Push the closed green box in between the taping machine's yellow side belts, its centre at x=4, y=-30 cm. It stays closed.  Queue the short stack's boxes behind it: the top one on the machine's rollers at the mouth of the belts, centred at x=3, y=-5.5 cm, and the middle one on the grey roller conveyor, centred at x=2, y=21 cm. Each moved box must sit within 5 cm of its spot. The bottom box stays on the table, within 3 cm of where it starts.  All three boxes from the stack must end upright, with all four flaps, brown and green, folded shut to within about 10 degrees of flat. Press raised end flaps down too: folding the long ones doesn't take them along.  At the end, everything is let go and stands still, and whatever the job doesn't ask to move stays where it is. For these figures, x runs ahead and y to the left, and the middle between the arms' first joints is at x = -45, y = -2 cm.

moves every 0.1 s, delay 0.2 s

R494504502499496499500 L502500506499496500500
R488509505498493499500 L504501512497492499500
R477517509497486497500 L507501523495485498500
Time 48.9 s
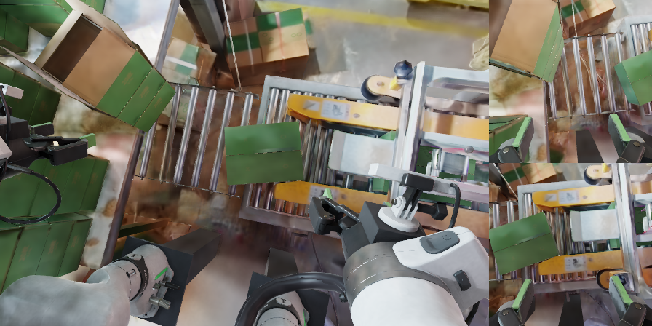C580 R533618253509588546597503477091e487571110 L402615285512588546596501473091e382570138

R468524514496481496500 L509499533493480498500
R472520514497483497500 L509498532494482499500
R471522516497481496500 L510498536493480498500
R470523517496479496500 L511498539492478497500
R476519515497483496500 L510497533494482497500
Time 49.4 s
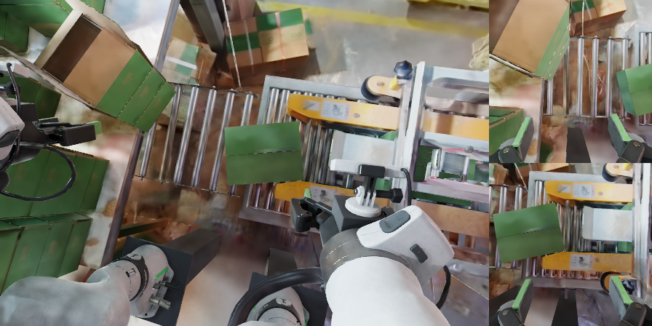C580 R525624255504590543600500492091e492570110 L404616291506591542599499489091e386563145

R473521517497481496500 L511498536493481497500
R470523518496480496500 L512498537492479497500
R475520516497483496500 L510497530494482497500
R472522517497481496500 L512498532492480497500
R470524518496479496500 L512498533491478497500
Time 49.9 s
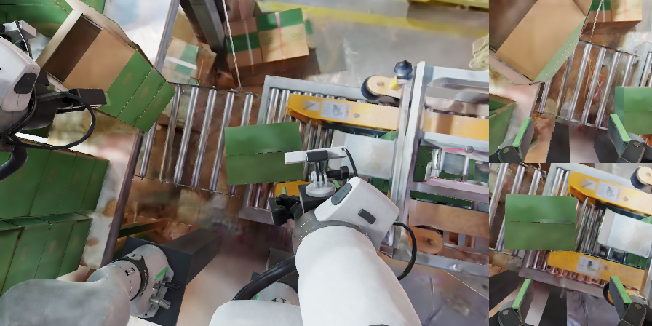C580 R515632258499592539599495515091e499566114 L406617302499593536599496512091e393553159

R475520516497483496500 L511497527492482497500
R472522517497481497500 L512497531492481497500
R470524519496480496500 L512497533491479497500
R475519516497483497500 L510497528493482498500
R472521518497481497500 L510497531492480498500
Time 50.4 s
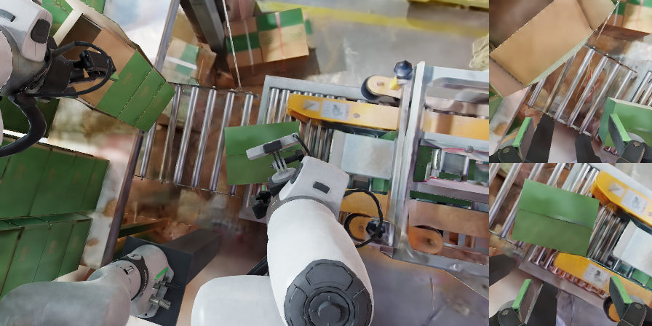C580 R505640262495594534593492536091e505560122 L410617312495596527594495534091e397548175

R470522520496479497500 L510497534492478498500
R475517519497483497500 L507496529493482499500
R472519521496482497500 L505497531493481501500
R470521522496480497500 L502497532494480502500
R475517520497483498500 L501496527495483502500
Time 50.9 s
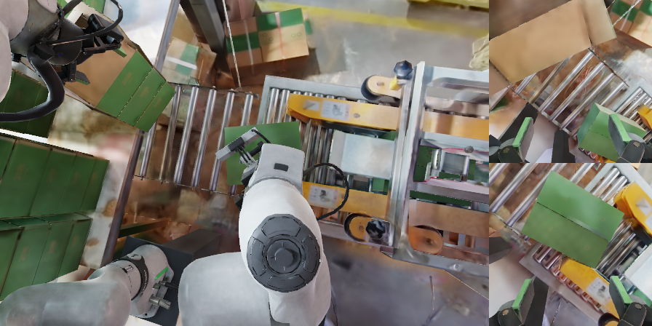C580 R494648265492596528582490556091e509554133 L414618321494598518583495555091e399545191

R472521521496482498500 L493497526498482505490
R469523522496480498500 L484497524501481508490
R474519520496483498500 L484497518501485508493
R470521521496482498500 L477497515504485510489
R468523523496480498500 L470497513507484513489
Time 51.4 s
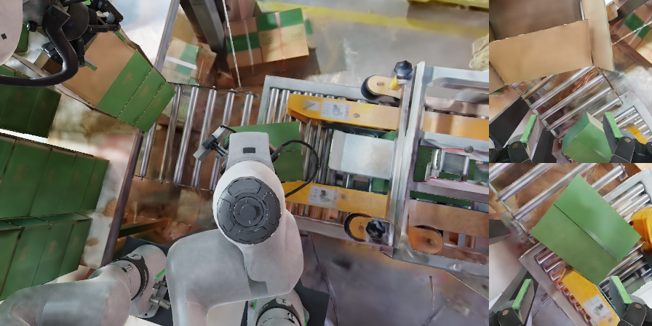C580 R485656269492597521567490574091e510549147 L412619330488598513570499572080e399545203

R472519521497484499500 L473497509507486512492
R470522522496482498500 L470497510508486513489
R467524523496481498500 L467499511510485514489
R472519521496484499500 L472500510509487512491
R469522522496482498500 L470503510510487513489
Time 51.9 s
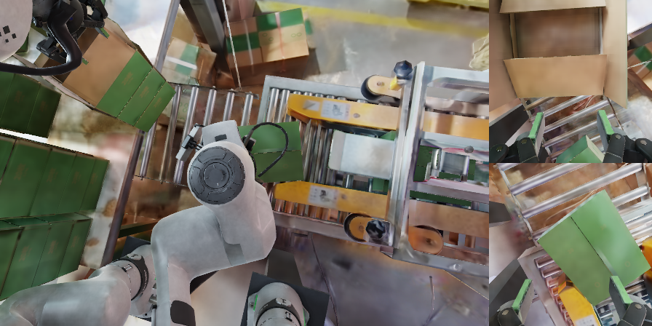C580 R475664273492599514549492587091e507545162 L402619333473595515556503583063e398546206

R467525523496480498500 L467503511511485514489
R472520521497484498500 L472503510510488512491
R469523522496483498500 L475502509509489511493
R466525523496481498500 L476502509509490510493
R471521520496484499500 L481500507508492509493
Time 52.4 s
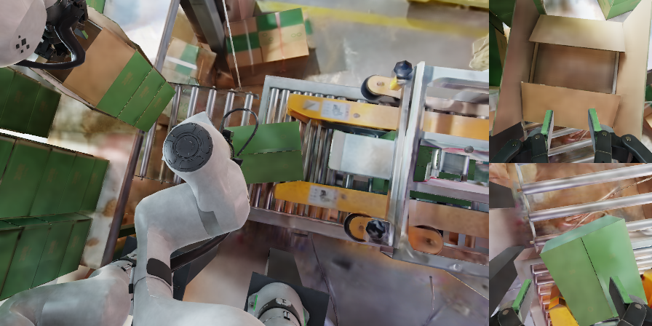C580 R465671277494600507528495596091e500545176 L391620336456588517541503591047e398546208

R472524518496484498500 L488499505506495506500
R475525516497485498500 L494499503504497504500
R477525514497485498500 L497498502503499502500
R481520512497488499500 L498497502503499502500
R486519511498491499500 L498497502503499502500
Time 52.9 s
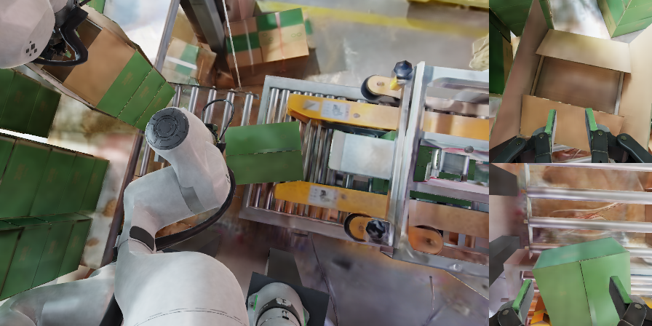C580 R457680281497600502508498600091e493547188 L386621338449584517534502594040e398546210

R490516510499494500500 L498497501503500502500
R492514508500495500500 L499498501
R493512507501496500500
R493511507501496500500 L499499498
R494511507501496500500 L499499498
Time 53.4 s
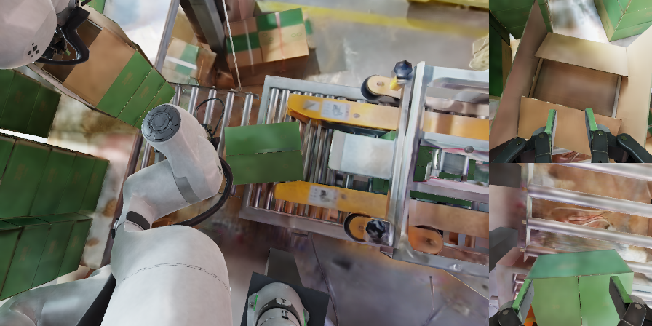C580 R454686282500600499499501600091e489550195 L386621339447583519534500594040e398546210

R495510507501496500500 L499499497
R495510507501496500500 L500498498
R495507507501497500500 L500499498
R495504508502497500500
R495501508
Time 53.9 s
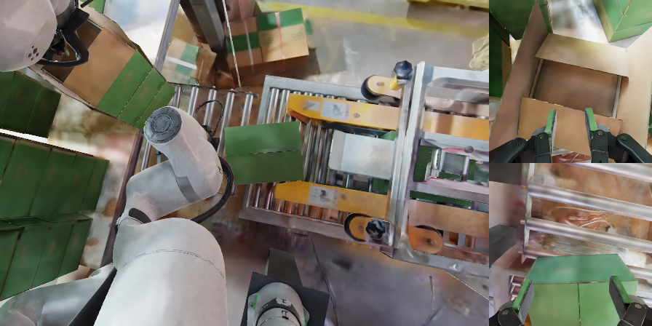C580 R454690282501600498496502600091e487551197 L386620338447583519534500594040e398546209

R495500507
R496500507
R496500507
R497500506
R498501504
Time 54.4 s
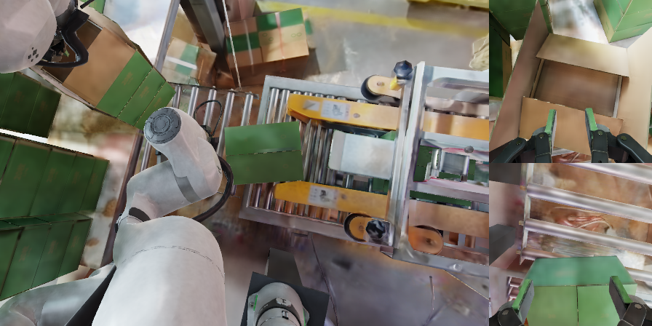C580 R453691283500600499495501600091e486551198 L385620338447583519534500594040e398546209

R500501502
hold
hold
hold
hold
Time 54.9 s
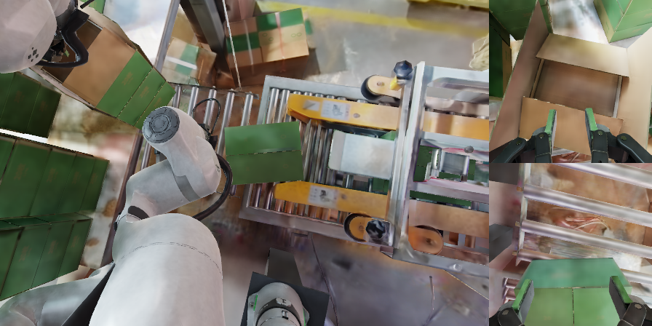C580 R452691284500600500493500600091e486552199 L385620338447583519534500594040e398546209

R501513501 L500515501
R502528502 L500530500
R503537502 L499539500
R507546501 L498546501
R510549501 L497547502
R513550501 L497547502
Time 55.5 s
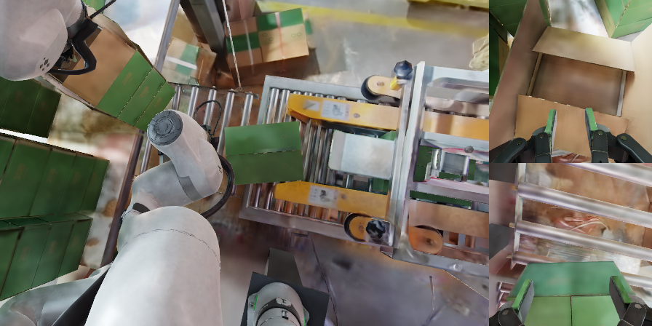C580 R453697284501600501493499600091e484554203 L386627338447583520535500594040e398546210

R520535505499506502500 L497539502
R525521509499510502500 L497532502
R529507514499512503500 L497524503
R531500516499513503500 L497519503
R536499516499515502500 L497515503
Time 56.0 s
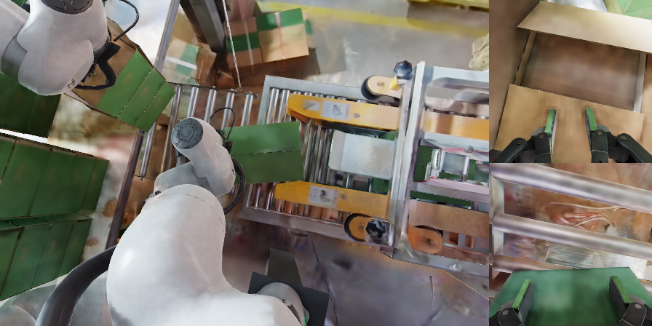C580 R459711286502600500496500600091e481560212 L386643337448583519535500594040e397547214

R539500515499516502500 L497515502
R537501511498514501500 L492501505
R534502508498513501500 L487488508
R531503504498512501500 L482474512
R524503501497509501500 L484473512
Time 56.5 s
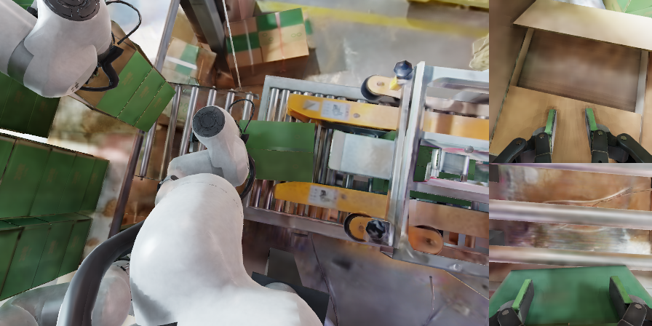C580 R469710293501600502509498600091e484560215 L386644338447582520535499594040e397547215

R525503498497508501500 L481467514
R528503496497506501500 L478466514
R530503494497506501500 L475466515496499499500
R535503493497505501500 L469478518496499499500
R538503491497504501500 L466491522496499498500
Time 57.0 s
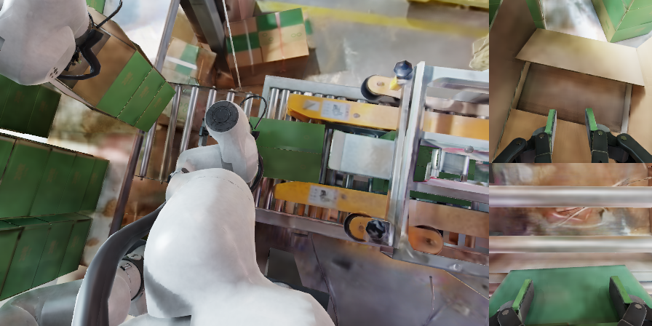C580 R476710295501600502515497599091e486561216 L379635343446581522535497594040e396547215

R539503490497504501500 L464504525496499498500
R539503488497503501500 L471523524496499498500
R539502488497502501500 L480537522496500498500
R534501489498502501500 L488539518497501498500
R534499489498502502500 L493534515
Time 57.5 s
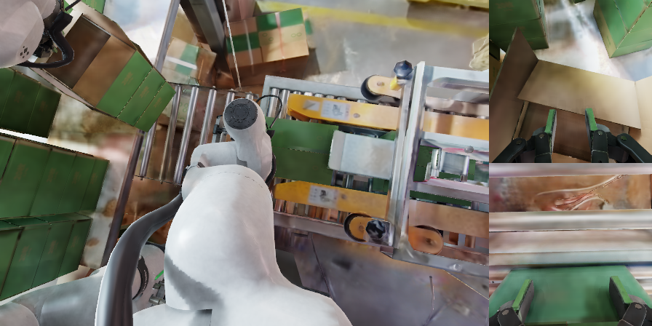C580 R486711295501600501517498599091e490561217 L367632349446582520533498594040e393548219

R536499489498502502500 L495526512
R540499488499502502500 L496520509
R544500487 L496517507
R544499488 L496514505
R544499488 L497516504
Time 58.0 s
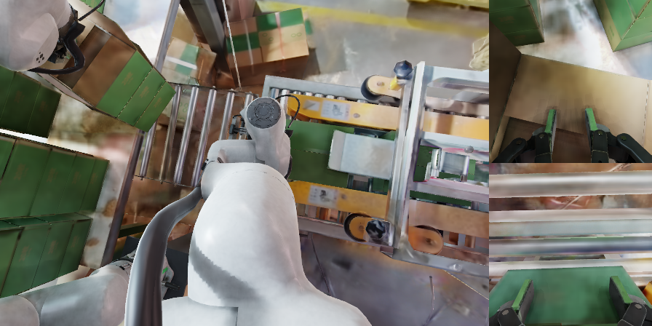C580 R498712295501600501517499598091e494561217 L365644351448583519535500594040e391551226

R539499489 L501501503
R535499489 L505487503
R530499490 L509472503
R521499491 L510470503
R515499491 L514462500498501499505
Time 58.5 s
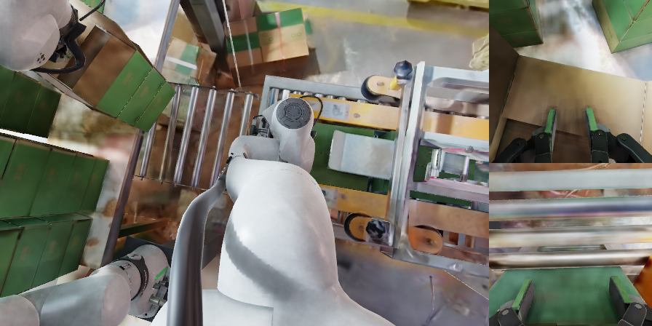C580 R512712293501600500517500598091e499560217 L365643353448583520535499594040e391551226

R511499492 L518459499496504498505
R509499492 L521455498495506497505
R507499492 L518463497495505497500
R507499492 L521465501495506497510
R506499492 L525467505494508496510
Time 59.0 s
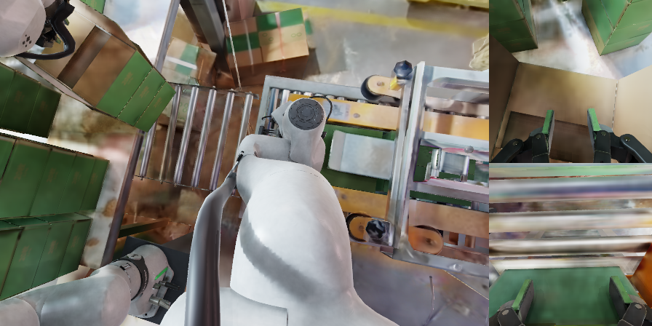C580 R517712293501600500517500599091e501560217 L370630355449582524538497592045e393549223

R505498493 L530466509493510495507
R504498493 L525474507494508496500
R499490494 L527485515494508496500
R494482495 L530496522494510495500
R488475496 L536503531493511494500
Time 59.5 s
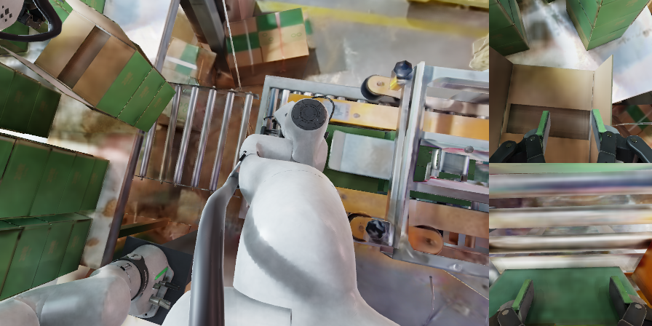C580 R519712292501600500517500599091e502560217 L378617358453584528547497588055e394549222

R488475495 L529506527493509494500
R490464492498502502500 L521514520494506496500
R493456489498503501500 L513521512494503497500
R497447488497504501500 L510525506495501497500
R498453487498504501500 L509520505496501498500
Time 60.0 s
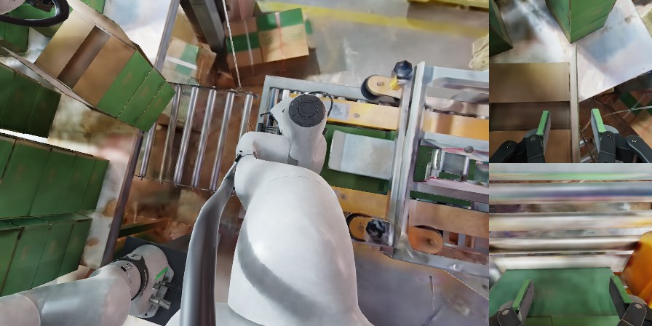C580 R516706294501600502516498599091e501558213 L386618365459586530556498583054e394551227

R500452485498504502500 L506523503497501498485
R501451482498504503500 L504527500498500498485
R502454480498504503500 L502529499499500498489
R508455474499505505500 L500528497499500499484
R514458468500506508500 L498524497499499499485
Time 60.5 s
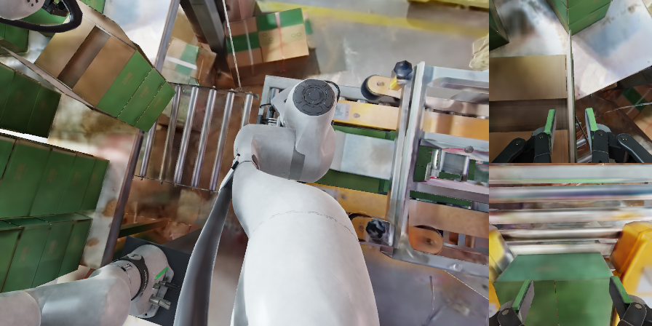C580 R517691295500600502517498599091e502552203 L388626366461588528557500582040e394552230

R520461461501506510500 L497516497500499500460
R522463458502506513500 L498510499500499500470
R520463457503506515500 L497498498500499500479
R518464458504506516500 L496488498500499500490
R516464459504505516500 L494472495
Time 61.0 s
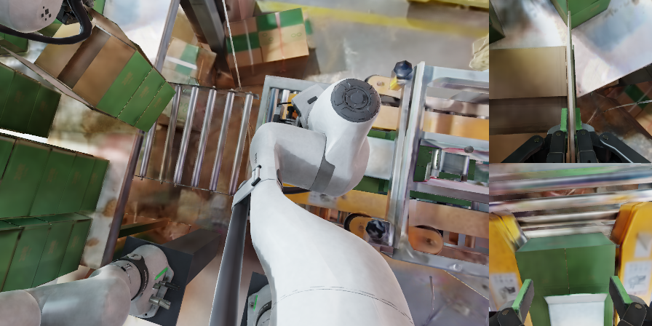C580 R525678288494600504523498597091e505548190 L388632365462588527558500582007e393553231

R514464461505505516500 L492457491
R513464462505505516500 L489443486
R512464463505505516500 L487433483
R511464464505505517500 L487433481
R511464465506505517500 L487436480
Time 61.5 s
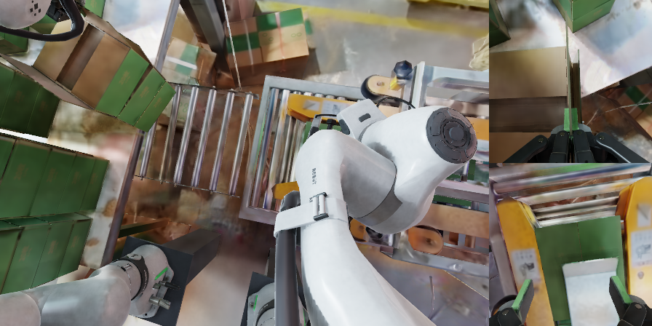C580 R537666277481598509529497596091e508545175 L386626363461588526556500583003e394552228

R511465466506505517500 L489446480
R511464467506505517500 L490454481
R511463469506505517500 L492461484
R512462471507504517500 L494465486
R510464476507504516500 L508467480
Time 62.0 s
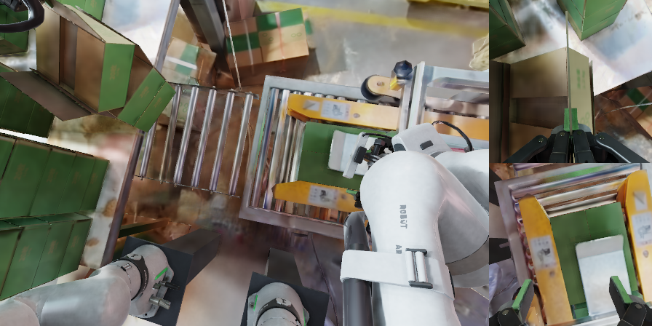C580 R547656265467593515536498593091e509545163 L381611357460588526556501583003e394548220

R508467479506503514500 L522467475
R506470482506503513500 L534466469
R500476489505502511500 L532470472
R500477489505501511500 L536474469
R501476488505501511500 L536478467
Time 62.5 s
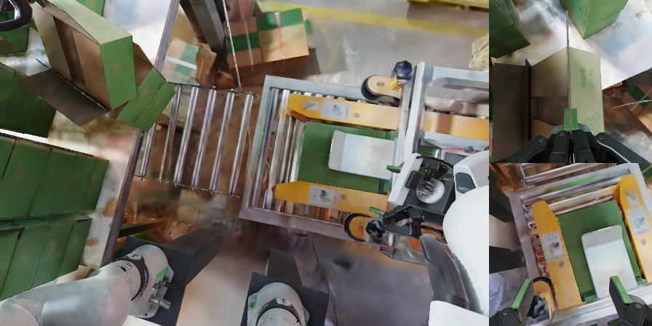C580 R555647256458588522542498591091e510546156 L384605351460588526557501582003e396547215

R504474486505502512500 L538479464
R502477489505502510500 L531479469
R503476489505502511500 L532479467
R502475488505502511500 L533479465
R505472486506502512500 L537479462
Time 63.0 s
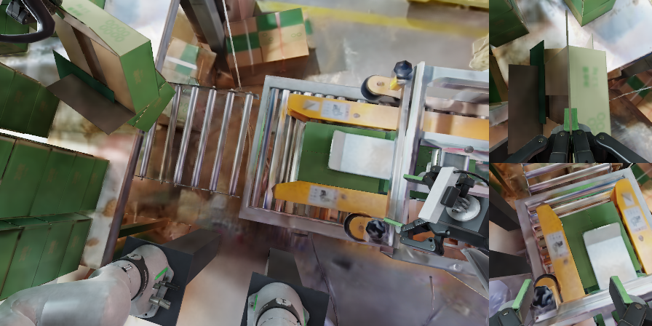C580 R559642251452584525545499589091e510547155 L396604343461588526558502582003e398546208

R503476490505501510500 L530478468
R502478491505501510500 L532478466
R500480493505501509500 L532478466
R501480493505501509500 L536478464
R500483495504500508500 L529478469
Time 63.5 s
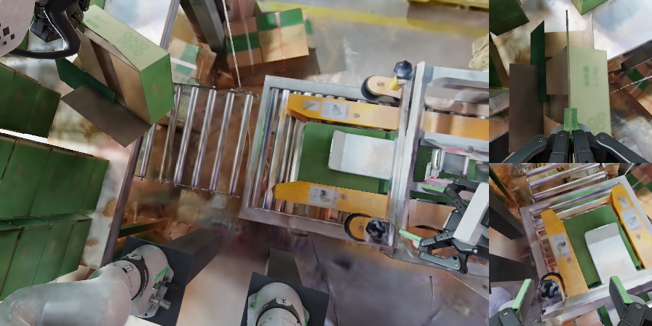C580 R563636246447580529548500588091e511547153 L408605334461588526558502582003e400545202

R497487498504500507500 L530478468
R495490501503499506500 L531478467
R493492503503499506500 L535478464
R493492503503499505500 L528478470
R493492503503499505500 L529483469502498499497
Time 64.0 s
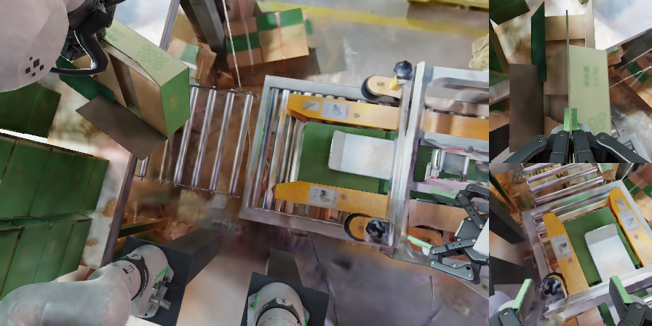C580 R565633244445578531549500587091e511547153 L420605325461588526558502582003e402545196

R495494501502499504500 L528488468502496499497
R497496500501500503500 L530492466502495499497
R499498500 L531500464502494499497
L531507463501493499497
L529512464501492498497
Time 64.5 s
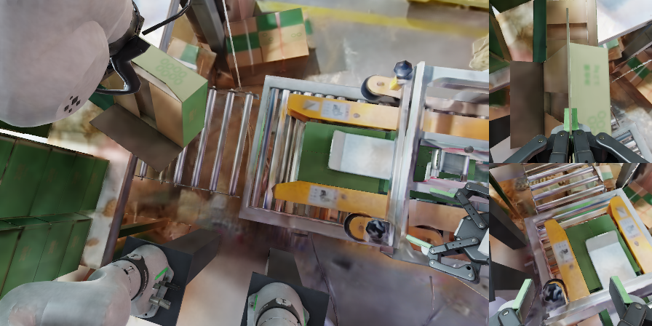C580 R564632245441575532548500588091e512547154 L431607316460588525556501583003e403545192

L520504473501493499497
L518502475502493499497
L518502476502492500497
L522506474502491500497
L519500478502493500497
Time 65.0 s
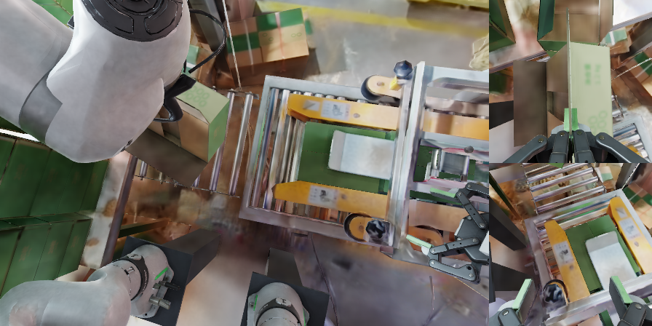C580 R564631245441574532548500588091e512547154 L440618306459589521549502587003e404546191

L521503477502493499497
L522504477502493499497
L525508475502492499497
L521502480501494499497
L523504480501493499497
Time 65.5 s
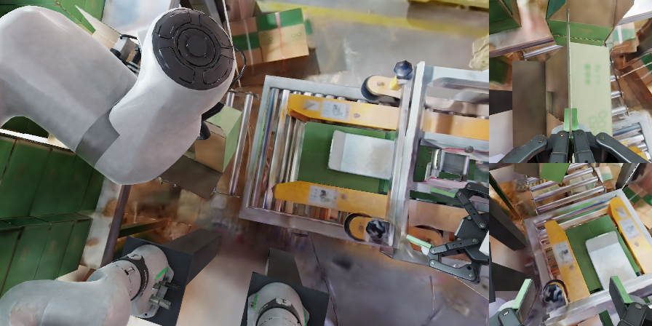C580 R564631245441574532548500588091e512547154 L447627298456588518541501591003e405546191

L524505479501493499497
L527509477502492500497
L523503481501494500497
L524505480501493499497
L523504481501493499497
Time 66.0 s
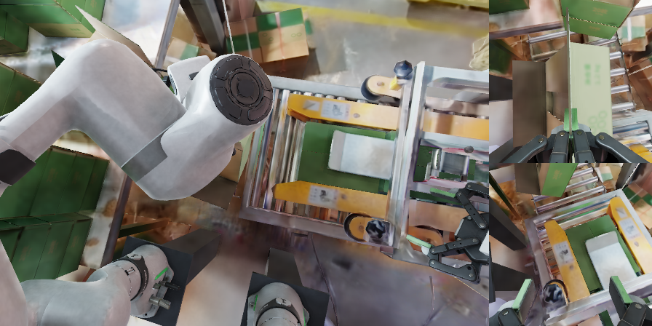C580 R564631245441574532548500588091e512547154 L454637290455588515533501594003e407546194

L522504481501493499497
L522502483501494499497
L518497487501495499497
L516494490502496499497
L514491492502496499497
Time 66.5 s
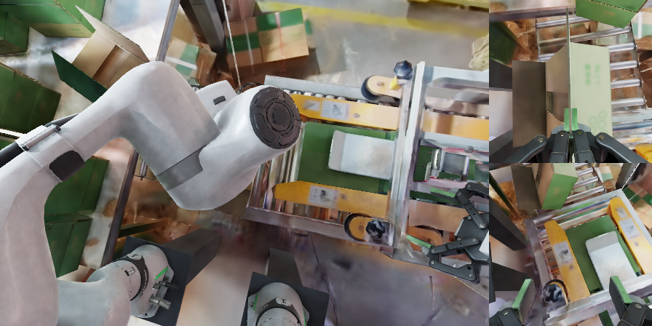C580 R564631245441574532548500588091e512547154 L461646283454588511526501597003e408546199

L513489494502497500497
L512488494502497500497
L512488495
L511487496
L511487497502498500497
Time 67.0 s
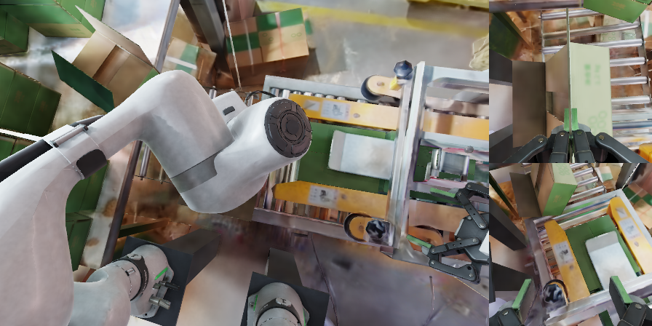C580 R564631245441574532548500588091e512547154 L464650279454588509522501598003e409546202

L511486498
L509484499
L508482501
L507480502
L507479503
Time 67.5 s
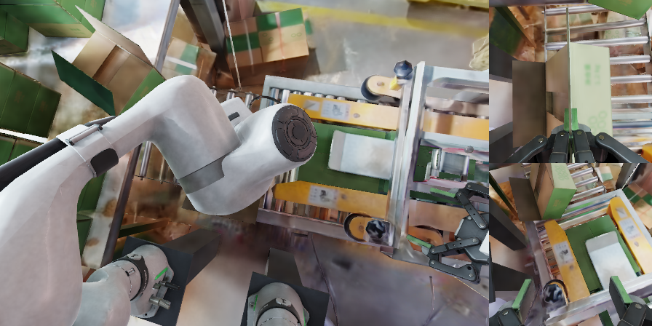C580 R564631245441574532548500588091e512547154 L465653277454588508520502598003e409547204

L507479503
L507479503
L506480503
L502482502
L498487500
L495493500
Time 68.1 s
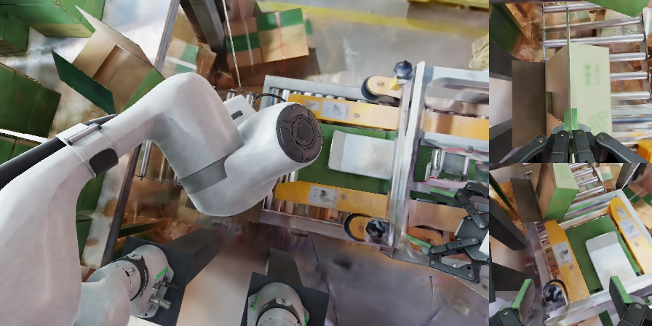C580 R564631245441574532548500588091e512547154 L468650278455589509520500598003e409547203

L495498499
L496501500
L498502500
L499503501
L499503501
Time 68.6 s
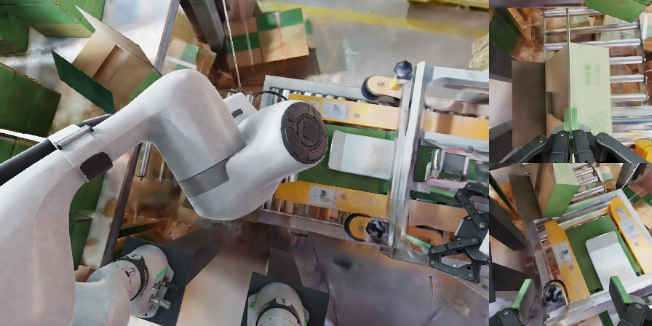C580 R564631245441574532548500588091e512547154 L468647278454588510519500598003e409547202

L499503501
L499517501
L499532501
L501536501
L503537501
L506532501
L507527501
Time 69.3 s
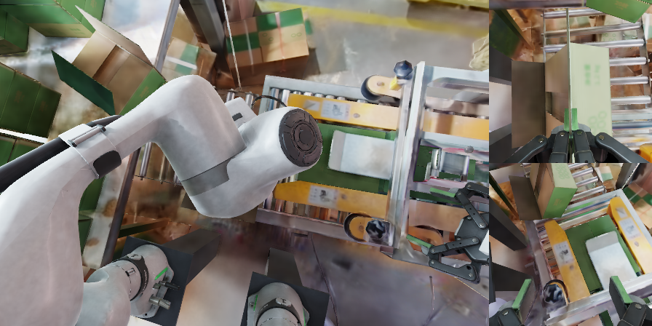C580 R564631245441574532548501588091e512547154 L466653278452587509520500598003e410547204

L509521509
L513522514500499497497
L516524526499498497497
L520525536498498496497
L522526538497498496497
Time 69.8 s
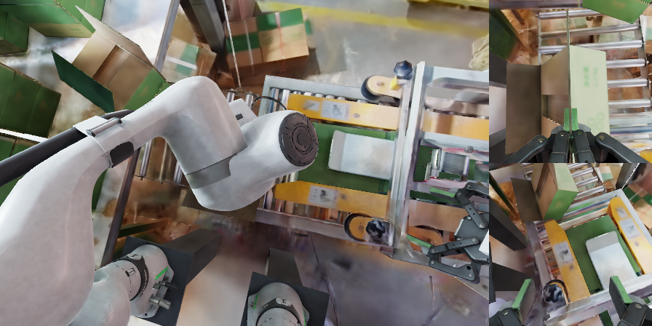C580 R564631245441574532548501588091e512547154 L465656281451586512521498598003e410548209

L523528540496498496497
L524529541496498497497
L525530540497498497497
L525532540497498498497
L525535540497497498497
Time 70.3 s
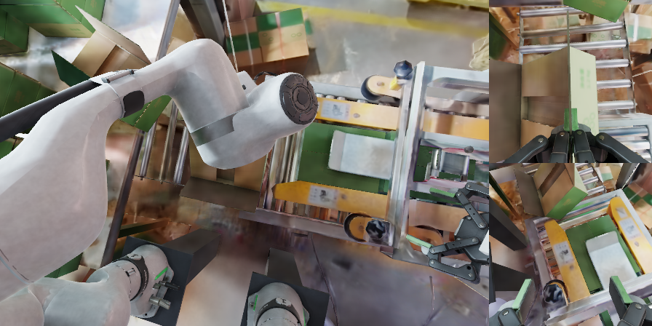C580 R564631245441574532548501588091e512547154 L467660297452587512521498598003e411552223

L524536540497497498497
L521531528498497498497
L520534526498497499497
L519538526498498499497
L518539525
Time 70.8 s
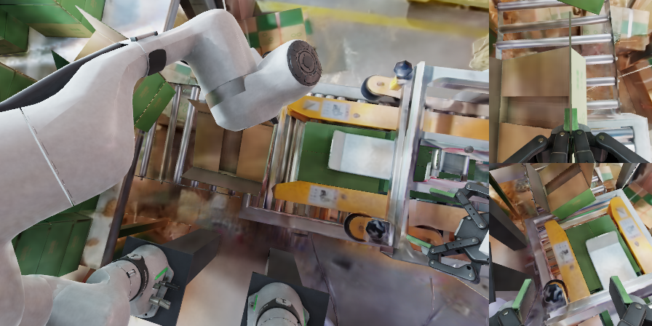C580 R564632245441574532548501588091e512547154 L471668311453588511521499598003e414560238

L519541523498498499497
L520542520498498499497
L531538511498498499497
L542534503
L553528495499498499497
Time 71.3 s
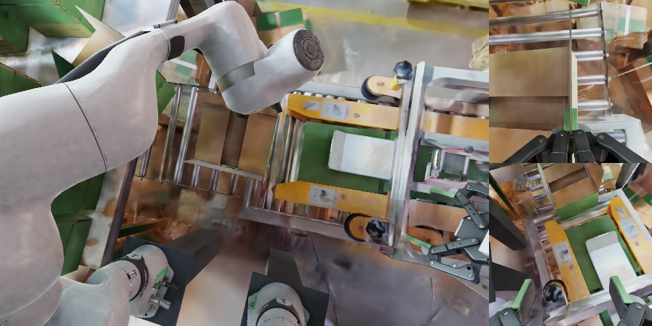C580 R564632245441574532548500588091e512547154 L473676321453587511521499598003e418568247

L560525489499497498497
L552523487498497498497
L545523487498496498497
L538524488497496499497
L529524490497496499497
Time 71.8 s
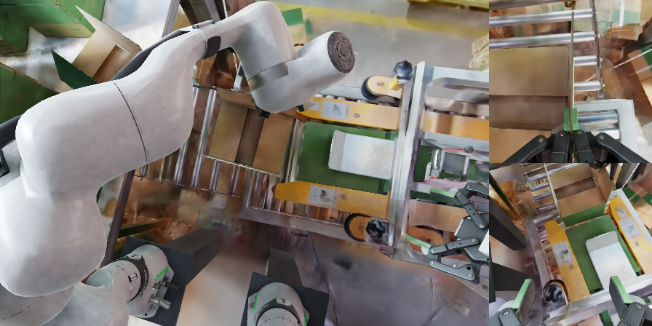C580 R564632245441574532548500588091e512547154 L488679321453587513522498597003e427576250

L524525490497496498497
L518525491497496498497
L513524491497496498497
L510523491497496498540
L510522490497497498540
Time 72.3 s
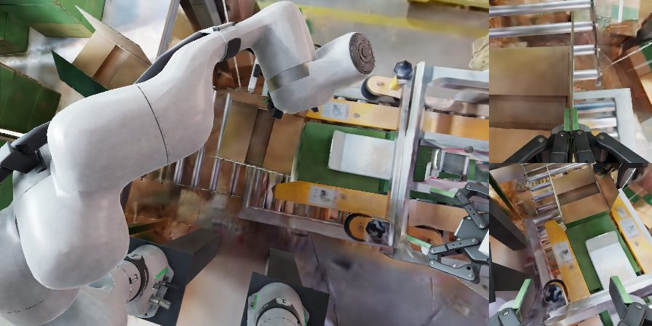C580 R564632245441574532548500588091e512547154 L495679321453587513522498598003e432580251

L509522489497497498540
L507526487496497499534
L504527487495497500524
L503524489496498499514
L502515494497499499500
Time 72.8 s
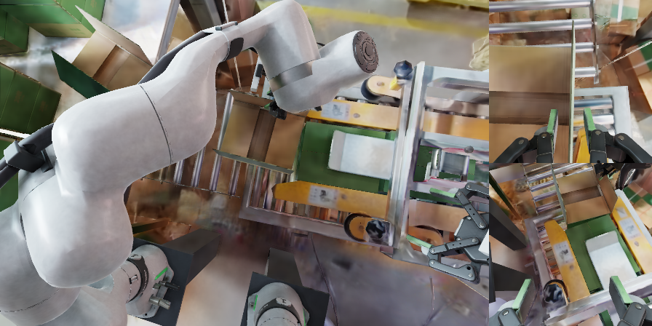C580 R564632245441574532548500588091e512547154 L496680321453587512520497598041e432581251

L502505499
L503498502
L502495502
L501496501
L500498500
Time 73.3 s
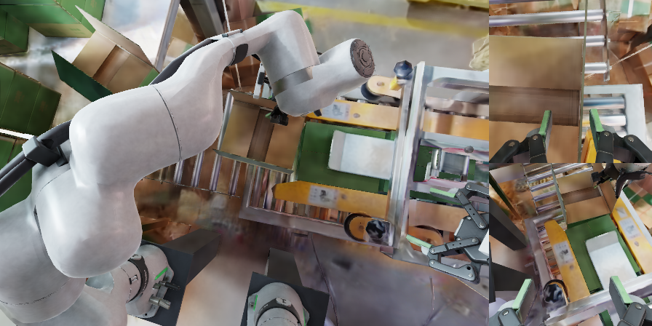C580 R564632245441574532548500588091e512547154 L497686318453588508518500598051e434584253

hold
L499499499
L491499485
L484499472
L479499463
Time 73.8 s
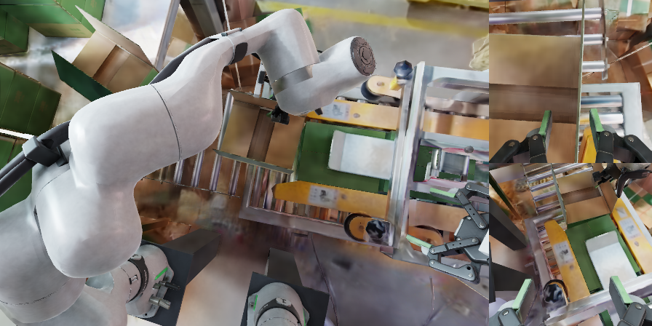C580 R564632245441574532548500588091e512547154 L498685319454588509518500598051e433583252

L476503457
L476507453
L478509454e488468477
L481519460e494478481
L483526468
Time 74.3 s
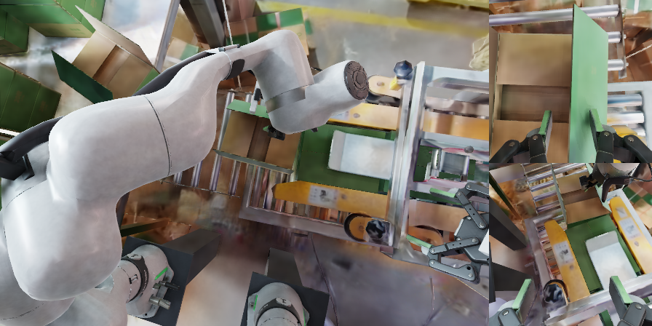C580 R564632245441574532548500588091e512547154 L495687307454589508520501598051e431577249

L486498478
L489467484
L490438484502499500520
L489420479503500501520e482456453
L484434465502501502536e481457451
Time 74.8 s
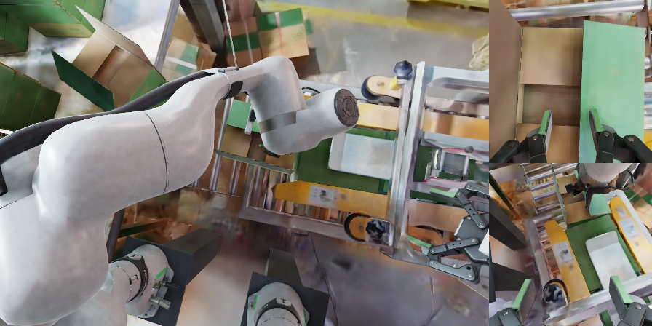C580 R564632245441574532548500588091e512547154 L492689297455589507519502598052e429571244

L480456455501502503526
L477477449501502503516
L478491458500502504506
L481506466500501503500
L485518472
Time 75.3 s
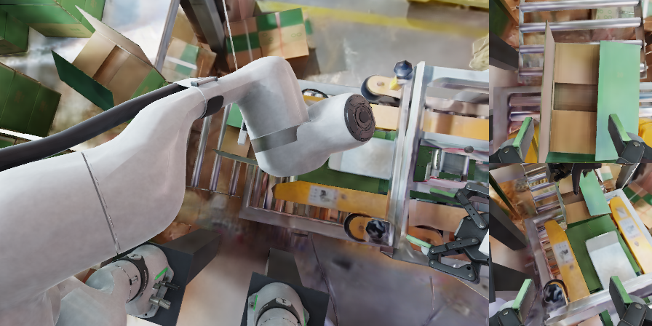C580 R564632245441574532548500588091e512547154 L491670286455589508519500598090e424559231

L490533482
L494543489
L497542495e512509507
L502534515502500500485e516513512
L506524532503501501485
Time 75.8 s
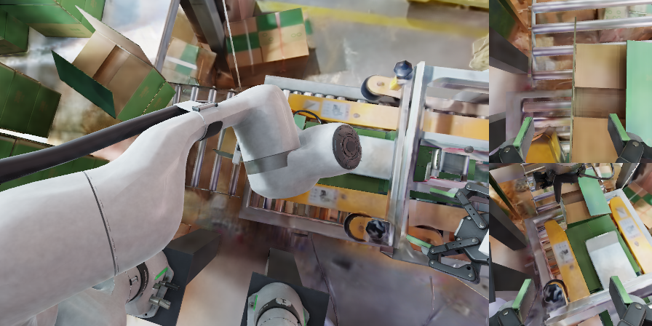C580 R564632245441574532548500588091e512547154 L487678277454589507519502598090e423558228

L508515537503501501488
L512511545503502501484
L514512549502503501485
L514513547501503502488
L512522538501503502500
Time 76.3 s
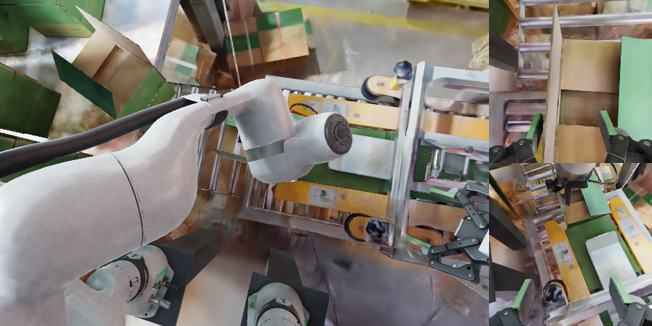C580 R564632245441574532548500588091e512547154 L487685285455589507517501599066e427562232

L509530529501503503500e522527519
L507532519501503503500e521523514
L506531513501503503500
L506526509501504502500
L505523508502503502500
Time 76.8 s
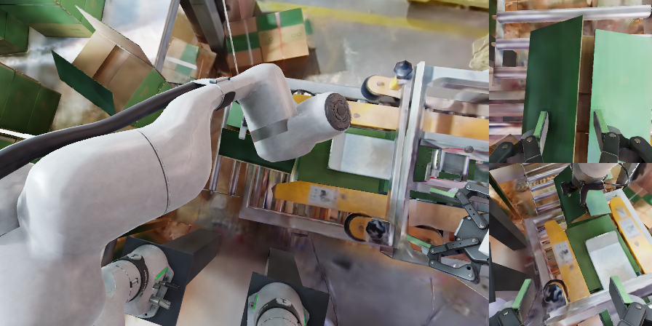C580 R564632245441574532548500588091e512547154 L489692295455589507517501599060e431568238

L504519508502503502500
L503516508502503502500
L501489509502503502500
L499465508502503502500e497487485
L493450512502503502500e491480481
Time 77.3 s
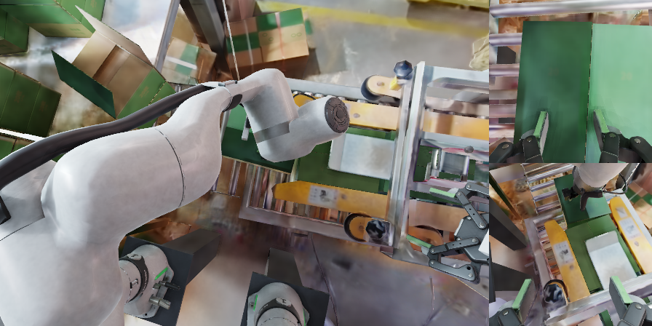C580 R564632245441574532548500588091e512547154 L490697295455589506517502598060e433570239

L485440513502502503500
L480437512501502503500
L477441511
L478453507
L480464504498501502500
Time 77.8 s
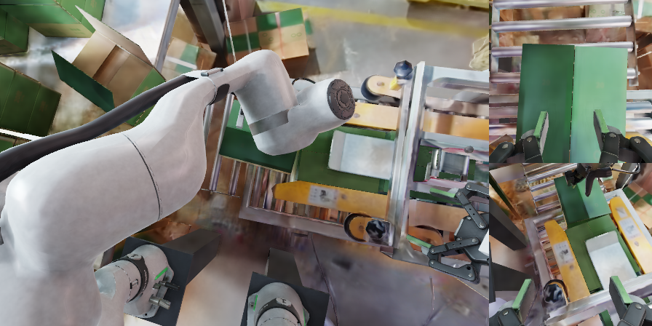C580 R564632245441574532548500588091e512547154 L488681301455589510519498598060e430565235

L485480500498501502500
L488491497498501502500
L491498495498501503500
L492501494497501503500
L492501495498501503500
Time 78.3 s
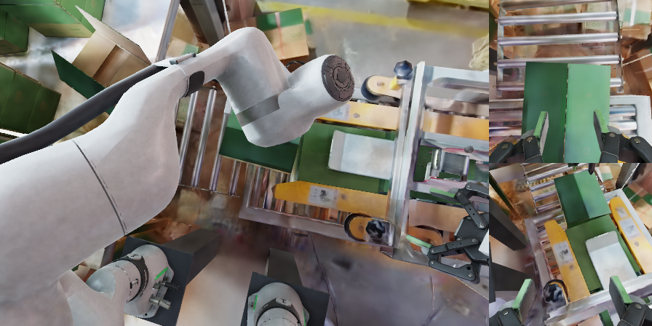C580 R564632245441574532548500588091e512547154 L484669304456589511519497598060e426560231

L493500495498501502500
L494500496
L496500498
L497499499
L499498499
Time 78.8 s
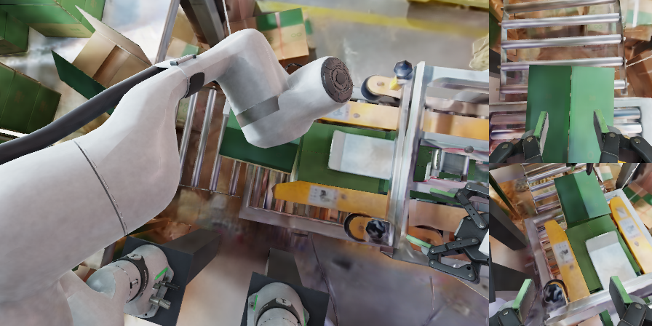C580 R564632245441574532548500588091e512547154 L483670303454588510520499598060e426560231

L500498499
hold
hold
hold
hold
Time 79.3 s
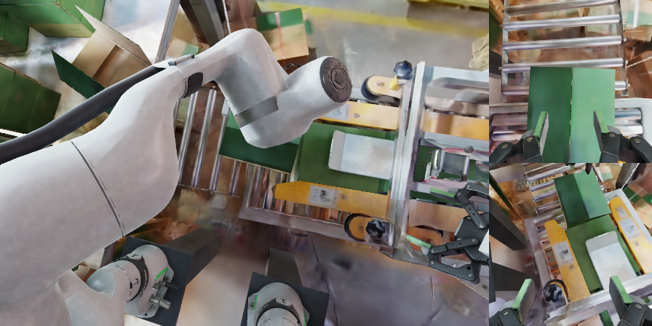C580 R564632245441574532548500588091e512547154 L482669303454588510520500598060e426560230

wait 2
L491496507500501500500
L483492512500503500500
L472486519500505500500
L465482524501507500500
L461479527501508500500
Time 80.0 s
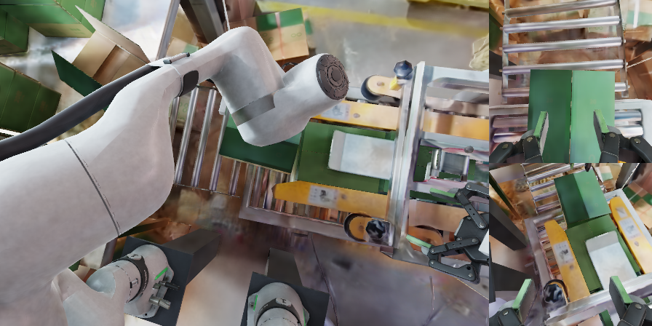C580 R564632245441574532548500588091e512547154 L480668304454588509521501598060e424559230

L470484523502507500500
L470485525503508500500
L470485526504509500500
L466484530504510500500
L472486526504509500500
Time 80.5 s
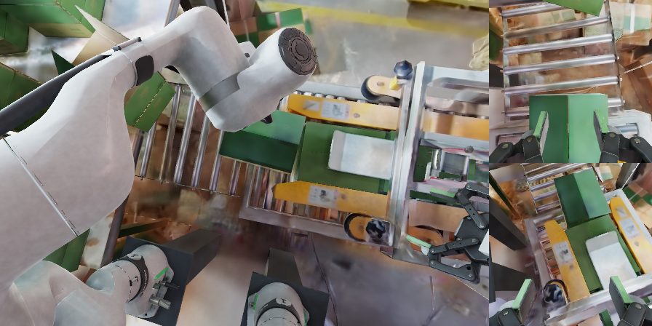C580 R564632245441574532548500588091e512547154 L468662310454589509526503596060e418555227

L471485527504509500500
L469484527504510500500
L466482530504510500500
L472485526504509500500
L470484527504509500500
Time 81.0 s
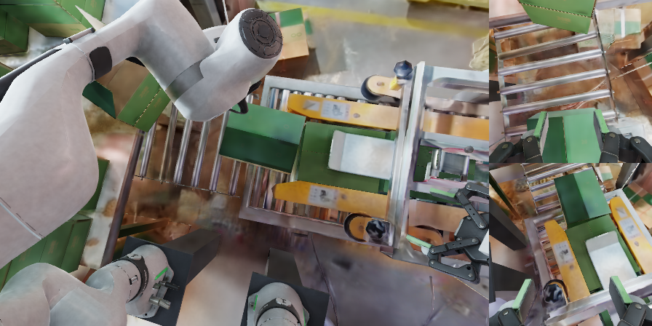C580 R564632245441574532548500588091e512547154 L456656318456589513534503594060e413552224

L469484528503509500500
L466482530503510501500
L472485526503508501500
L471484527504509501500
L470484528504510501500
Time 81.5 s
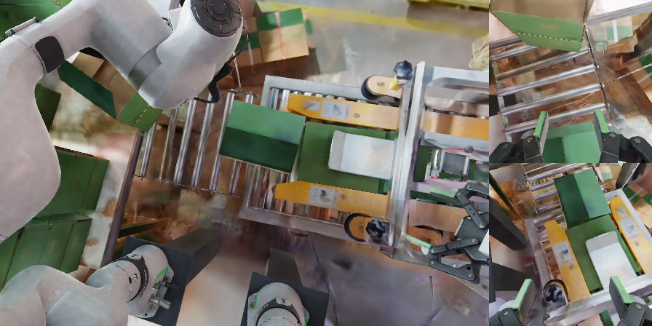C580 R564632245441574532548500588091e512547154 L444650325458589516541503591060e408550221

L466482531504510501500
L472485526504508501500
L471484527503508501500
L470484528503509501500
L466483532503510501500
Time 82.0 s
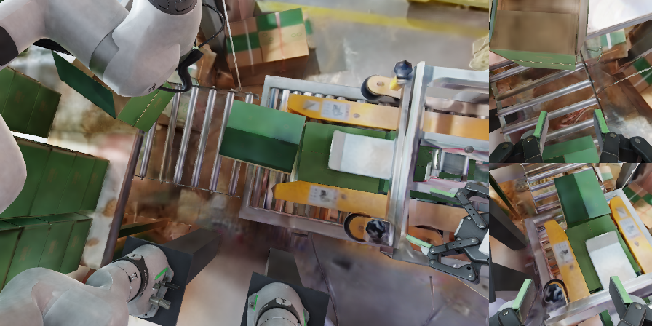C580 R564632245441574532548500588091e512547154 L433645333459589520548502588060e405549219

L472486528504508501500
L471488529504507501500
L470491531503506501500
L466492535503506501500
L472494531503505501500
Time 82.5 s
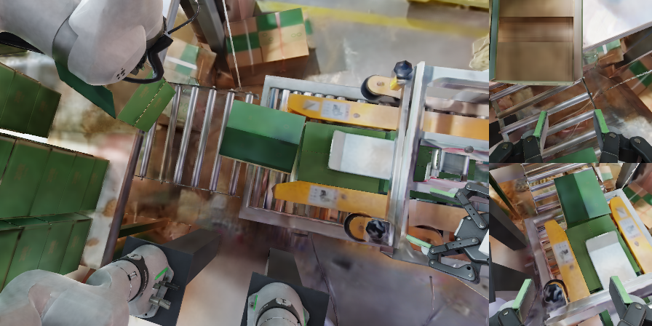C580 R564632245441574532548500588091e512547154 L421640340461589523554501584060e402548218

L472495535503504501500
L472498538503503502500
L468499543503502502500
L475501540502502502500
L473503542502502502500
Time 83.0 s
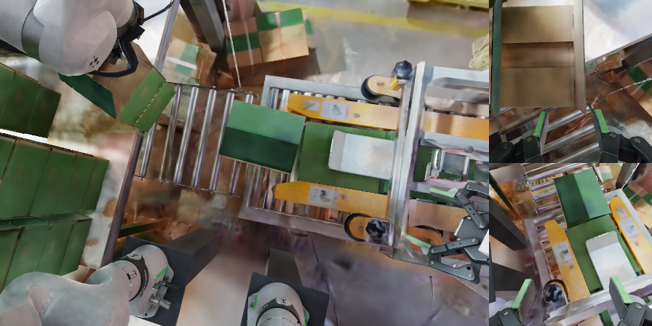C580 R564632245441574532548500588091e512547154 L409638346462589525556501583060e400549220

L474503542502502502500
L474503542502502501500
L475502541502502501500
L482502535502502501500
L487502531
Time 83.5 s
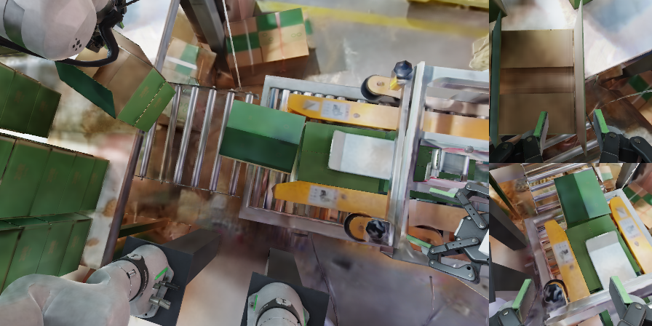C580 R564632245441574532548500588091e512547154 L398639355462589525556501583060e399550225

L491502528
L492502527
L493502526
L493503525
L494503524
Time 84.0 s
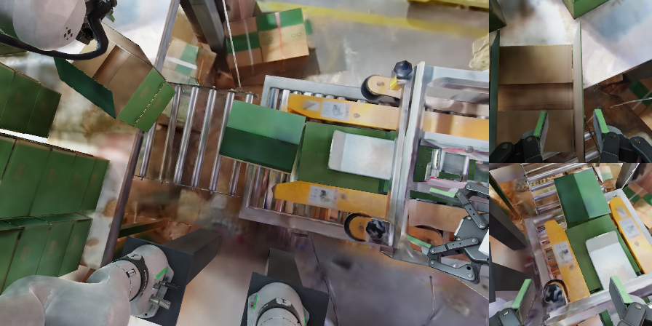C580 R564632245441574532548500588091e512547154 L392639360461589525556501583060e398552229

L494503523
L495503523
L497503521
L499503519
L501503517
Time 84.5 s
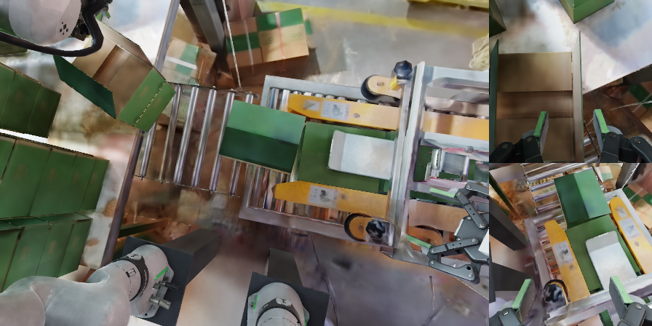C580 R564632245441574532548500588091e512547154 L389639363461588525556501583060e398553231

L502502516
L502502516
L502502516
L502503514
L502503510
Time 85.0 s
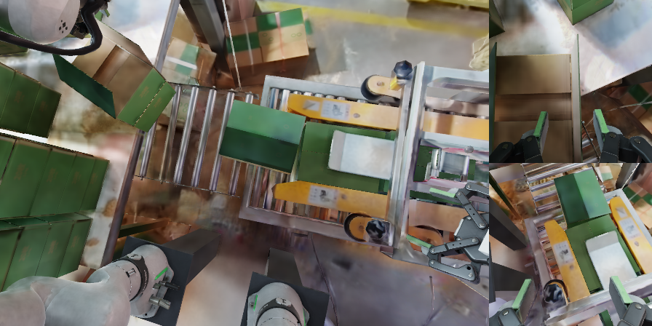C580 R564632245441574532548500588091e512547154 L388639364461588526556501583060e398553232

L502501506
L502500502
L501498499
L500498498
L500499497
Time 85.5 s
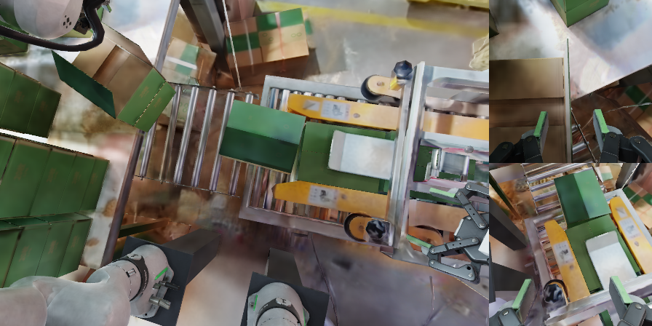C580 R564632245441574532548500588091e512547154 L389640368461588527557500582060e398555234

L499499497
L499499497
L500499497
L500499497
L500499497
L500499497
L500499497
L500499497
L500500497
L500500497
L500501496
L500501496
L500514497499500500495
L501526498500500500495
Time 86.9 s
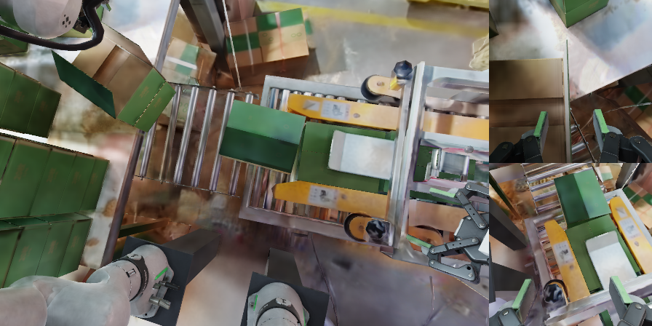C580 R564632245441574532548500588091e512547154 L389639368461588527557500582060e398555234

L500537498500500500482
L500545502501500500486
L499540505503499500474
L497533508503499501484
L497520510504499501460
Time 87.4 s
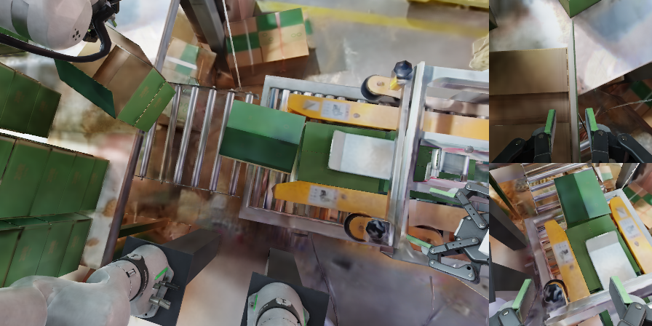C580 R564632245441574532548500588091e512547154 L389649364462589524558502581040e398555235

L497509511504499502471
L497503511505499502475
L497502511505499502482
L497502511504499502493
L497502510504499502500
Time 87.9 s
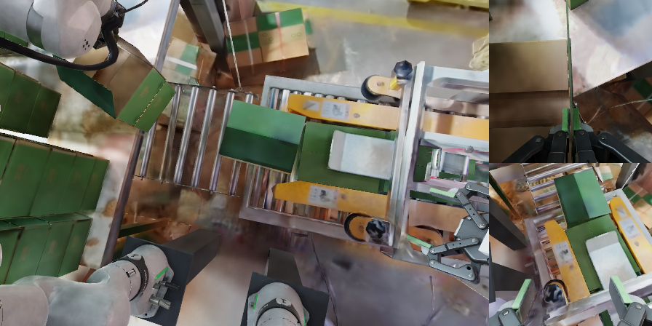C580 R564632245441574532548500588091e512547154 L389655364463590524558502582005e399556237

L497502510504500502500
L497502510503500501500
L497502508
L497502507
L497502507
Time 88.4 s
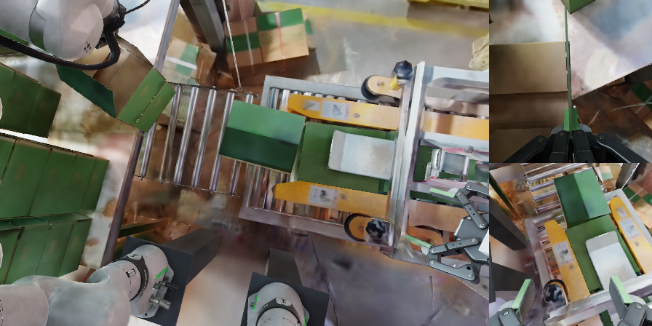C580 R564632245441574532548500588091e512547154 L389655365462589526557501582003e399556237

L497502506
L497494505
L496487504
L493472501
L491457498
L488442493
L487431487
L487428482
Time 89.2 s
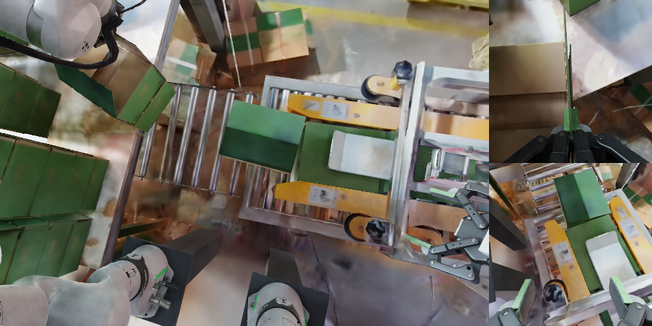C580 R564632245441574532548500588091e512547154 L388653365461588526556500583003e398556236

L488430479
L490440477
L492450476499503498497
L494460476499503498497
L496465478498503498497
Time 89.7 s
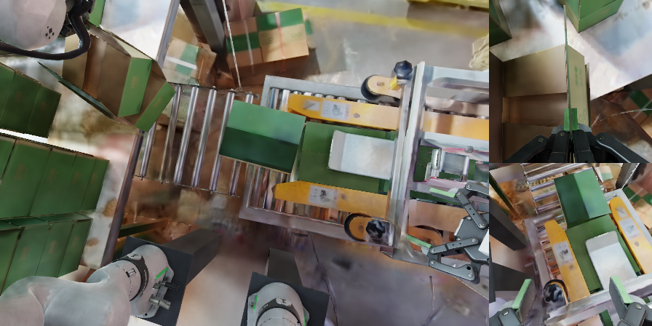C580 R564632245441574532548500588091e512547154 L382635361459587527555500583003e396551227

L511466473498502498497
L525465469498502498497
L538464464499503497497
L537467467499503497497
L541471464500502497497
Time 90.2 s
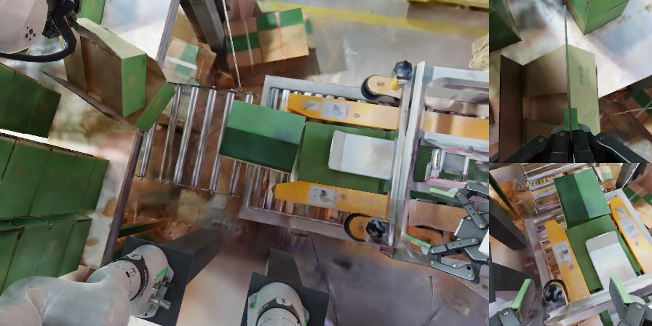C580 R564632245441574532548500588091e512547154 L381629356459587527556501583003e396549221

L541476461
L543478458
L534478463
L534478462
L535478461
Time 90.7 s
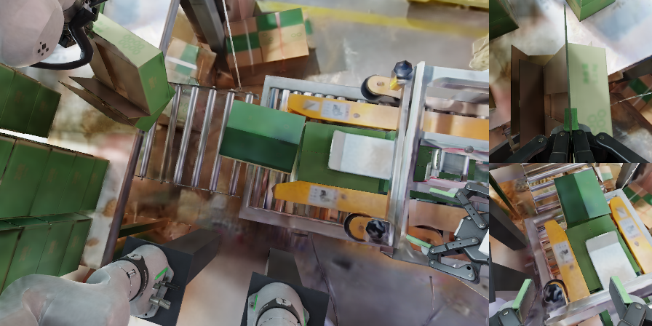C580 R564632245441574532548500588091e512547154 L395627347461588527558500582003e396547214

L538478458
L532478463
L534478461
L534477460
L538477458
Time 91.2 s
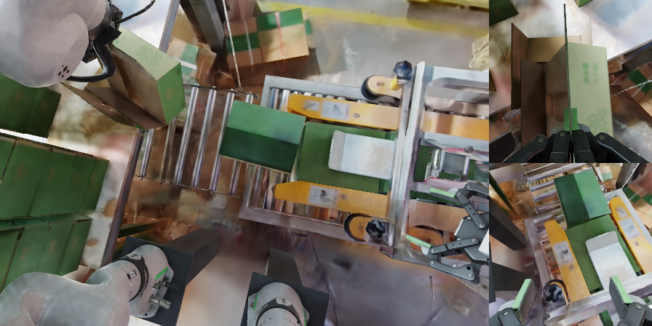C580 R564632245441574532548500588091e512547154 L407627338461588527558500582003e397546208

L531477463
L532477461
L532477460
L535477457
L528476463
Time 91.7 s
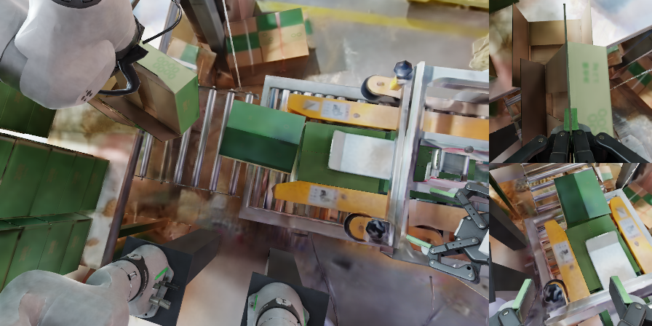C580 R564632245441574532548500588091e512547154 L419627329461588528558500582003e398545203

L517477457
L507479451
L500479454
L489480451
L480481449
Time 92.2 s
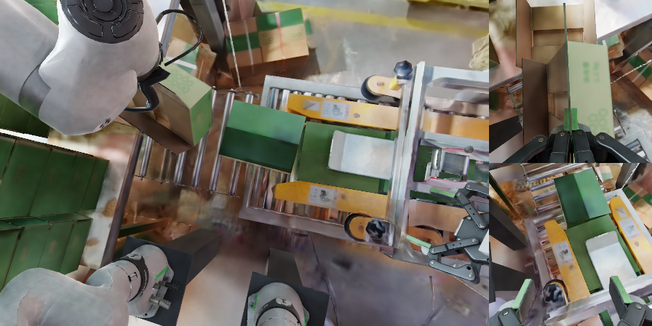C580 R564632245441574532548500588091e512547154 L427628319461588527558500582003e397545197

L472483447
L476482455
L474483455
L474484457
L474485458
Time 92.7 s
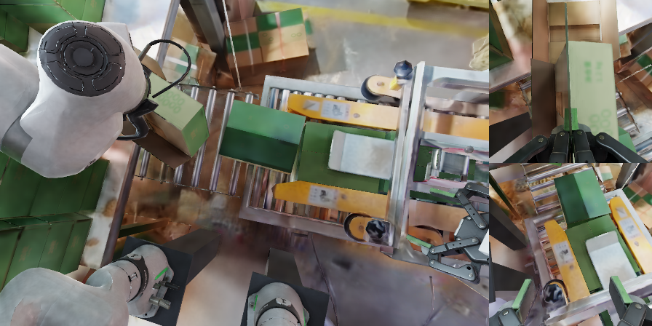C580 R564632245441574532548500588091e512547154 L421629306460588527556501583003e392546185

L477485460
L482485467
L485485471
L487486474
L489486477
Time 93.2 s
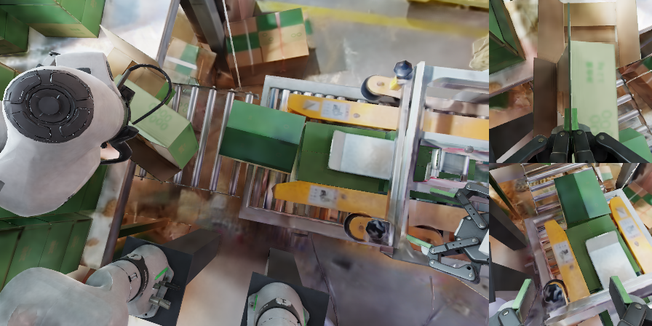C580 R564632245441574532548500588091e512547154 L413629297460587527556500583003e387548173

L490486478e493511472
L491487480e494511474
L491487481
L491487481
L491487481
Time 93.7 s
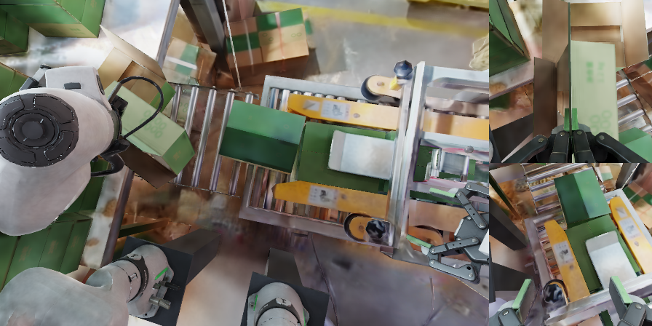C580 R564632245441574532548500588091e512547154 L410629292460587528556499583003e385550167

L492487484
L493487486
L494487488
L495487489
L496487490497501499497
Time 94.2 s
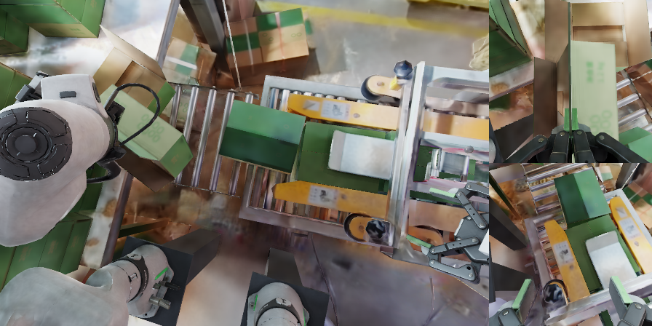C580 R564632245441574532548500588091e512547154 L408630290460587529556498583003e383552164

L497487491
L498488493
L500490497
L501492501
L502494504
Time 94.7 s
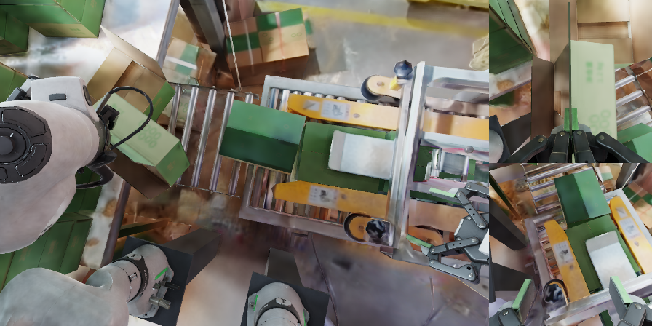C580 R564632245441574532548500588091e512547154 L407628287462589526557500582003e383553161

L503496505
L503497505
L502497505
L501498504
L501499504
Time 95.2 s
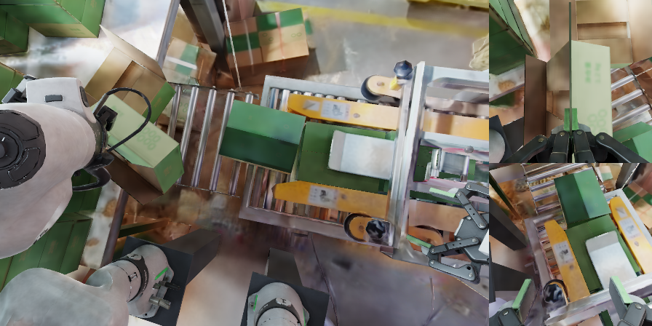C580 R564632245441574532548500588091e512547154 L407627286462588527557500582003e383554160

L501500503
L501501502
hold
hold
hold
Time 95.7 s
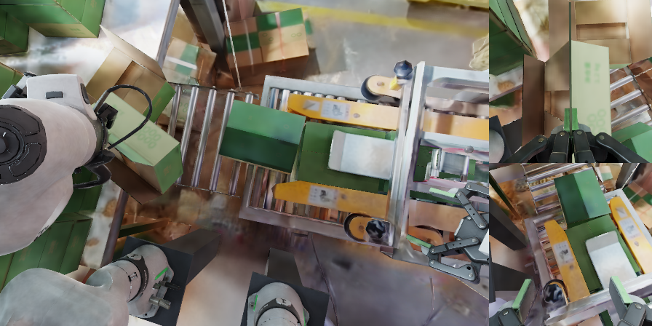C580 R564632245441574532548500588091e512547154 L407626287462588527557500582003e383553161

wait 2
L503499497501498500497
L507498494501496500497
L508505493501496500497
L508512493500497500497
L505527495
L502542496
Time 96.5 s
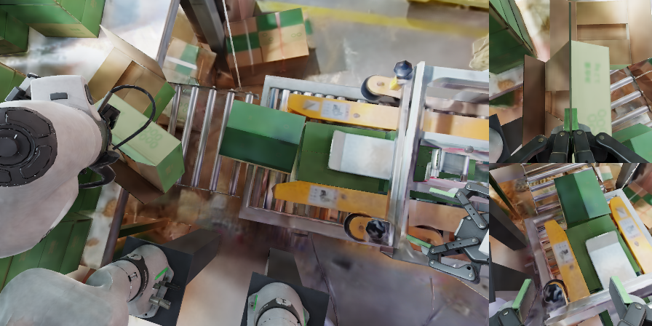C580 R564632245441574532548500588091e512547154 L409626287460588527556500583003e384553161

L501542497
L499549499
L498550501
L497542502
L495544502
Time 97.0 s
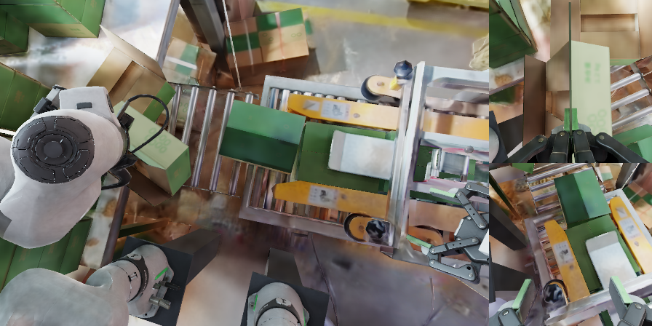C580 R564632245441574532548500588091e512547154 L410637286460589524554502584003e385551164

L495546502
L495539501
L496534500
L497528499
L498524499
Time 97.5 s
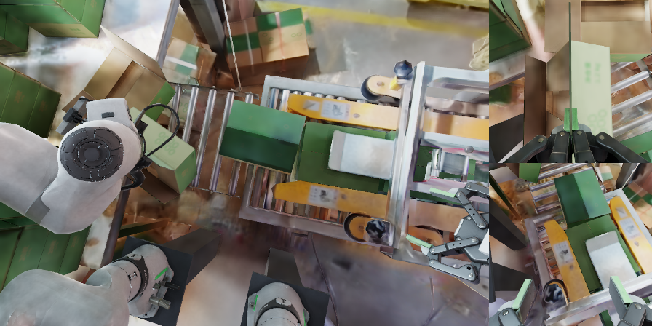C580 R564632245441574532548500588091e512547154 L409652287460589524554502584003e388549170

L497523498
L502520504
L506517510
L515517519
L522518528
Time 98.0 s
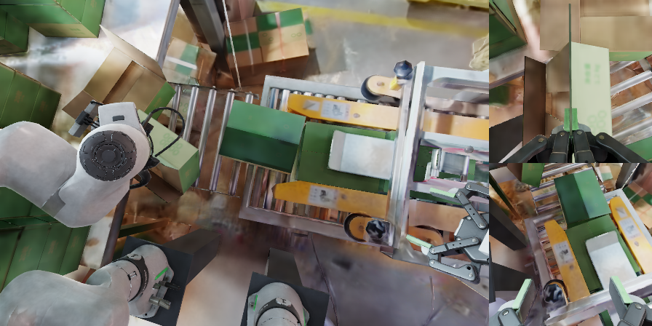C580 R564632245441574532548500588091e512547154 L410658288460588525554501584003e391547175

L523519530
L525523534
L526525536
L526527537
L526531538
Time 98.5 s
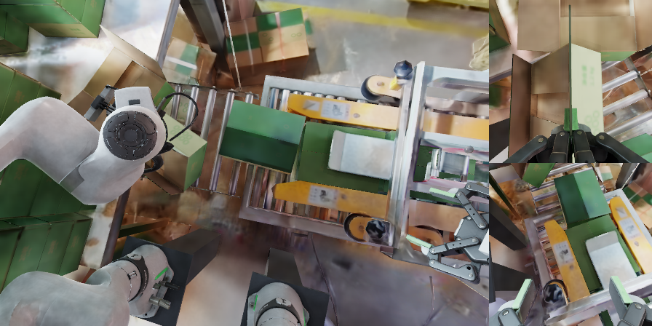C580 R564632245441574532548500588091e512547154 L417660298460588527555500583003e395545187

L526534537
L526536537
L519530526
L517533525
L517536524
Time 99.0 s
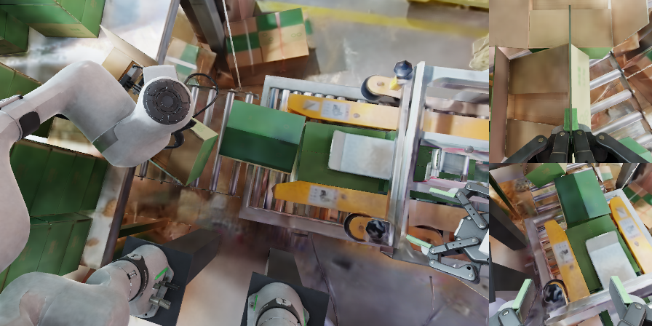C580 R564632245441574532548500588091e512547154 L426667312460588526555501584003e401546207

L516536522
L514537522
L510538520
L506533516
L503529512
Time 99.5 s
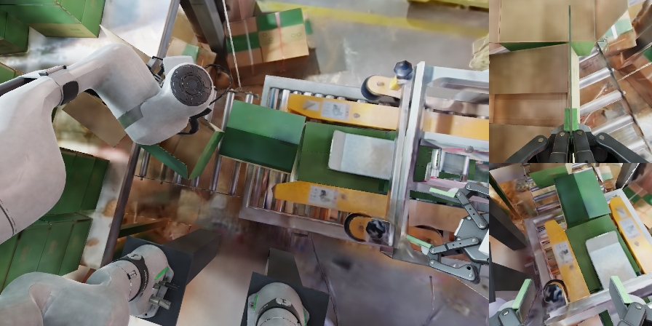C580 R564632245441574532548500588091e512547154 L432676321460588525555501584003e405550222

L500523507
L499519504
L498514500501500499540
L497511498501500499540
L496511496501500499540
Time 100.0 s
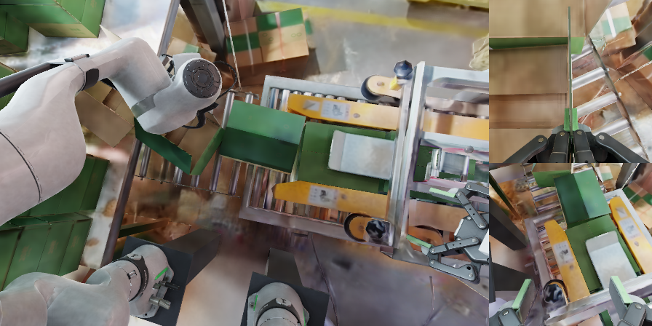C580 R564632245441574532548500588091e512547154 L434682326460588525554501584005e407554230

L494516489499500500534
L492520484498500500524
L492521482498499500514
L493521483
L496517486
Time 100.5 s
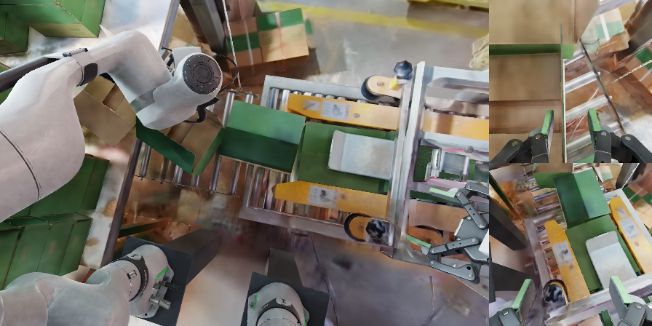C580 R564632245441574532548500588091e512547154 L434680329460588527555499584048e407554231

L499510491
L501504496
L502499500
L502497502
L501497502
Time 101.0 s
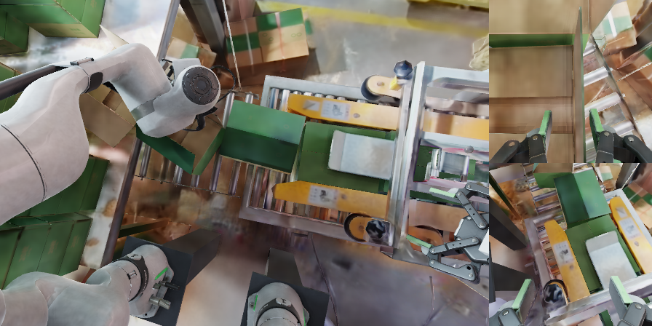C580 R564632245441574532548500588091e512547154 L433685325460588525554500584051e407554231

L500497502
L491498490500502500500
L482498478
L477498470500504500500
L472501461
L470505457
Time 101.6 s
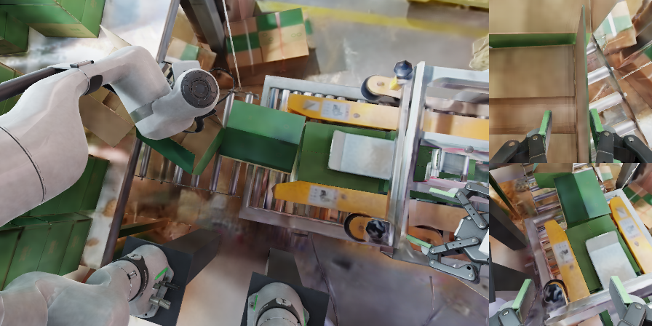C580 R564632245441574532548500588091e512547154 L431686323461588526555500583051e406553230

L471506459
L478481469
L485454480
L485449481500500499540
L480455474499500500540
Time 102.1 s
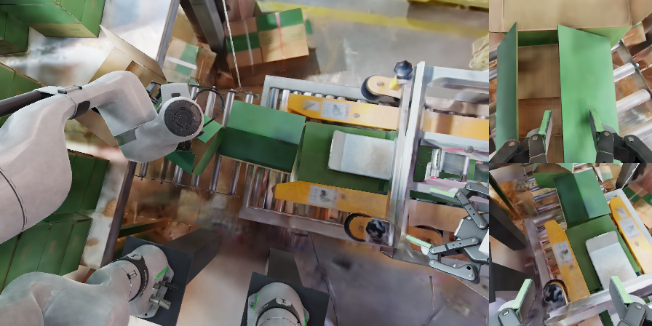C580 R564632245441574532548500588091e512547154 L424687312461588527557500582051e403550221

L481484472498500501536
L484511475497500501526
L490532484497500501506
L496544495
L500547502498500500472
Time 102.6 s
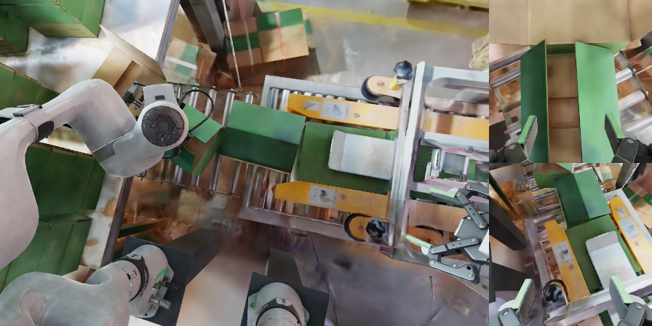C580 R564632245441574532548500588091e512547154 L420678307462588529557498582086e400546209

L502547506498499500480
L502540507498499500484
L502532509499499499494
L502526509
L501522508
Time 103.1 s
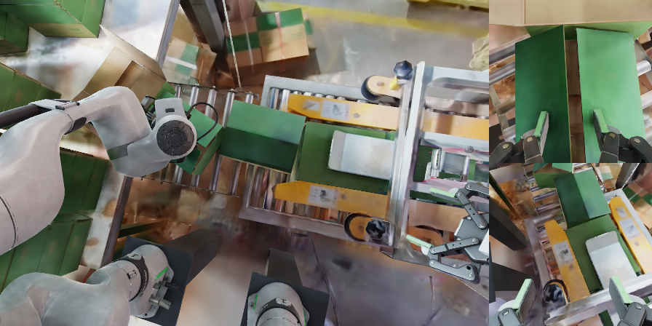C580 R564632245441574532548500588091e512547154 L420692305461588528558500582060e402549219

L500518508
L500516507
L500500500500500500500
hold
hold
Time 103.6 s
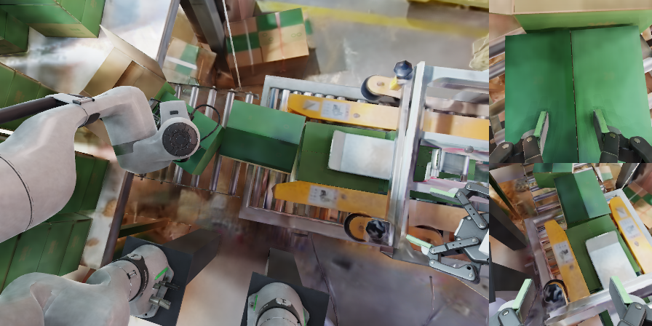C580 R564632245441574532548500588091e512547154 L420697305462588528557499582060e403550224

hold
L499487502
L498474505
L491453508
L484435510
L476424509
L470419506
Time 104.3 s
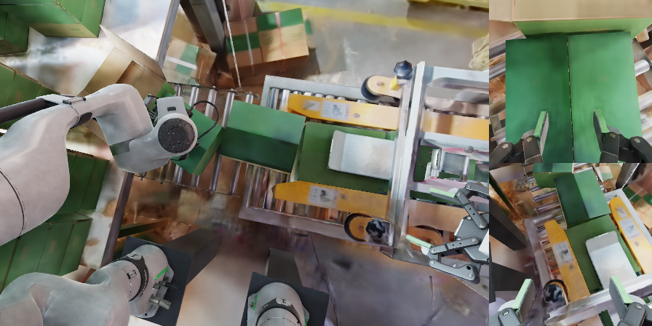C580 R564632245441574532548500588091e512547154 L420691307463588528557498582060e402549220

L471429501
L473440497
L481463493
L487482490497500501500
L492495490496500501500
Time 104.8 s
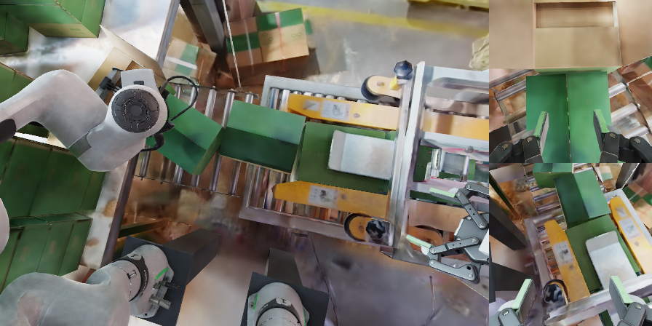C580 R564632245441574532548500588091e512547154 L413666313462587531557496582060e397545203

L494501490496500500500
L495502492496500500500
L496501493496500500500
L496499495
L497498497
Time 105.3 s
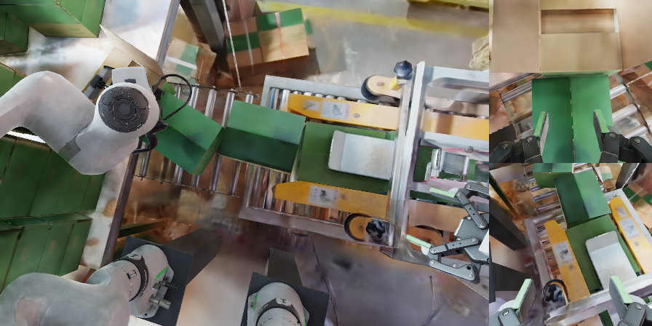C580 R564632245441574532548500588091e512547154 L411663311462588530557497582060e396545198

L498497498
L500498499
hold
hold
hold
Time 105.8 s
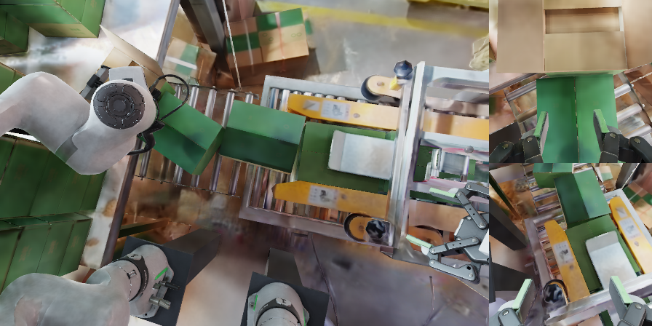C580 R564632245441574532548500588091e512547154 L410663310462588528557499582060e396545198

hold
hold
hold
L490509492502499503484
L481517484504499506484
L476521480506499508487
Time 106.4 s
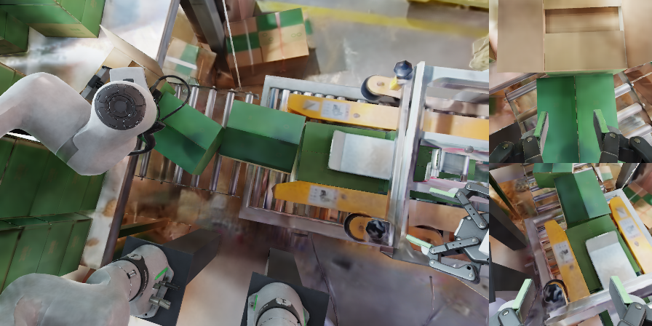C580 R564632245441574532548500588091e512547154 L410663310462588528557499582058e396545197

L473524478508499509481
L473525478509499508483
L475524480509500507487
L475524480509500506482
L475525480509500506485
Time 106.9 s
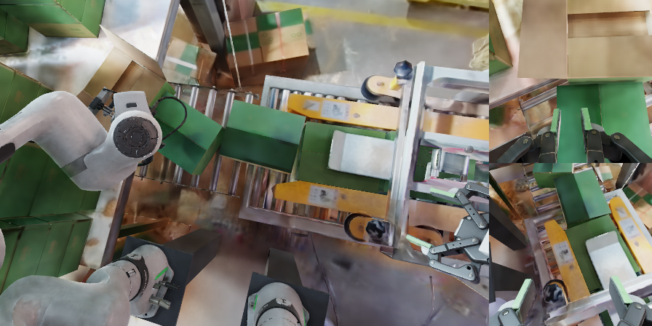C580 R564632245441574532548500588091e512547154 L400671301451582529555503583028e397545196

L478523481508500506485
L476527486507500505487
L475530492507501504492
L477529497505501502494
L477534504503501500500
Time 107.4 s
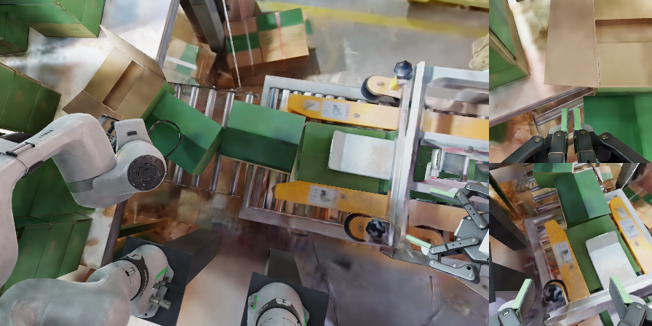C580 R564632245441574532548500588091e512547154 L389680293442574534554503584006e397545197

L477537511
L478537514501501497500
L477537520501500496497
L477536525501500496497
L486515526501501496497
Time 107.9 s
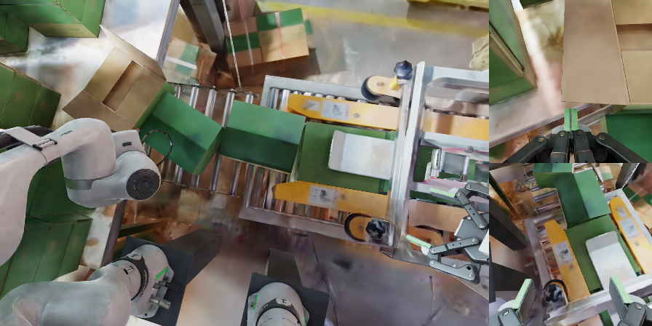C580 R564632245441574532548500588091e512547154 L377688292439570537554503584003e397545206

L495496525500501496500
L507480529501501496500
L514470533501502497500
L519466539501502497500
L523464545501503498500
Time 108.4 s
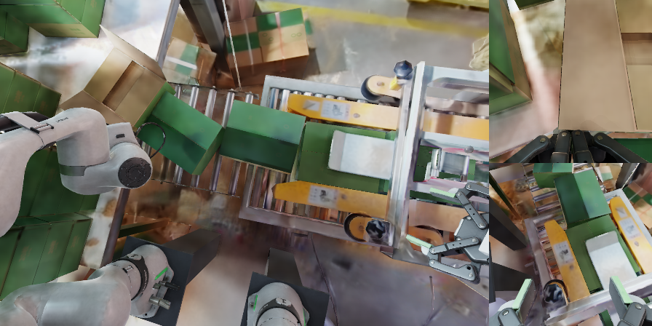C580 R564632245441574532548500588091e512547154 L372690298439571536552502585000e395547214

L523469551499503496515
L519475554496503493515
L514483548495503492512
L509492551494503490521
L506498558494503489520
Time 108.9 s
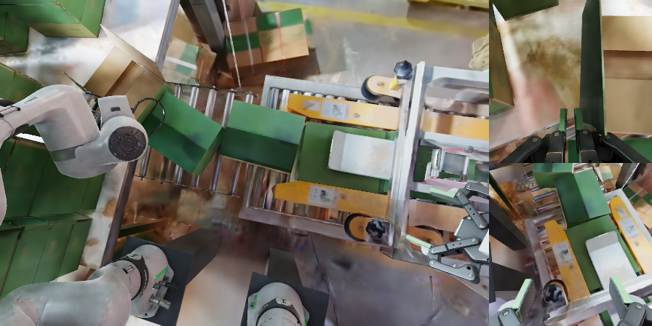C580 R564632245441574532548500588091e512547154 L379679310443574535553501585014e395546210

L503503561495503489517
L501510564494503488522
L503520561492503487514
L505524556492503488512
L502534551495503492500
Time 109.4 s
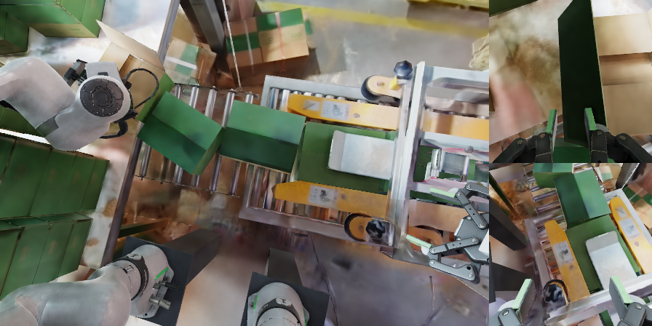C580 R564632245441574532548500588091e512547154 L380675326453583530555501584043e394548217

L499542546498503495500
L495514539499502497500
L492482534
L491451538500502499520
L490432540501502500520
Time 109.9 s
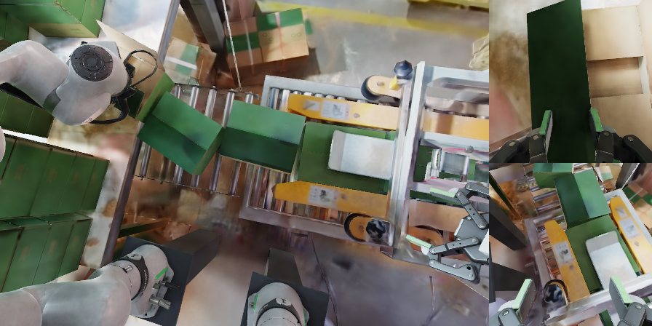C580 R564632245441574532548500588091e512547154 L380681339460588526556501583050e392552230

L498446540500501501527
L506466540500501501516
L513488540499501501517
L516501543498501501509
L519516546497501500507
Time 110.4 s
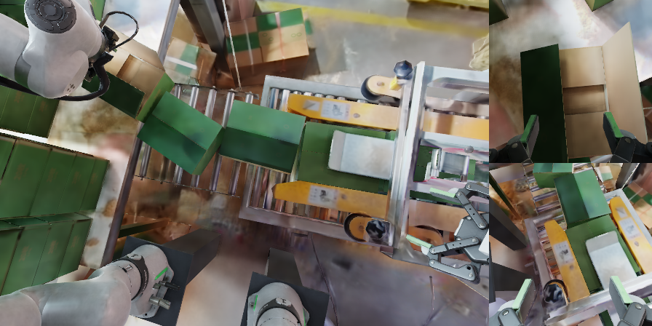C580 R564632245441574532548500588091e512547154 L379661352461588528556498583081e392552229

L523526548
L522531545
L515542534
L508550523
L502549515
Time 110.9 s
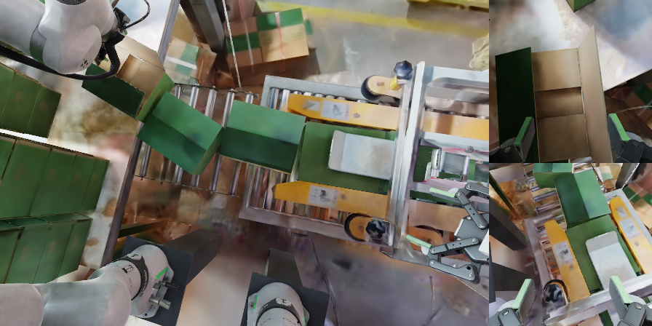C580 R564632245441574532548500588091e512547154 L386663364462588528558499582089e393557238

L490539501501498502485
L481526490503499502485
L473517478504500503488
L477512478503500502500
L476509470503500502486
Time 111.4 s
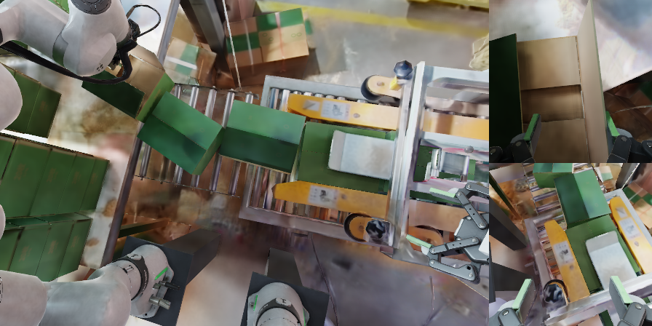C580 R564632245441574532548500588091e512547154 L385676364463590524557502582075e393561245

L475507465503500502486
L472508459503500502489
L476508464
L483516472
L489524481
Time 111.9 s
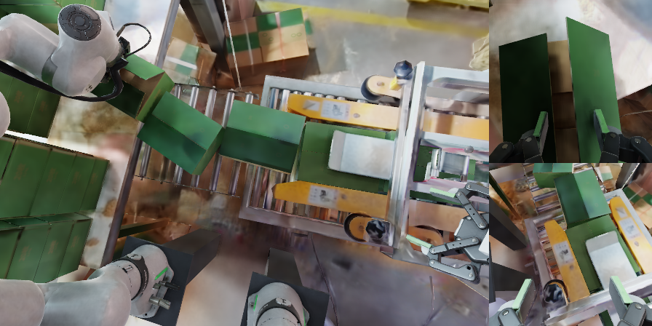C580 R564632245441574532548500588091e512547154 L376679354461589524556502583060e391558240

L495528489
L498530495
L499528500
L499527503
L500523504
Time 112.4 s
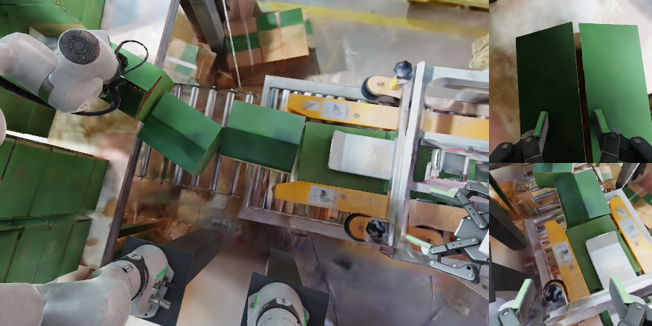C580 R564631245441574532548500588091e512547154 L373684346461589525556502583060e390557238

L500520505
L502493504
L504468503
L511445499502501500519
L517429491501501501519
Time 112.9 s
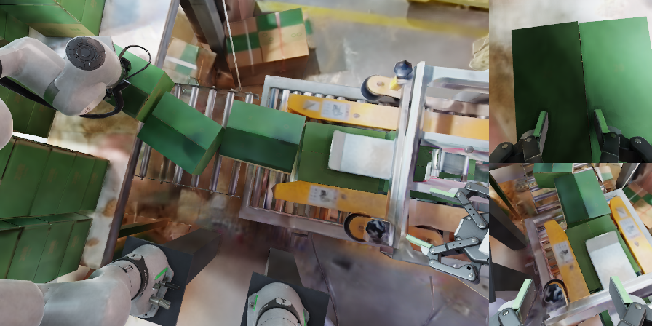C580 R564631245441574532548500588091e512547154 L373688346461589525556501583060e390557239

L525425482500501501526
L531428474499501501516
L540436469499501501508
L546443468
L551448468
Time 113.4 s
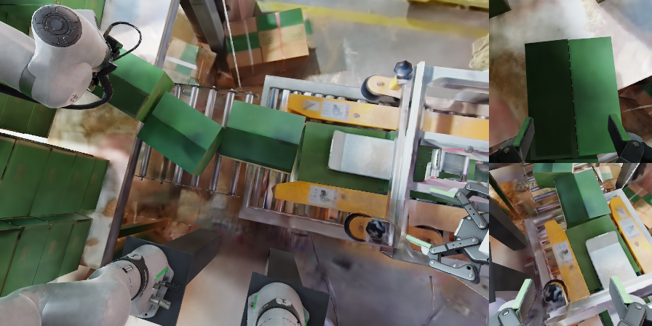C580 R564631245441574532548500588091e512547154 L380663345462588527556499583090e393550225

L552450469
L545457473
L538463477
L522477486
L510489494
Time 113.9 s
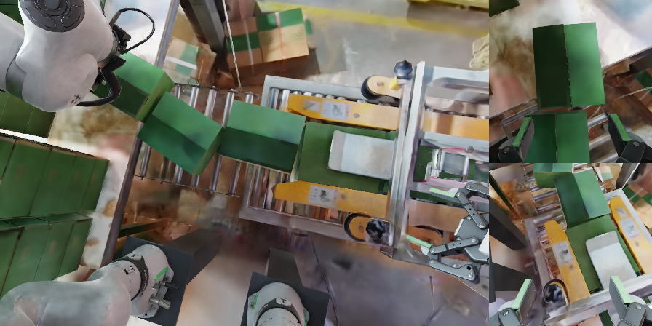C580 R564631245441574532548500588091e512547154 L399642335461588527556499583091e397546208

L502499500
L500504502
L500504503
L500504503
L500504503
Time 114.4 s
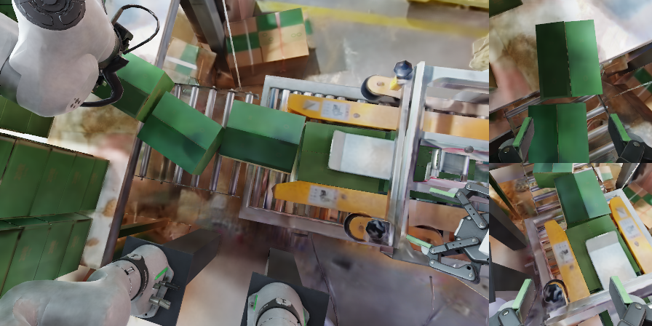C580 R564631245441574532548500588091e512547154 L403637332461588527556500583091e398545204

L501502503
L502500503
L502499503
L501498503
L501498503
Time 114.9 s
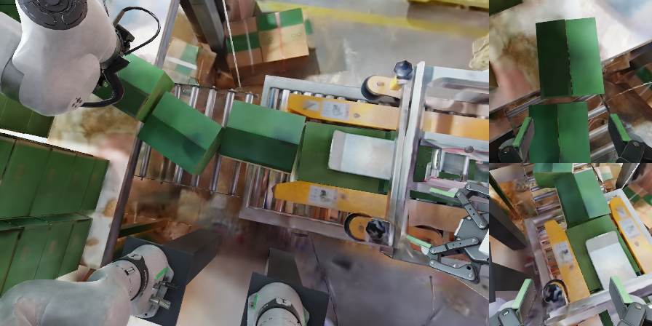C580 R564631245441574532548500588091e512547154 L403638332461588526557501582091e398545204

L500499502
hold
hold
hold
hold
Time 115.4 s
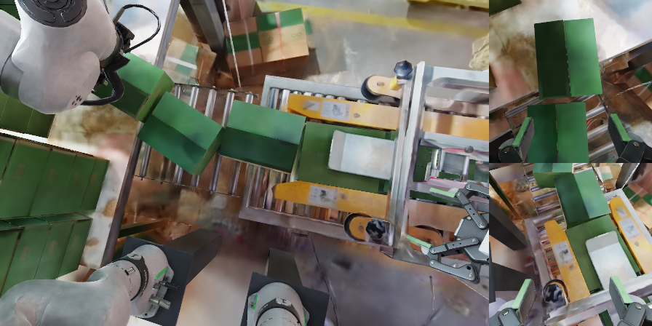C580 R564631245441574532548500588091e512547154 L404638333461588527557500582091e398545205

hold
hold
hold
hold
hold
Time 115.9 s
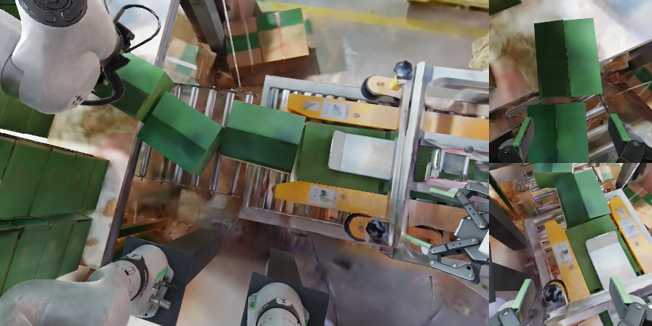C580 R564631245441574532548500588091e512547154 L404638333461588527557500582091e398545205

hold
hold
hold
hold
hold
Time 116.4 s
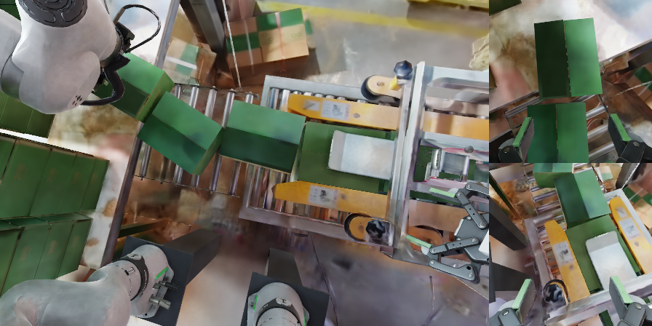C580 R564631245441574532548500588091e512547154 L404638333461588527557500582091e398545205

done
